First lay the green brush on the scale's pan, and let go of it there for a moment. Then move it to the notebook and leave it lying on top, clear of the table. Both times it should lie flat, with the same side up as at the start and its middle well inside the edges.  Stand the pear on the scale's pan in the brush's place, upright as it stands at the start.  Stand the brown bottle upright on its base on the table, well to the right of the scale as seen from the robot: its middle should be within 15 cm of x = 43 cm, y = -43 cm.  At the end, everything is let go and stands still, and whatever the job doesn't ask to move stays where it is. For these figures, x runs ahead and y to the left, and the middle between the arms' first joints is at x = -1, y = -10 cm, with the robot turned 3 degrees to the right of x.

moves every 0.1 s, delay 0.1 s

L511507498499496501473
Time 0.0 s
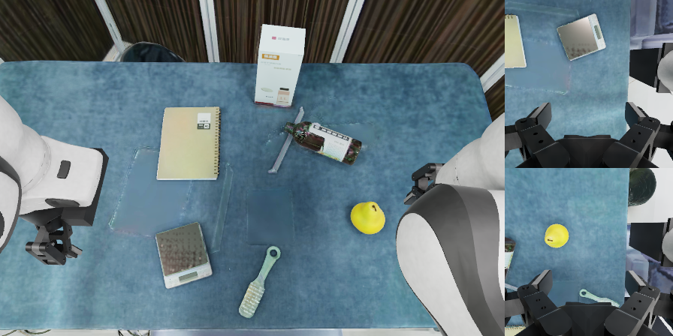C566 R558639278501600498496498400085e552553161 L430641283499600495495495400085e427553168

L523513495499491503473
L544526491498482506475
L561538487497475507491
L572548484496470509500
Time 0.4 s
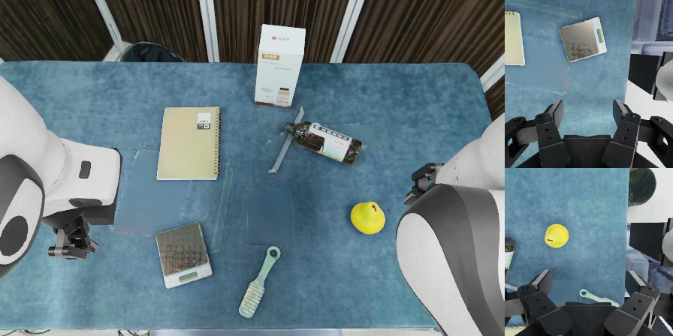C566 R558639278501600498496498400085e552553161 L439644281495600495510495401058e429552169

L575554483494468509500
L576555484494467509500
L576555486493466509500
L577555487493465508500
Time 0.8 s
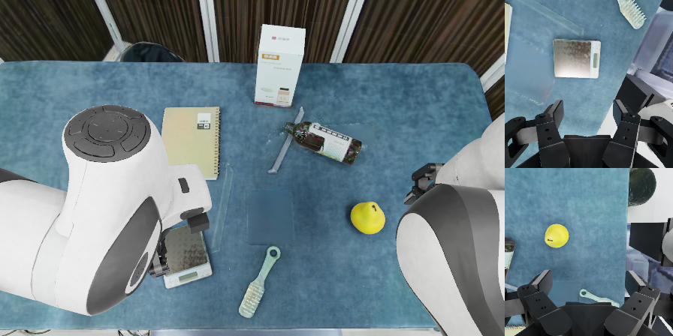C566 R558639278501600498496498400085e552553161 L460658275487599490542496409058e434550177

L579553488492465508500
L581553488492465507500
L582553489491465507500
L575558490491466506500
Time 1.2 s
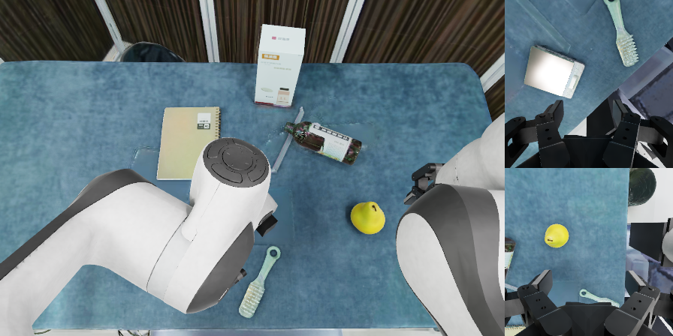C566 R558639278501600498496498400085e552553161 L482671270482597482571501429058e439547195

L566563493491468506500
L544560498492478503500
L527555501493486501500
L513538502494492500500
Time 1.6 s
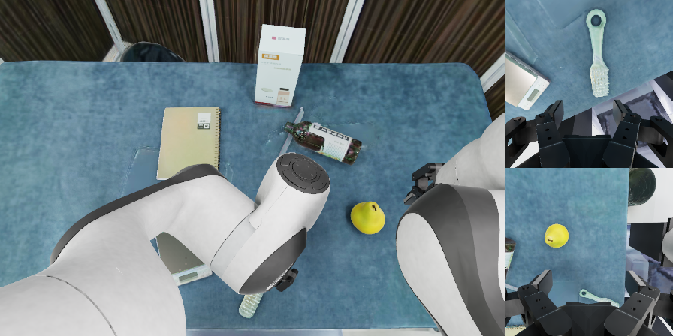C566 R558639278501600498496498400085e552553161 L496685267482595475585502448058e443548217

L506522503496496500500
L503509504498498500500
L502503505
L501502504
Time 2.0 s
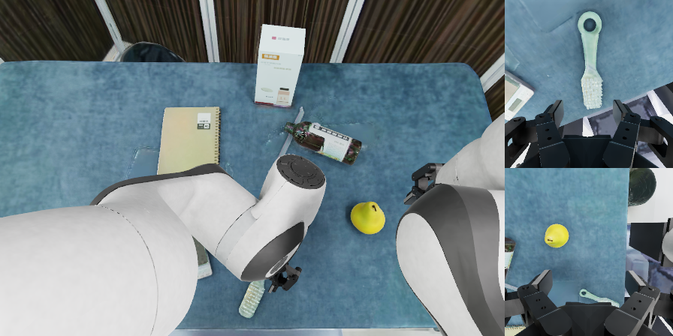C566 R558639278501600498496498400085e552553161 L499691267484594470587499451058e443551228

L500503503
L499503502
L499503502
L499503501
L499503501
L499503502
L499503501
L499503501
L499503501
L499514497500498501500
L500524493500497501500
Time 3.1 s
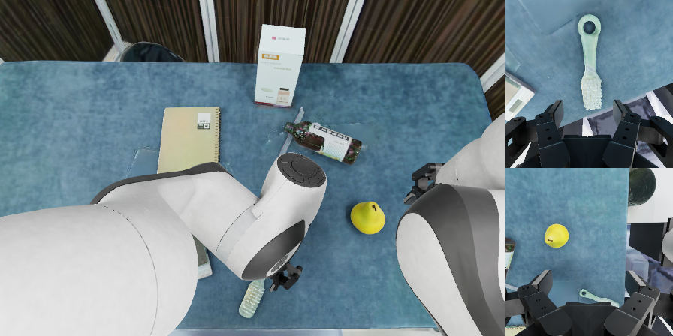C566 R558639278501600498496498400085e552553161 L499691268484594470587499452058e443551229

L499535489500496501500
L499543485499497501500
L498542484498498500500
L498537486497498500500
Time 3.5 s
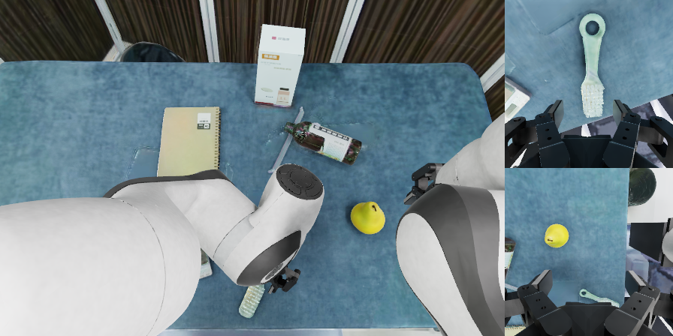C566 R558639278501600498496498400085e552553161 L498699266484594471589501454058e444553234

L498529489
L498523492
L499517494
L499514495
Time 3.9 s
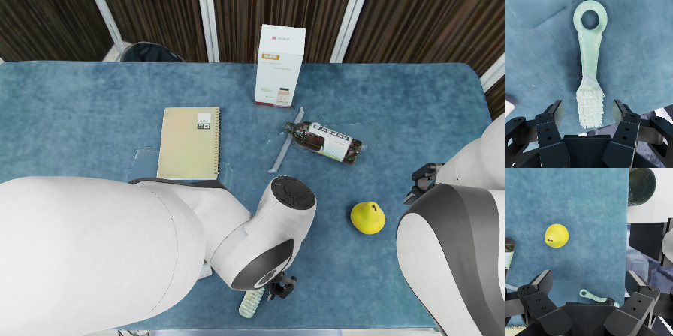C566 R558639278501600498496498400085e552553161 L498705264485594469589499455058e445556239

L499511495
L499509496
L499509496
L499508496
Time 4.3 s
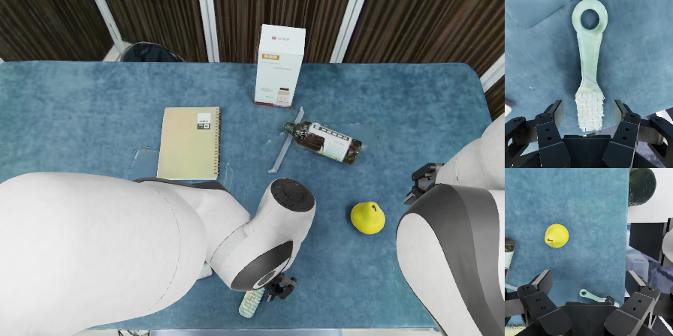C566 R558639278501600498496498400085e552553161 L498706263485594469589500455058e445556240

L499508496
L499508496
L499508496
L499508496
L500507496
L500506496
L500503498
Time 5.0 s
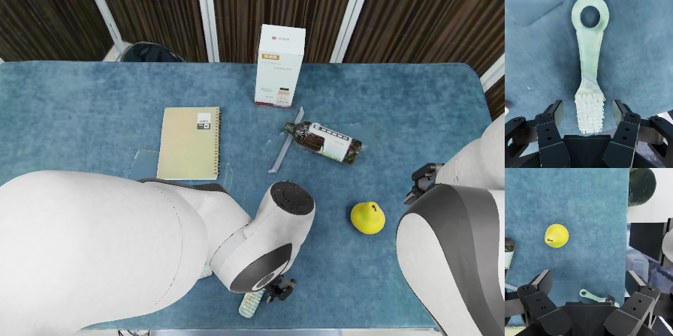C566 R558639278501600498496498400085e552553161 L498708263484594469589500455058e445557241

hold
hold
hold
hold
L500499501501500500460
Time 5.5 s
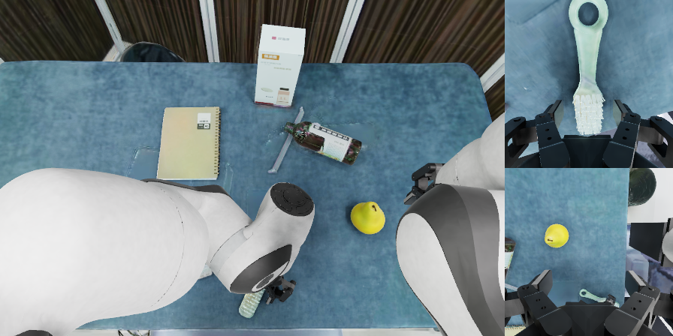C566 R558639278501600498496498400085e552553161 L498708262485594469589500455058e445557242

L500499501501500500460
L500499501501500500460
L499499500500500500460
L499499500500500500469
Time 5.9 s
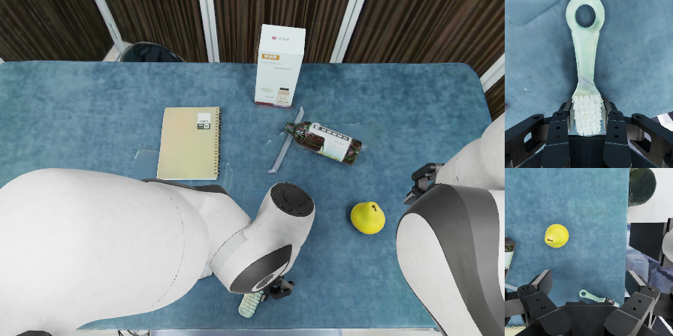C566 R558639278501600498496498400085e552553161 L498708262485594469589500455032e445557242

L499499500500500500469
L499499500500500500469
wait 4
L497488501
L496476501
L482459507
L468443511
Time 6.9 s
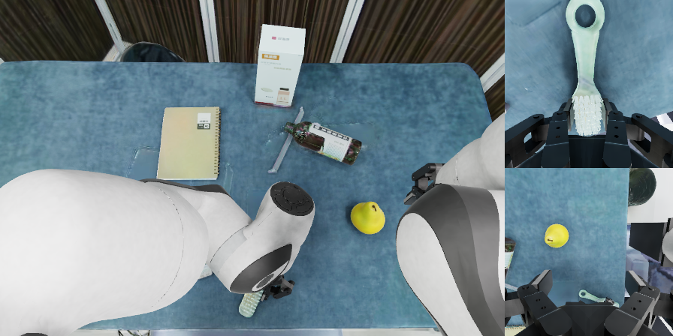C566 R558639278501600498496498400085e552553161 L498707263485594469590499456032e445556240

L445446520
L428454525
L418470525
L416483523
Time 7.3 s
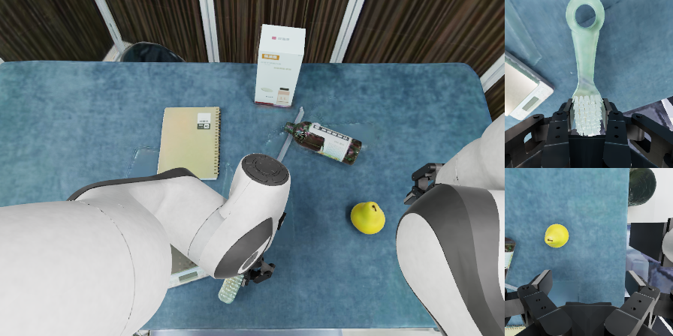C566 R558639278501600498496498400085e552553161 L481694272484594470589501455032e440550227

L421494521
L426500520
L444510516
L461519512
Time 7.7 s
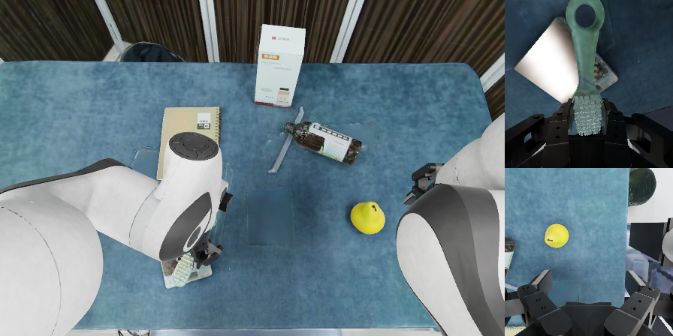C566 R558639278501600498496498400085e552553161 L460693278485594469590500457032e437548223

L482524506
L495527502499503499490
L502525501498502499490
L503521501
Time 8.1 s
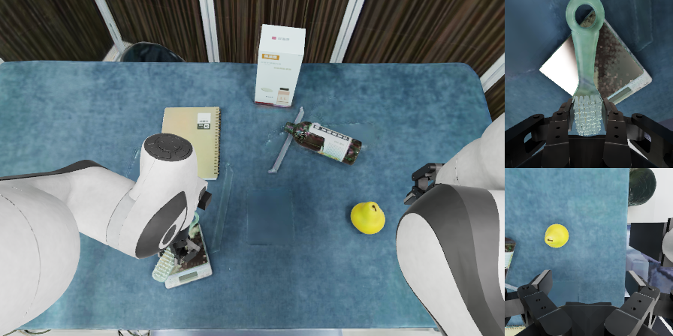C566 R558639278501600498496498400085e552553161 L452699280484594470589501455032e434549227

L503516502
L502512504
L502507505
L502504506
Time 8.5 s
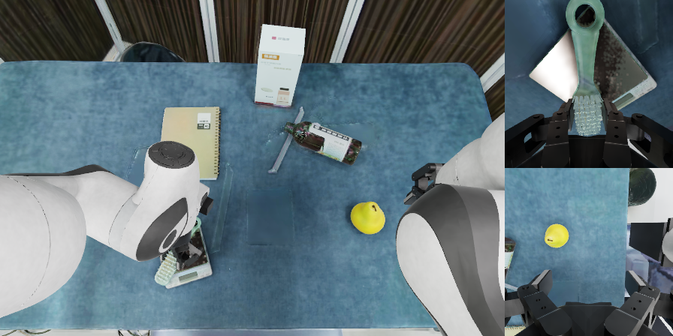C566 R558639278501600498496498400085e552553161 L452703279484594469589500455032e433551232

L502503506
L502502506
L502502506
L502502506
L502502506
L502502506
L503502505
L502502504
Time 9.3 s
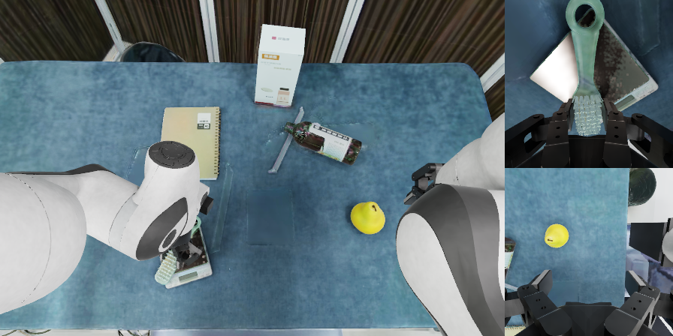C566 R558639278501600498496498400085e552553161 L453704280484594470589501455032e433551233

L501502502
hold
hold
hold
L500501500500500500527
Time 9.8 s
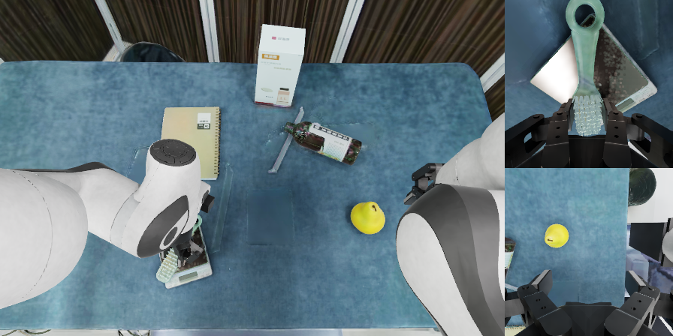C566 R558639278501600498496499400085e552553161 L453704280484594470589500455032e433551234

L500501500500500500527
L500501500499500500527
L500501500500500500519
L500500500500500500506
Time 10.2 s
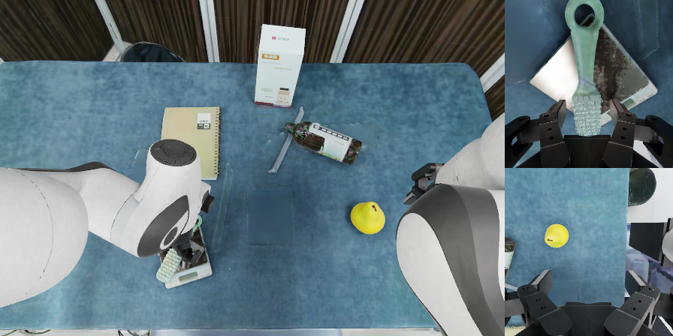C566 R558639278501600498496499400085e552553161 L453704280484594469589500455055e433551234

hold
hold
hold
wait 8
L500499500500500500460
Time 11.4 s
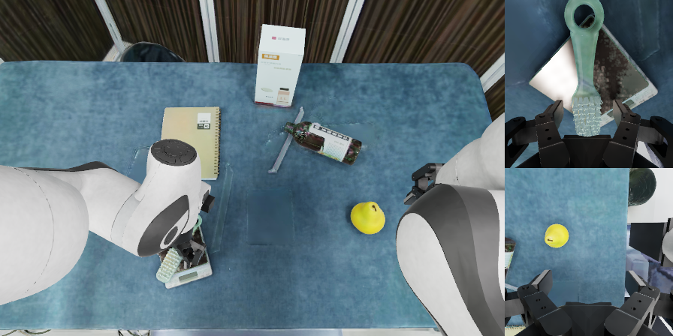C566 R558639278501600498496499400085e552553161 L453704280484594469589500455059e433552235

L500499500500500500460
L500499500500500500460
L500499500500500500460
L500496498500500500469
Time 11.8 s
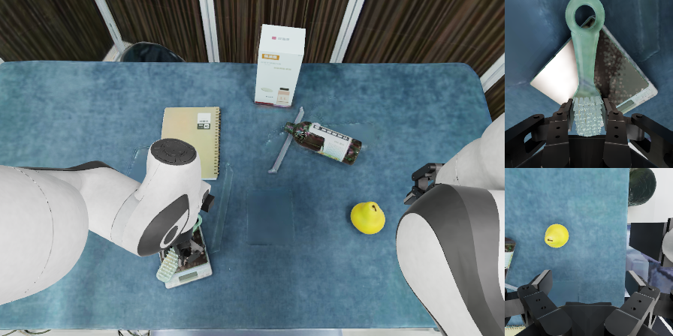C566 R558639278501600498496499400085e552553161 L453704281484594469589500455032e433551234

L500497498500500500469
L500497498500500500469
L500497498
L500497498
L500497498
L500497498
L500484500
L500471502
L500461523
L499456544
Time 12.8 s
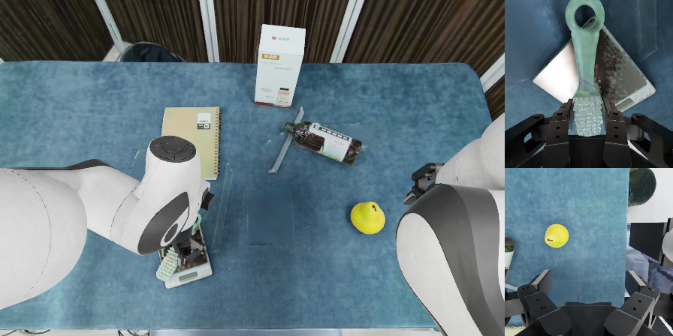C566 R558639278501600498496499400085e552553161 L453700282484594469590501456032e433551232

L500465566
L502478580498501498490
L501493587497501497490
L500507591495502498490
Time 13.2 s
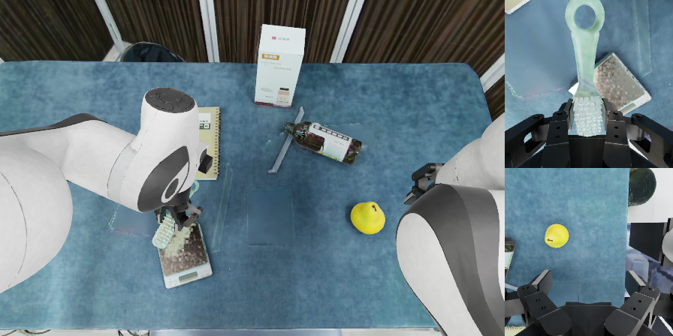C566 R558639278501600498496499400085e552553161 L453686302483595474590504456032e432552233

L501518593494502498490
L502523595494502498490
L503526595495502499490
L504527594495502500490
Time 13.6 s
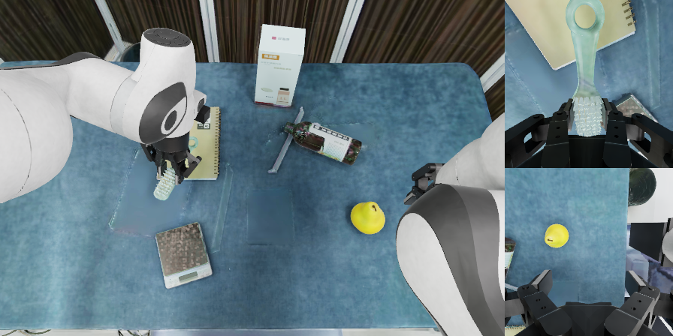C566 R558639278501600498496499400085e552553161 L452687325485595473590502456032e430559248

L504533577496502500490
L504540562496502501490
L504543539496503501490
L502542523497503501490
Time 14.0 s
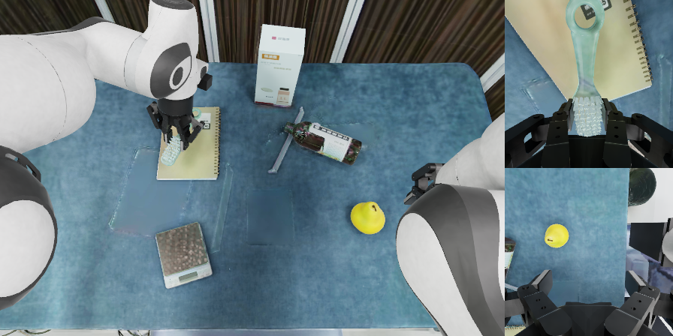C566 R558639278501600498496499400085e552553161 L452693346486595471590500457032e429573264

L502535512497503501490
L500527508498503502490
L500520507499503502490
L500516507500503502490
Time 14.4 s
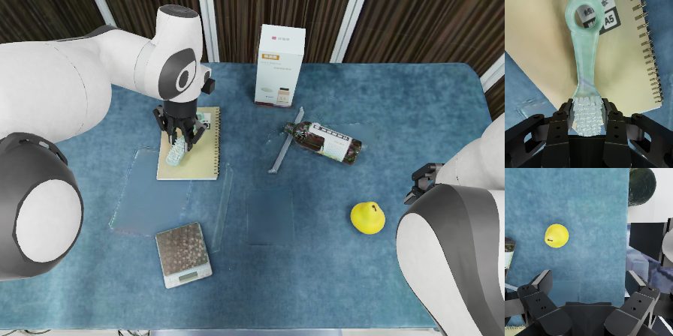C566 R558639278501600498496499400085e552553161 L453702349487594469590499457032e430580270

L500514506500503501490
L500513506500503501490
L500512506500503501490
L500512506500503501490
L500512506500503501490
L500512506500503501490
L500512506500503501490
L501511506500503501490
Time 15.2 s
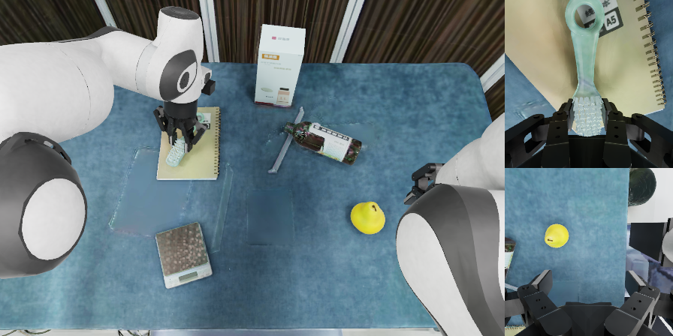C566 R558639278501600498496499400085e552553161 L452703349486594469590499457032e430581271

L501509505
L501505504
L500501503
L499499502
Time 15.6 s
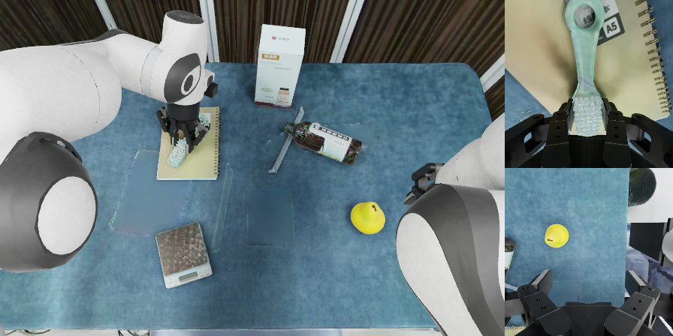C566 R558639278501600498496499400085e552553161 L453705350485594469589500455032e431583272

L499498501
hold
hold
hold
L499499500500500500527
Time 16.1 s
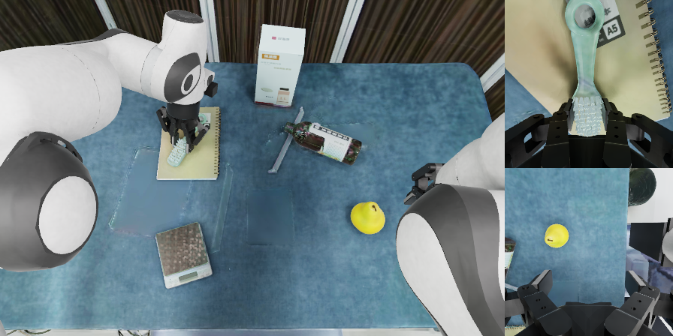C566 R558639278501600498496499400085e552553161 L453705351485594469589500455032e431584272

L499499500500500500527
L499499500500500500527
L500499500500500500519
L500499499500500500506
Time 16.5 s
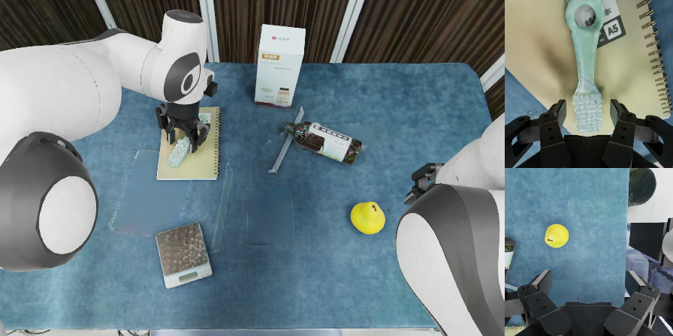C566 R558639278501600498496499400085e552553161 L453705351485594469589500455055e431584272

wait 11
R502509506500500505500 L497486499
R504519511501500509500 L494473498
R507536522501500519500 L479452495
R509552530501499526500 L466433491
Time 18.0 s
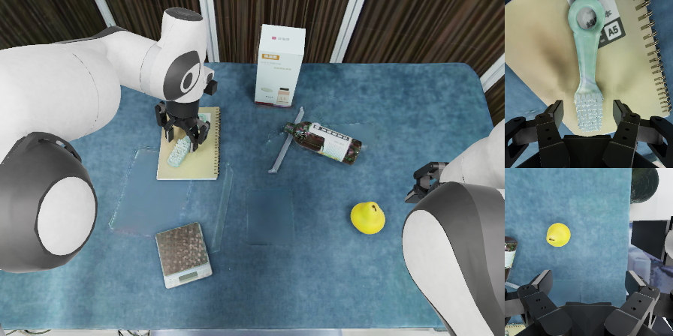C566 R558640280497600500496500400085e553552163 L452703352484594470589500454058e431582271

R512564536500499531500 L453421486
R515571540499500532500 L446417481
R516573542499500532500 L446421477498498498500
R517571545499499531500 L450427475498498498500
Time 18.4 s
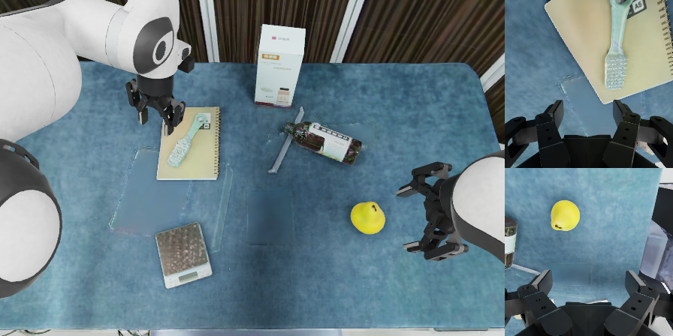C566 R560655287464593504495502400085e559548179 L438682352482594471588502453058e428572264

R518569545499499528500 L463444476498498497500
R519569544499498525500 L474459479498499497500
R515562534498497516500 L489479483498499497500
R511555524498497508500 L499492486498499497500
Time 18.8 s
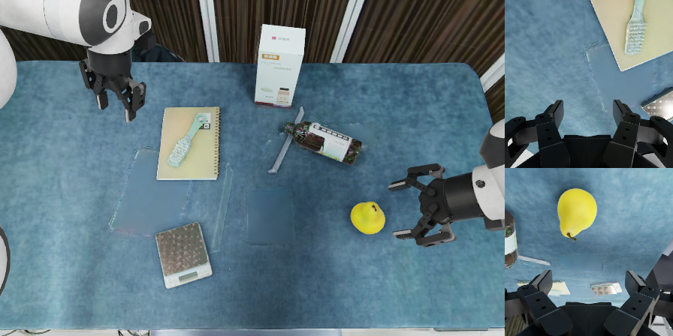C566 R564673297437577506494502400085e562547210 L425663349482594471589503454058e425564255

R506536515498498503500 L504500487498499497500
R501517509 L505502488498498497500
R499502506 L505501490498498497500
R498496505 L505500491498498497500
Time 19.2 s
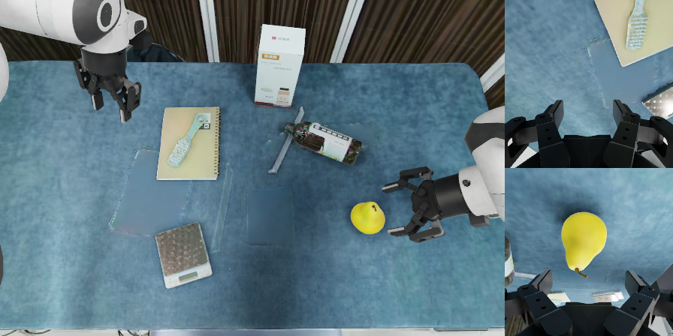C566 R566685301435576502495498400085e560553229 L424662348482594471588503453058e425563254

R498496504 L505499492499498497500
R498497503 L505499492499498497500
R498497503 L505499492499498497500
R499498502 L505499492499498497500
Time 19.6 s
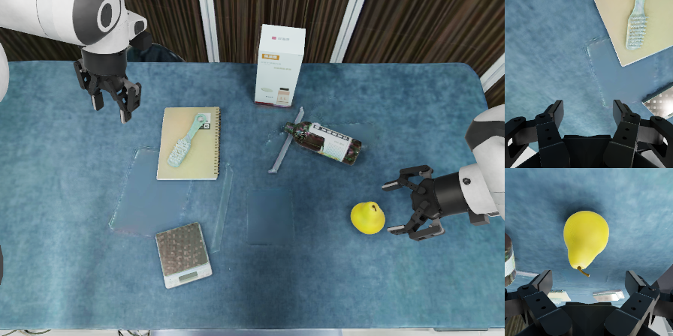C566 R566685302434575502495499400085e560553229 L424662348482594471588503453058e425563254

R500498501 L505499492499498497500
R500499501 L503499493
L501498494
L500498496
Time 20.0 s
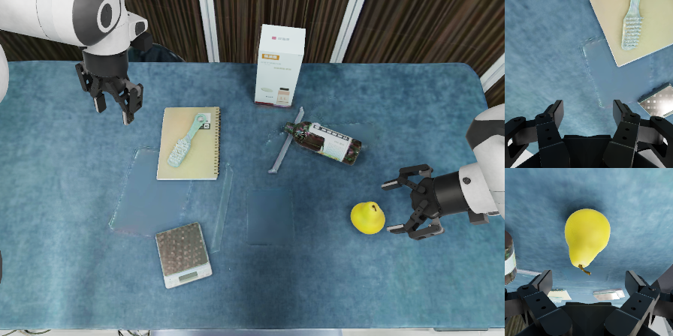C566 R566684302434575503495499400085e560553229 L425663346484594470589501455058e425563253

L500498497
L500499498
L500499498
hold
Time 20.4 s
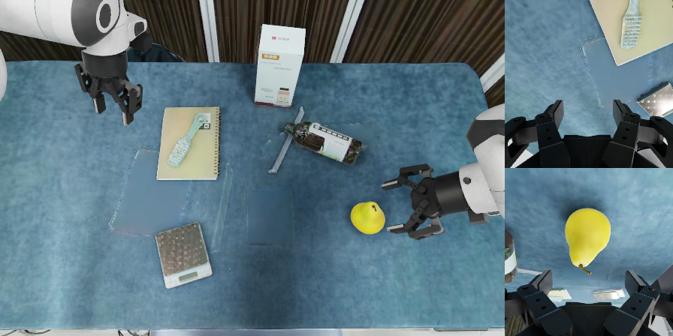C566 R566684302433574503495500400085e560553229 L425663346484594470589500455058e425562253

hold
hold
hold
hold
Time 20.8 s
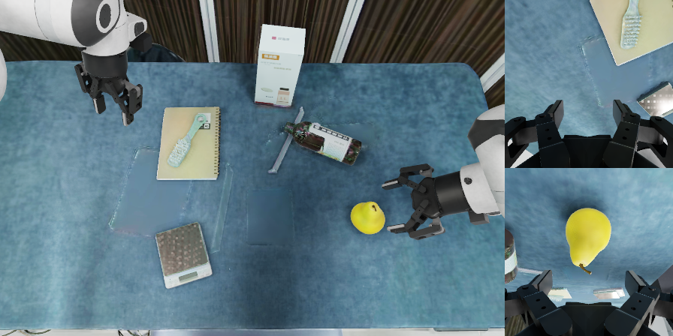C566 R566684302433574503495500400085e561553229 L425662346484594469589500455058e425562253

hold
hold
hold
hold
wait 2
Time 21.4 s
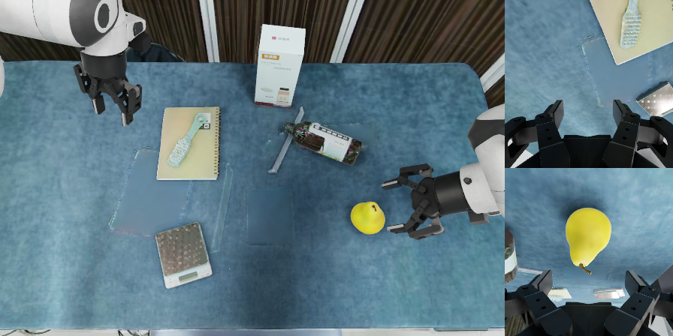C566 R566684302433574503495500400085e561553230 L425662346485594469589500455058e425562252

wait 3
R499513500
R497526501
R495541500
R495553499
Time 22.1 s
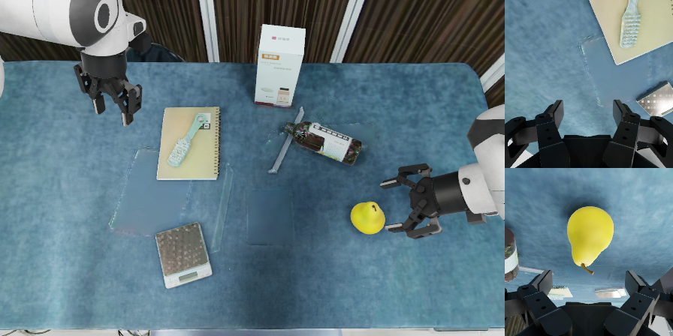C566 R564686303432573505495502400085e560554232 L425662346485594469589500455058e424562252

R497553498498499498500
R499548498498498497500
R502536500499499498500
R503526503
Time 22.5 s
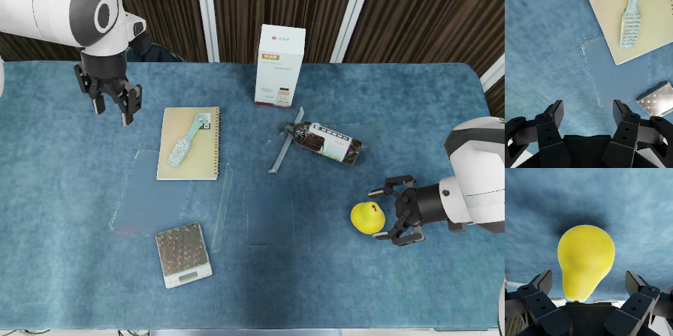C566 R562698302432573503495500400085e560558240 L425662346485594469589500455058e424562252

R504518504
R504514503
R504511503
R503509502
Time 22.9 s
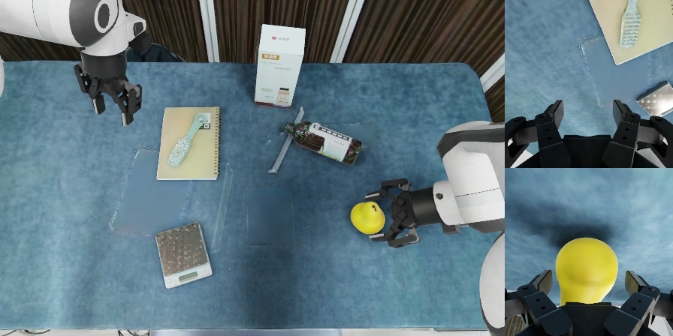C566 R562703302432573503495500400085e560561244 L425662346485594469589500455058e424562252

R503508502
R504508502
R504508501
R504508501
R504508501
R504508501
R503508501
R503507501
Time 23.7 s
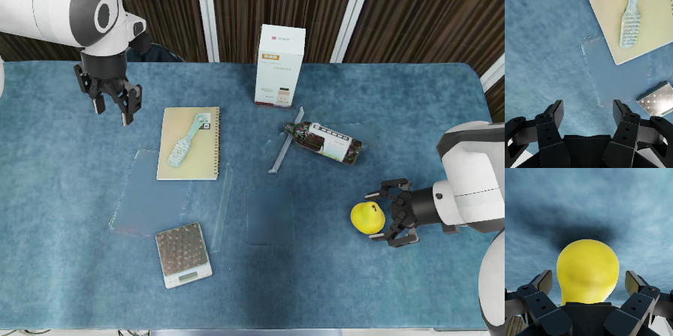C566 R563703302432574504495501400085e560561244 L425662346485594469589500455058e424562252

R502505501
R501503501
R501502501
R501502501
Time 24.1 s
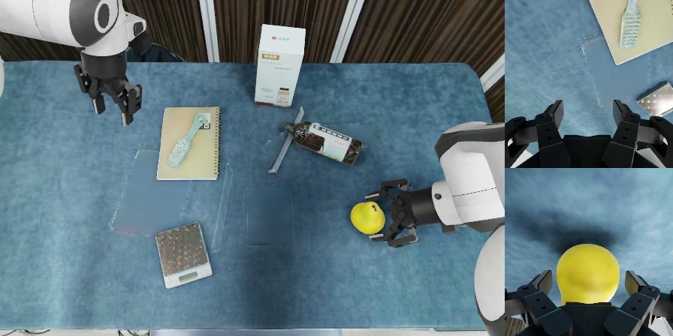C566 R563704302433574503496500400085e560562245 L425662346485594469589500455058e424562252

R501502500
R501502500
R501502500
R501502500
R501502500
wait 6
R500499501500500500460
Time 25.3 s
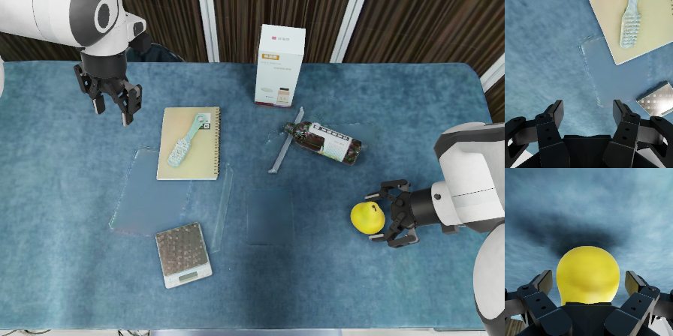C566 R563705302433574503496500400085e560562245 L425662346485594469589500455058e424562252

R500499501500500500460
R500500500500500500460
R500500500500500499460
R499500499499500500460
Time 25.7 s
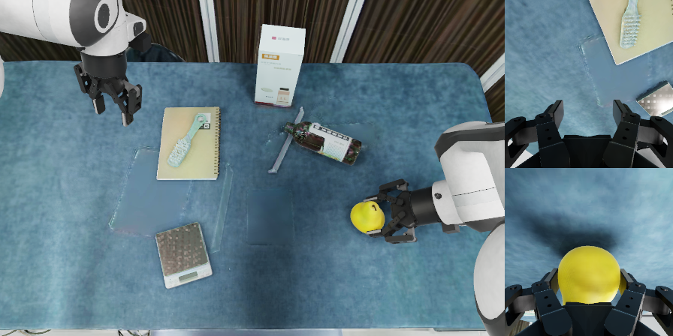C566 R563705303433574503496501400066e560562245 L425662346485594469589500455058e424562252

R499500499499500500460
R499500499499500500460
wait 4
R497488498
R494475498
R477457496
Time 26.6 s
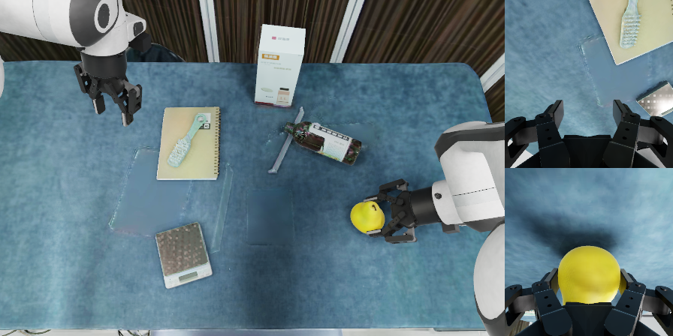C566 R563704303433574503495501400066e559561244 L425662346485594469589500455058e424562252

R460441493
R435442487
R418450479
R409466473
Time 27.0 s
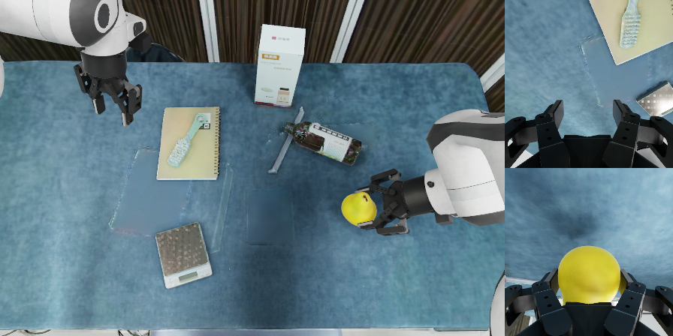C566 R553694305433574503496500400066e557557237 L425662346485594469589500455058e424562252

R407479470
R409487471
R412491473
R415492475
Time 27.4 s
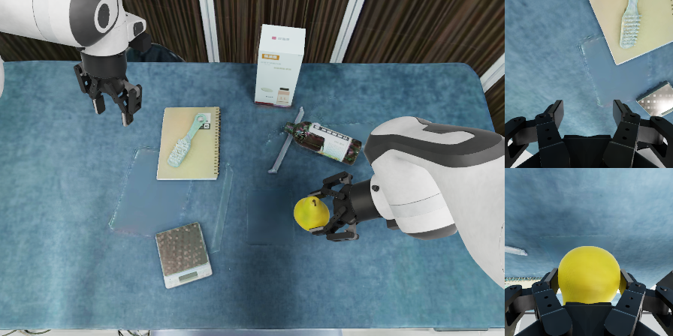C566 R524689300433574502497500400066e551551226 L425662346485594469589500455058e424562252

R416492477
R417491479
R418491479
R419491481
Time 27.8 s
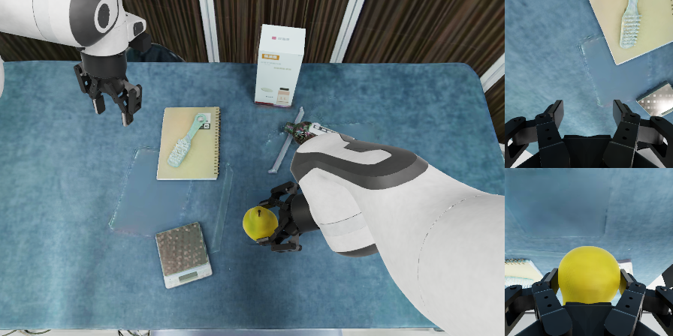C566 R493690293433574502497500400066e543550223 L425662346485594469589500455058e424562252

R419491484
R419494488
R419500490
R433513494
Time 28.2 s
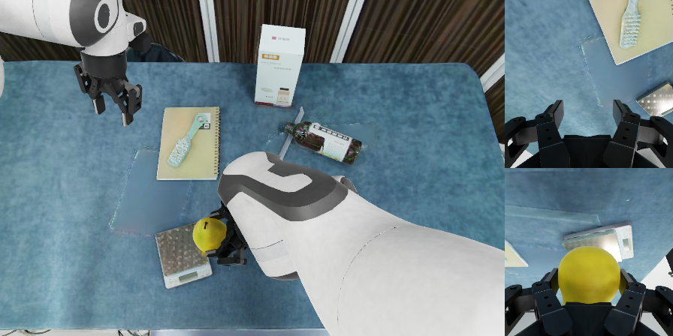C566 R471687288432574502497500400066e537551221 L425662346485594469589500455058e424562252

R447524497
R469532502
R486534506
R497529508
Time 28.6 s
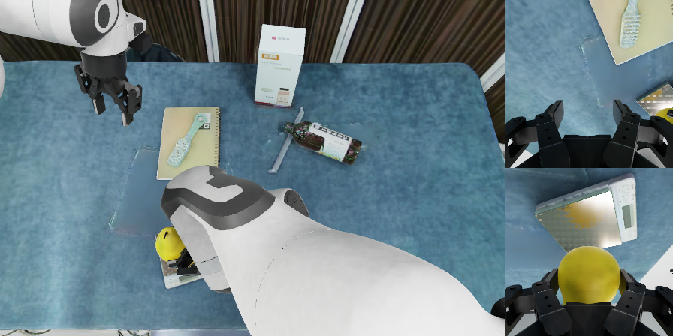C566 R454692284433574502496499400066e529555225 L425662346485594469589500455058e424562252

R501522508
R502514508
R502508508503500499490
R503503508503500499490
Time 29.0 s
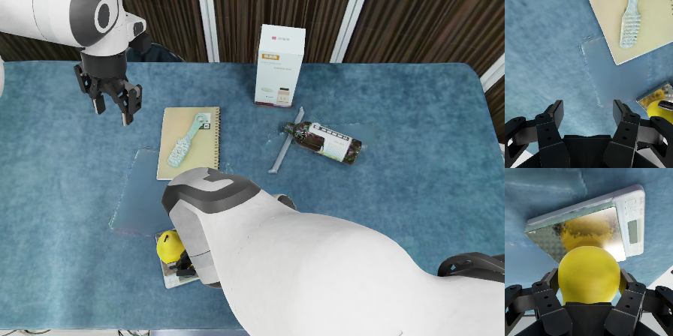C566 R453700285433574501496497400066e525559231 L425662346485594469589500455058e424562252

R503500507503500500490
R504500506
R504500505
R504500505
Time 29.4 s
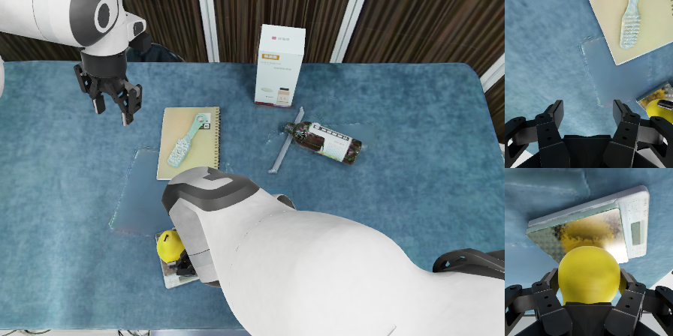C566 R453700285433574501496498400066e525559231 L425662346485594469589500455058e424562252

R504500505
R504500505
R504500505
R503500505
R502500503
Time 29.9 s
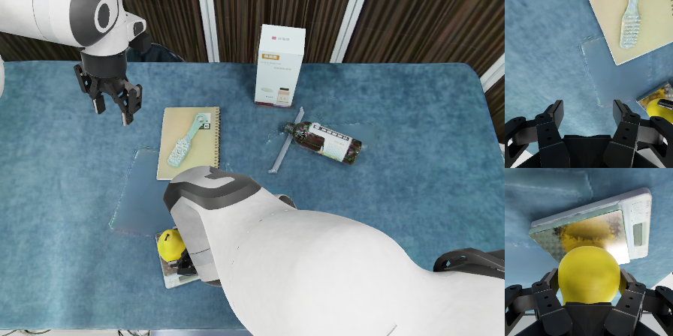C566 R454700286433574502496499400066e525559232 L425662346485594469589500455058e424562252

hold
hold
hold
R499499500500500500519
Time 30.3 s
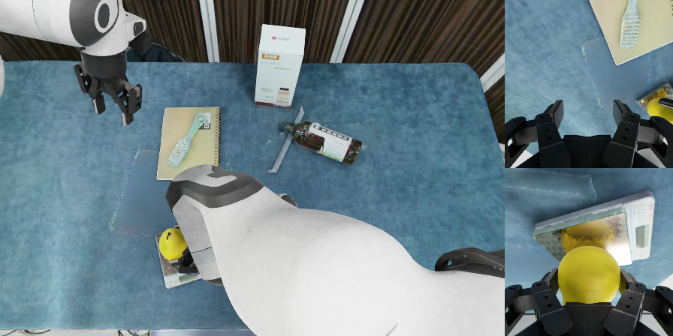C566 R454700286433574503496500400066e525559232 L425662346485594469589500455058e424562252

R499499500500500500519
R499499500500500499519
R499499500500500499513
hold
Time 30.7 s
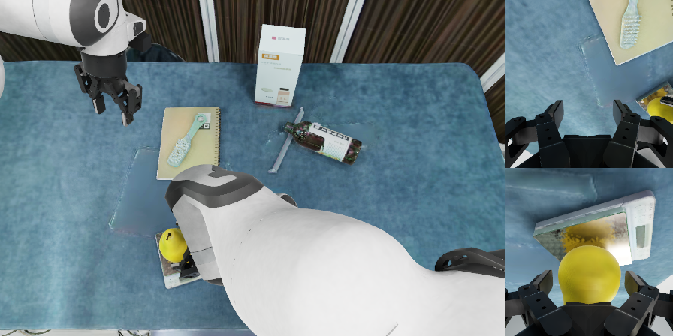C566 R454700287433574503496500400084e525559232 L425662346485594469589500455058e424562252

hold
hold
hold
hold
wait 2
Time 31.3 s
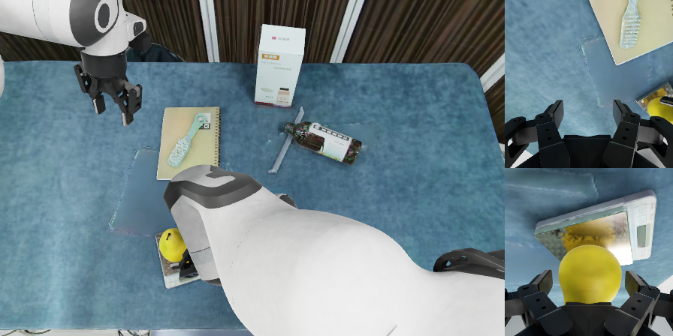C566 R454700287434575503496501400085e525559231 L425662346485594469589500455058e424562252

hold
hold
hold
hold
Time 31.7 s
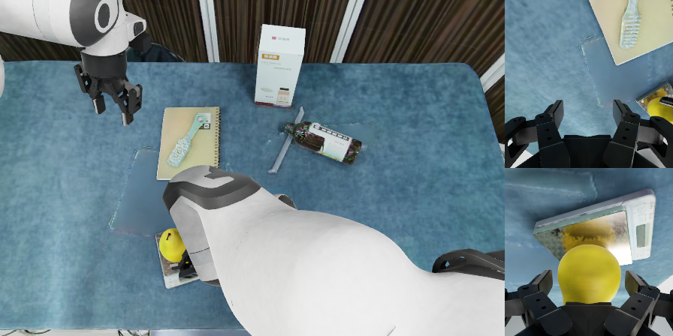C566 R453700286434575503496500400085e525559231 L425662346485594469589500455058e424562252

R501487500
R501475500
R503450502
R505428502
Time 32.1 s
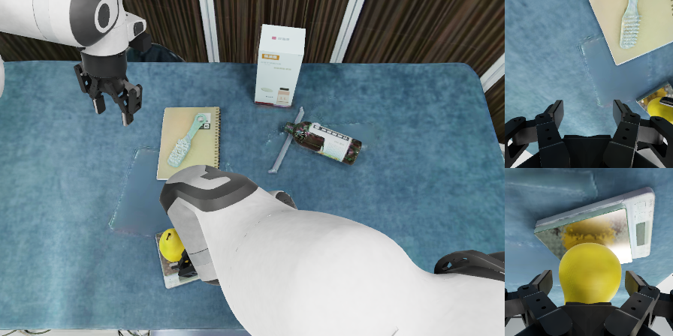C566 R453698287435576502496499400085e526558230 L425662346485594469589500455058e424562252

R517416509500502496500
R532413512499504491500
R552431523498507486500
R565451531497508483500
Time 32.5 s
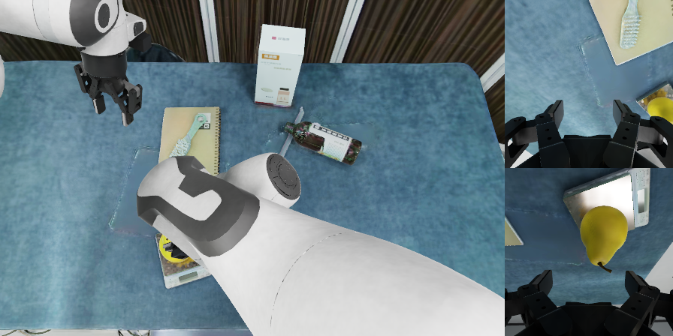C566 R457674295442581503493499400085e535551219 L425662346485594469589500455058e424562252

R574475537495509481500
R577492541493509480500
R574501544492508480500
R569502548492508480500
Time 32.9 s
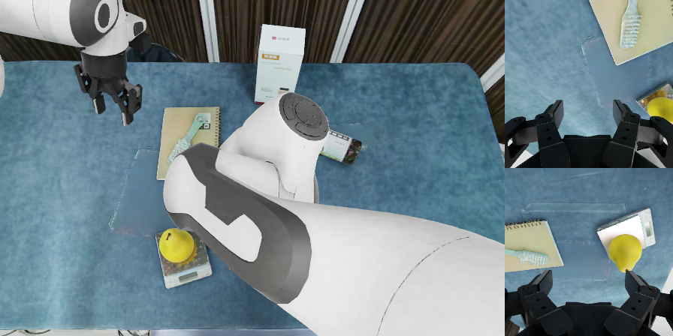C566 R476667307459591505484499401085e542548215 L425662346485594469589500455058e424562252

R565503551492508480500
R563505554492508480500
R562507556491508479500
R562508557491508479500
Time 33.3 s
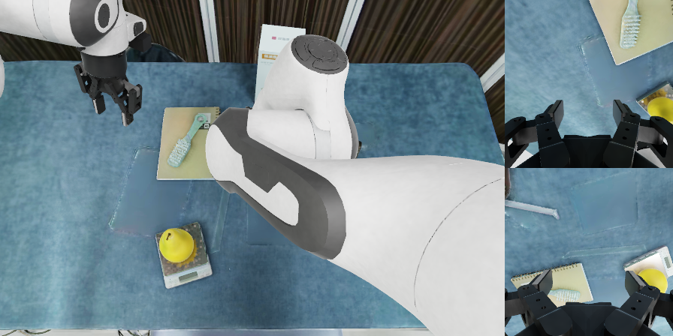C566 R498666322480598503475498403085e543550221 L425662346485594469589500455058e424562252

R563508558491508479500
R563508559492508479500
R563509559492508478500
R563510559492508478500
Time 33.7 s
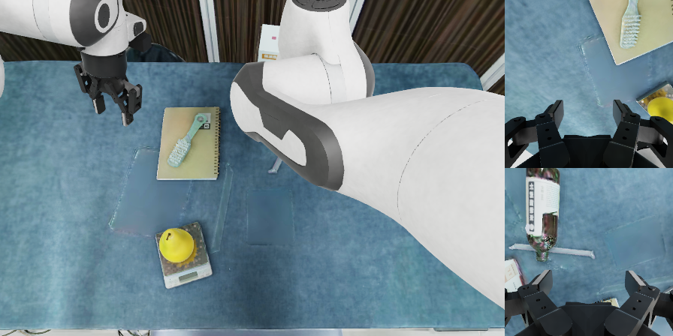C566 R520667341506600497465499406085e540557235 L425662346485594469589500455058e424562252

R555522552492508480500
R548534546492507482500
R530541531494505488500
R516543518495503493500
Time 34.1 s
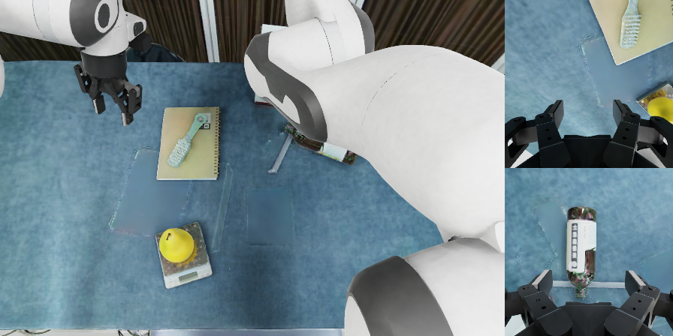C566 R535672353522597491458501409085e536566247 L425662346485594469589500455058e424562252

R506529507496501496500
R502513502497501498500
hold
R501495500
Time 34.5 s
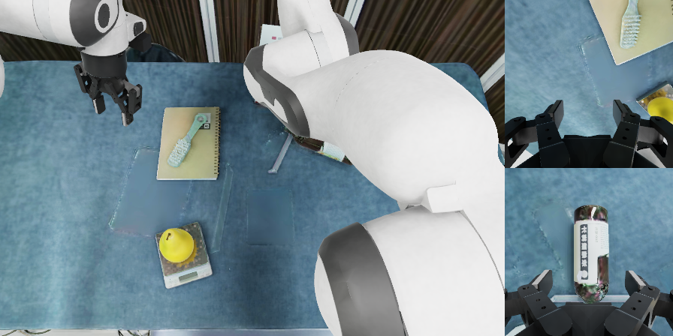C566 R537682357527595488457501410085e534574255 L425662346485594469589500455058e424562252

R501495498
R502497496
R502498496
R502499497
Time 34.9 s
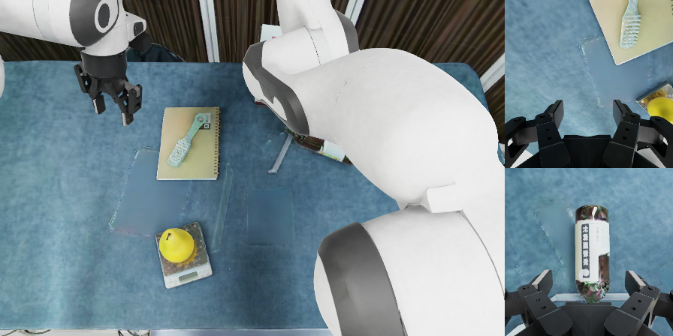C566 R537681357528595488456501410085e534574255 L425662346485594469589500455058e424562252

R501500498
hold
hold
hold
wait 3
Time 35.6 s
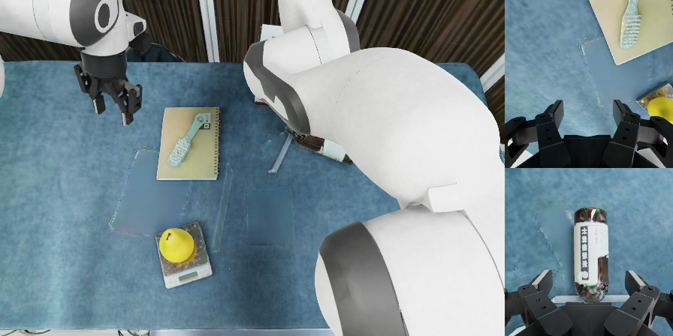C566 R538681357527595487456500410085e534574255 L425662346485594469589500455058e424562252

hold
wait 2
R502509497
R504520495
R507538493
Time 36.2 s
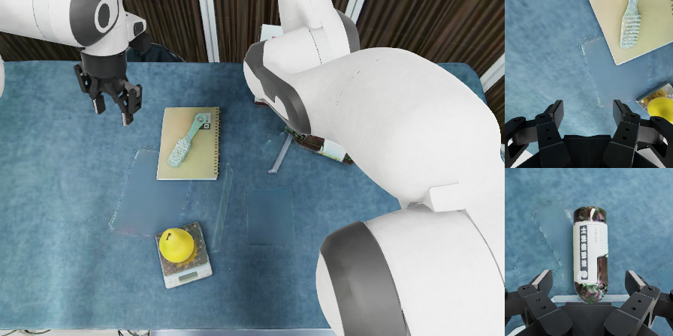C566 R537681356527595487456500410085e534574255 L425662346485594469589500455058e424562252

R509553492501498501500
R510557494
R510554495
R508542497
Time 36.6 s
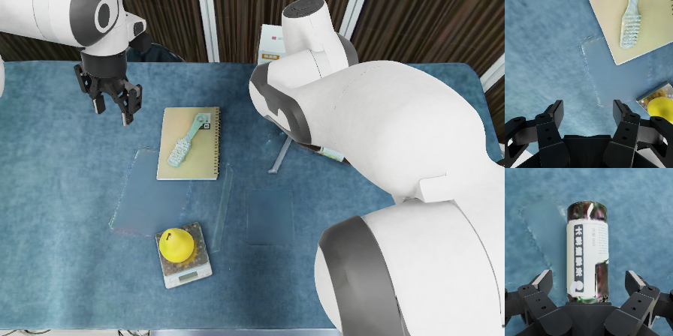C566 R540693354527595486456499410085e534576257 L425662346485594469589500455058e424562252

R506531500
R504522501
R503517501
R502513501
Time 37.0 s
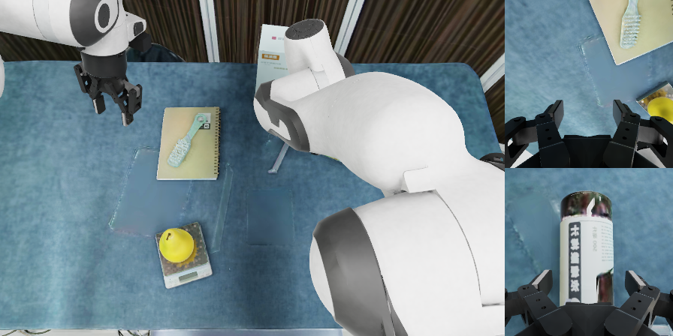C566 R541702353527595486457499410085e534580260 L425662346485594469589500455058e424562252

R502512501
R502510501
R502509501
R502508501
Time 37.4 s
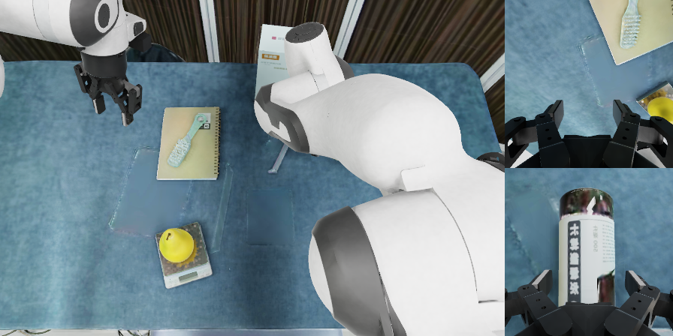C566 R542704353527595486457499410085e534580260 L425662346485594469589500455058e424562252

R501507501
R501506501
R501504500
R501502500
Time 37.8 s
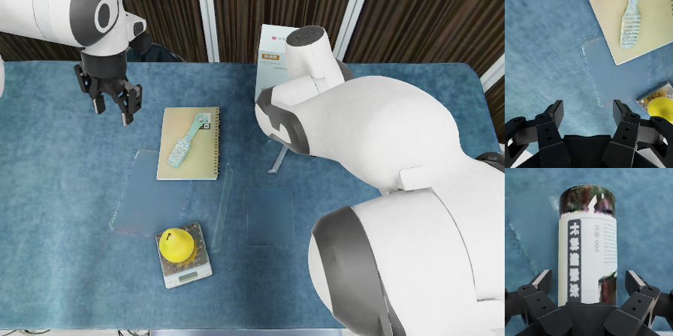C566 R542705353527596487457500410085e534581260 L425662346485594469589500455058e424562252

hold
hold
hold
R500499501500500500460
R500499500500500500460
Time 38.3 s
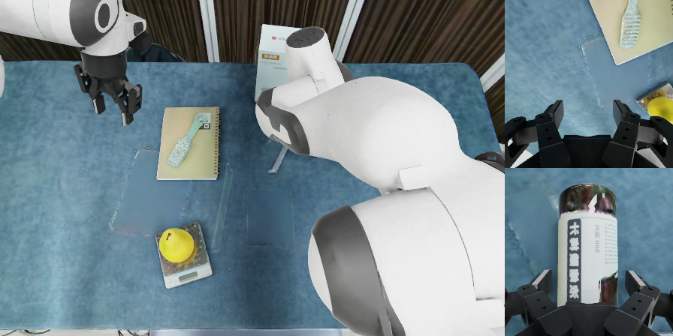C566 R542706353527596488457500409084e534581261 L425662346485594469589500455058e424562252

R500499500500500500460
R500499500500500500460
R500500500500500500460
R500500500500500500460
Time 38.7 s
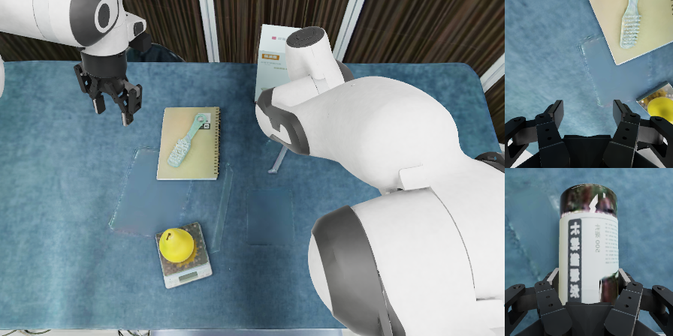C566 R542706353527596488458500409061e534581260 L425662346485594469589500455058e424562252

R500500500500500500460
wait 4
R502487498
R503474496
R506464491501497510490
R507456486501494520490
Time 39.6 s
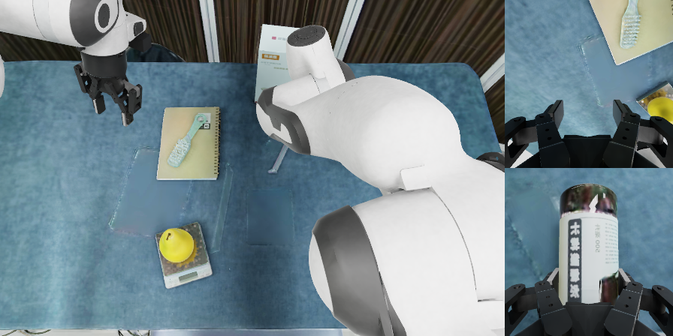C566 R542704354526596488458500409061e535580260 L425662346485594469589500455058e424562252

R507454480502492529490
R508455477503491533490
R508458474503490534490
R506462473503490534490
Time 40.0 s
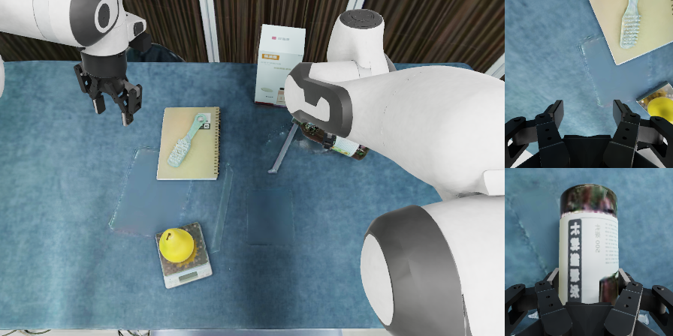C566 R546693351497600491469491405061e546570254 L425662346485594469589500455058e424562252

R505467472503489534490
R504471470503489534490
R505475468503489534490
R506477468503489534490
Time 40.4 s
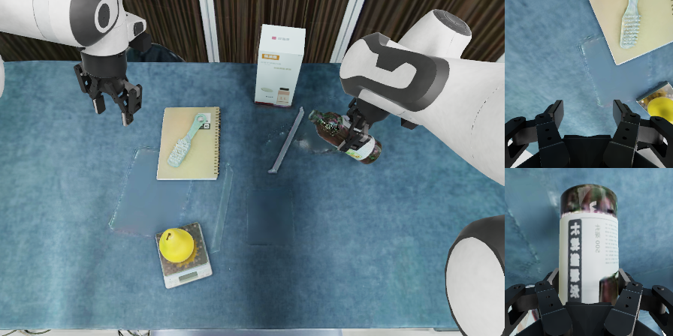C566 R550686345468594493483487402061e557565249 L425662346485594469589500455058e424562252

R506480468503489534490
R507481469503489534490
R507485471503489535490
R507489473503489535490
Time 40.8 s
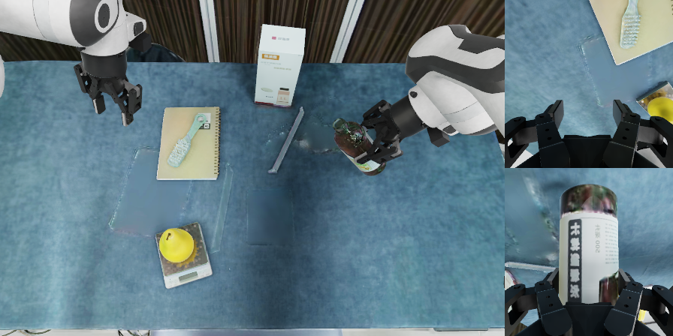C566 R555682336439579490499486401061e567565247 L425662346485594469589500455058e424562252

R508494477503489536490
R509497481503489536490
R510500485503489536490
R511501487503489535490
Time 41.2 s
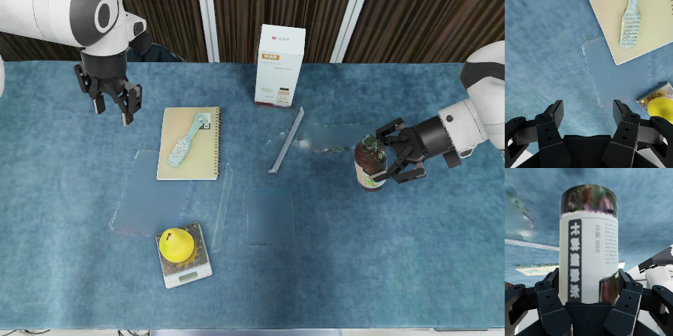C566 R559680325418555483515492401061e578570248 L425662346485594469589500455058e424562252

R508507493502492527490
R506513497502494520490
R501509503501496513490
R497501505501497508490
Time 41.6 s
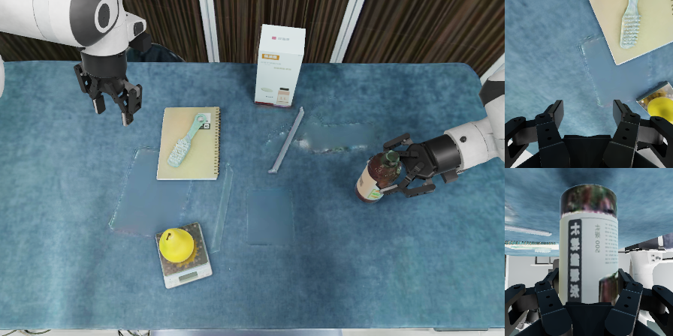C566 R564685319408533478523499403061e588581253 L425662346485594469589500455058e424562252

R496493506500498505490
R497489506500499503490
R498488505500499503490
R498489504499499503490
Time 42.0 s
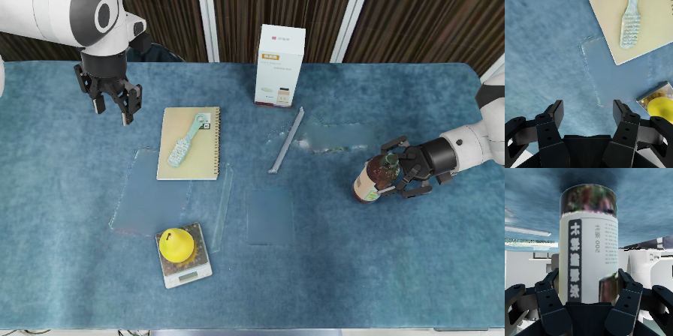C566 R563686320408532477524500403061e589584255 L425662346485594469589500455058e424562252

R498489503499499503490
R498490502499499503490
R498491502
R498491502
R498491502
R498491502
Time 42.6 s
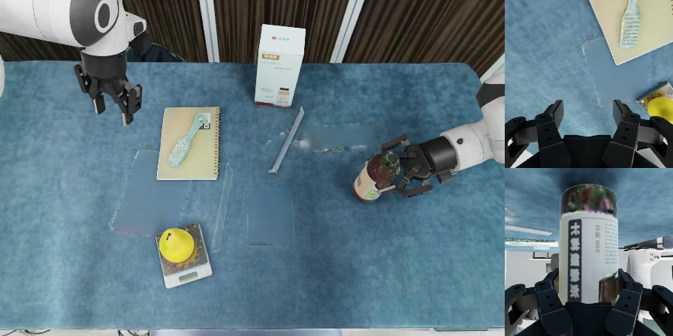C566 R563686320408531477525500403061e589584255 L425662346485594469589500455058e424562252

R498492503
R499495503
R500498502
hold
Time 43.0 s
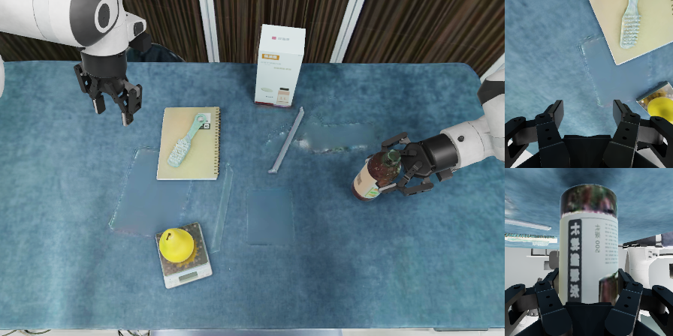C566 R563684320408530476526501403061e590584255 L425662346485594469589500455058e424562252

hold
hold
hold
hold
hold
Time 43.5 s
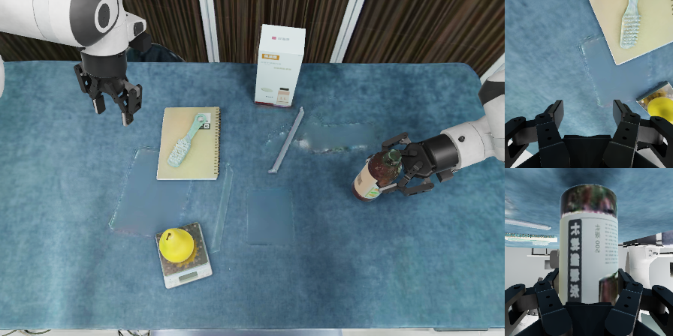C566 R563684320407529476525500403061e590584255 L425662346485594469589500455058e424562252

hold
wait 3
R499505500
R499510500
R499512500
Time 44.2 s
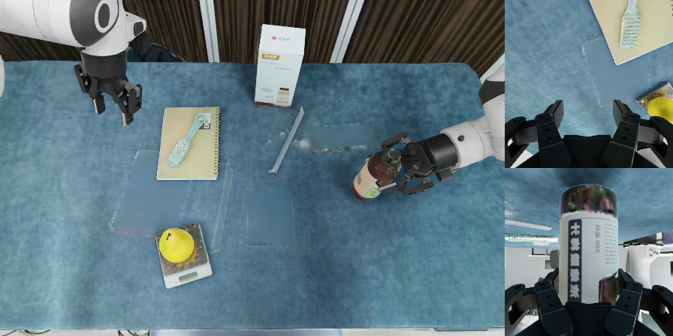C566 R563684321407529476525500403061e590585255 L425662346485594469589500455058e424562252

R500514501
R500513501
R501511502
R501508502
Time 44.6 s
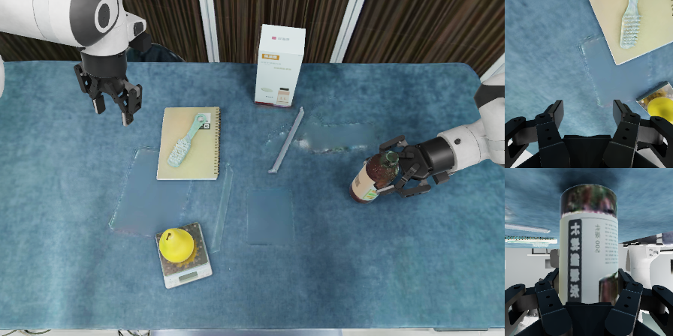C566 R562687320407528476525499403061e591587256 L425662346485594469589500455058e424562252

R501506502
R501504501
R501504501
R500503500
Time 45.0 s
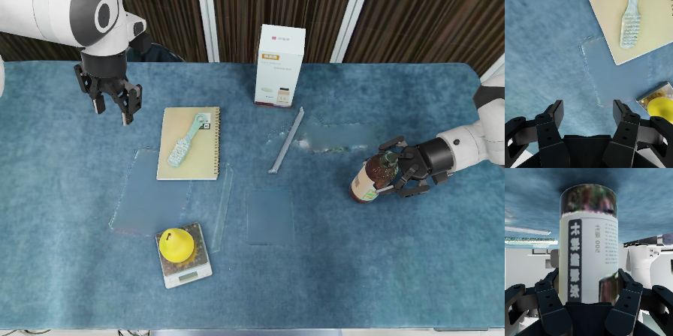C566 R562688321407528476525499403061e591588256 L425662346485594469589500455058e424562252

R500503500
R500503500
R500503500
R500503500
R500503500
R500503499
R499502499
R499501498
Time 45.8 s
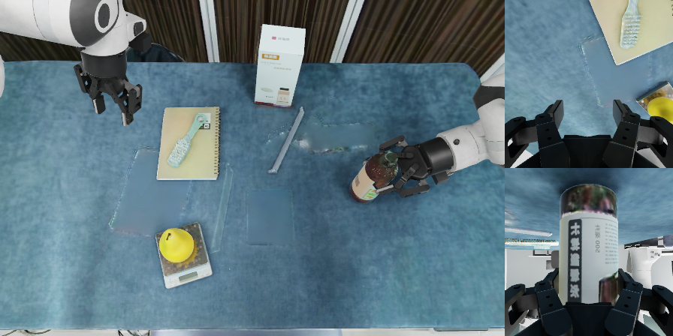C566 R563688321407528476524499403061e591588256 L425662346485594469589500455058e424562252

R499501498
R499501498501499500524
R499501498501499500524
R499501498501499500524
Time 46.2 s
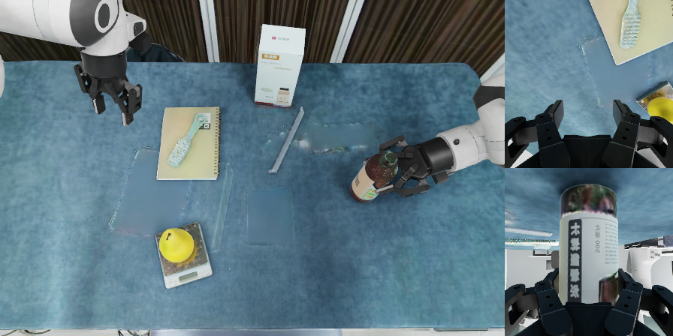C566 R563688321407529476524499403064e591588256 L425662346485594469589500455058e424562252

R499501498501499500517
R499501498
R499501498
R499501498
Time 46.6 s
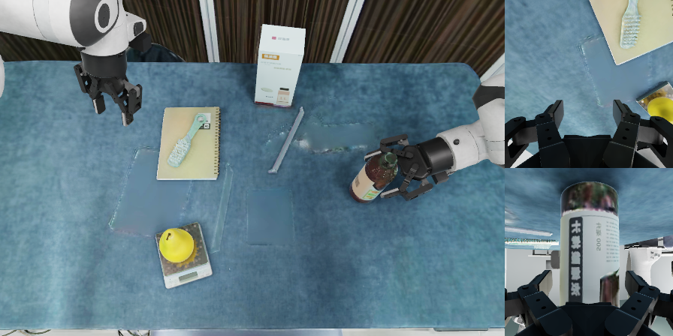C566 R563688321407529476525500403085e591588256 L425662346485594469589500455058e424562252

R500501498
R500501498
R500501498
R501501498
R501501498
R512496501
R523490504
R542480509
R558472512
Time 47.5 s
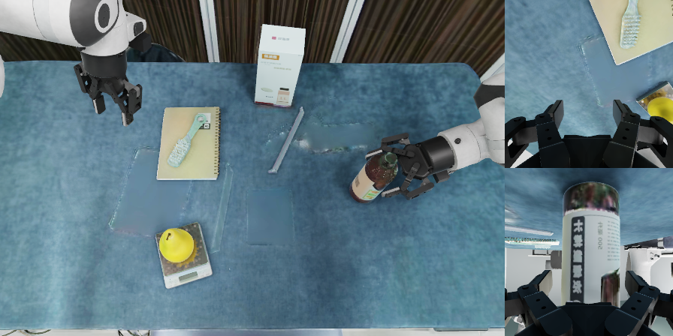C566 R564687322407529476525501403085e591588256 L425662346485594469589500455058e424562252

R559473512
R552479511
R533489507496500500500
R517498503496499500500
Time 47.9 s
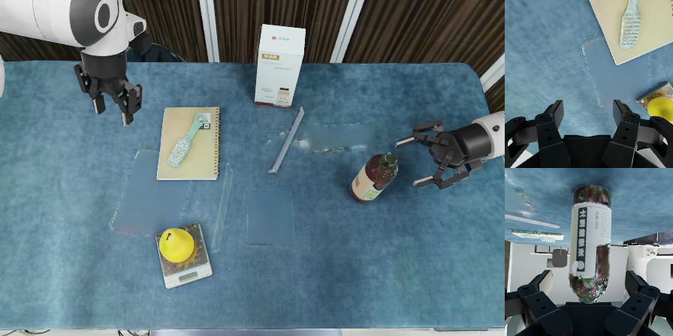C566 R579679325407529478524504403085e596590255 L425662346485594469589500455058e424562252

R506502501496498500500
R502502499496498499500
R502500499496498499500
R503498499496498499500
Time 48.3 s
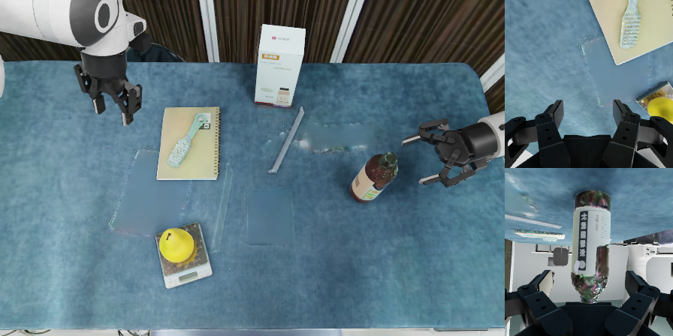C566 R581679326406528478524503403085e597593255 L425662346485594469589500455058e424562252

R503497499496498499500
R504497499496498498500
R503497499496499498500
R503498499496499498500
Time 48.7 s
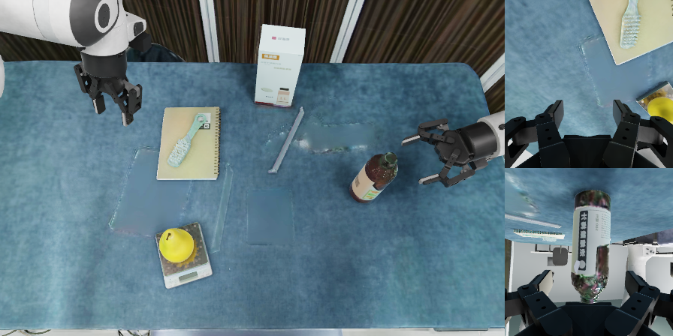C566 R581679326407528478524503403085e597593256 L425662346485594469589500455058e424562252

R503498499497499499500
R503498499497499499500
R503498499497499499500
R503498499497499499500
R503498499497499499500
R503498499497499499500
R502498499
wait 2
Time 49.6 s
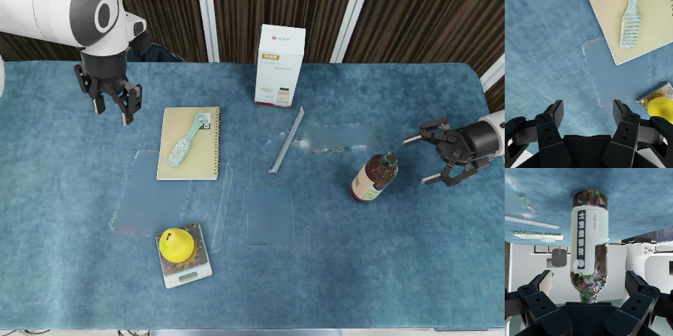C566 R582679326407528477525501403085e597593256 L425662346485594469589500455058e424562252

hold
hold
hold
hold
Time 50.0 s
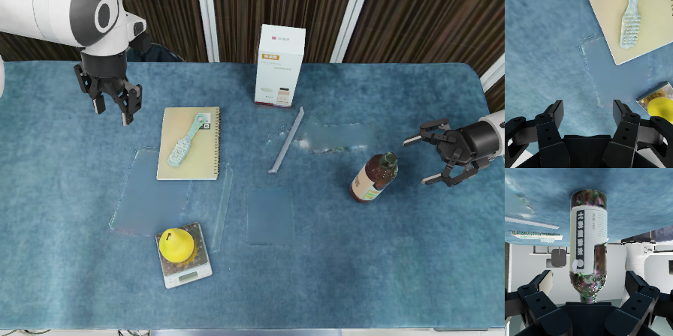C566 R582679326407528476525500403085e597593256 L425662346485594469589500455058e424562252

done
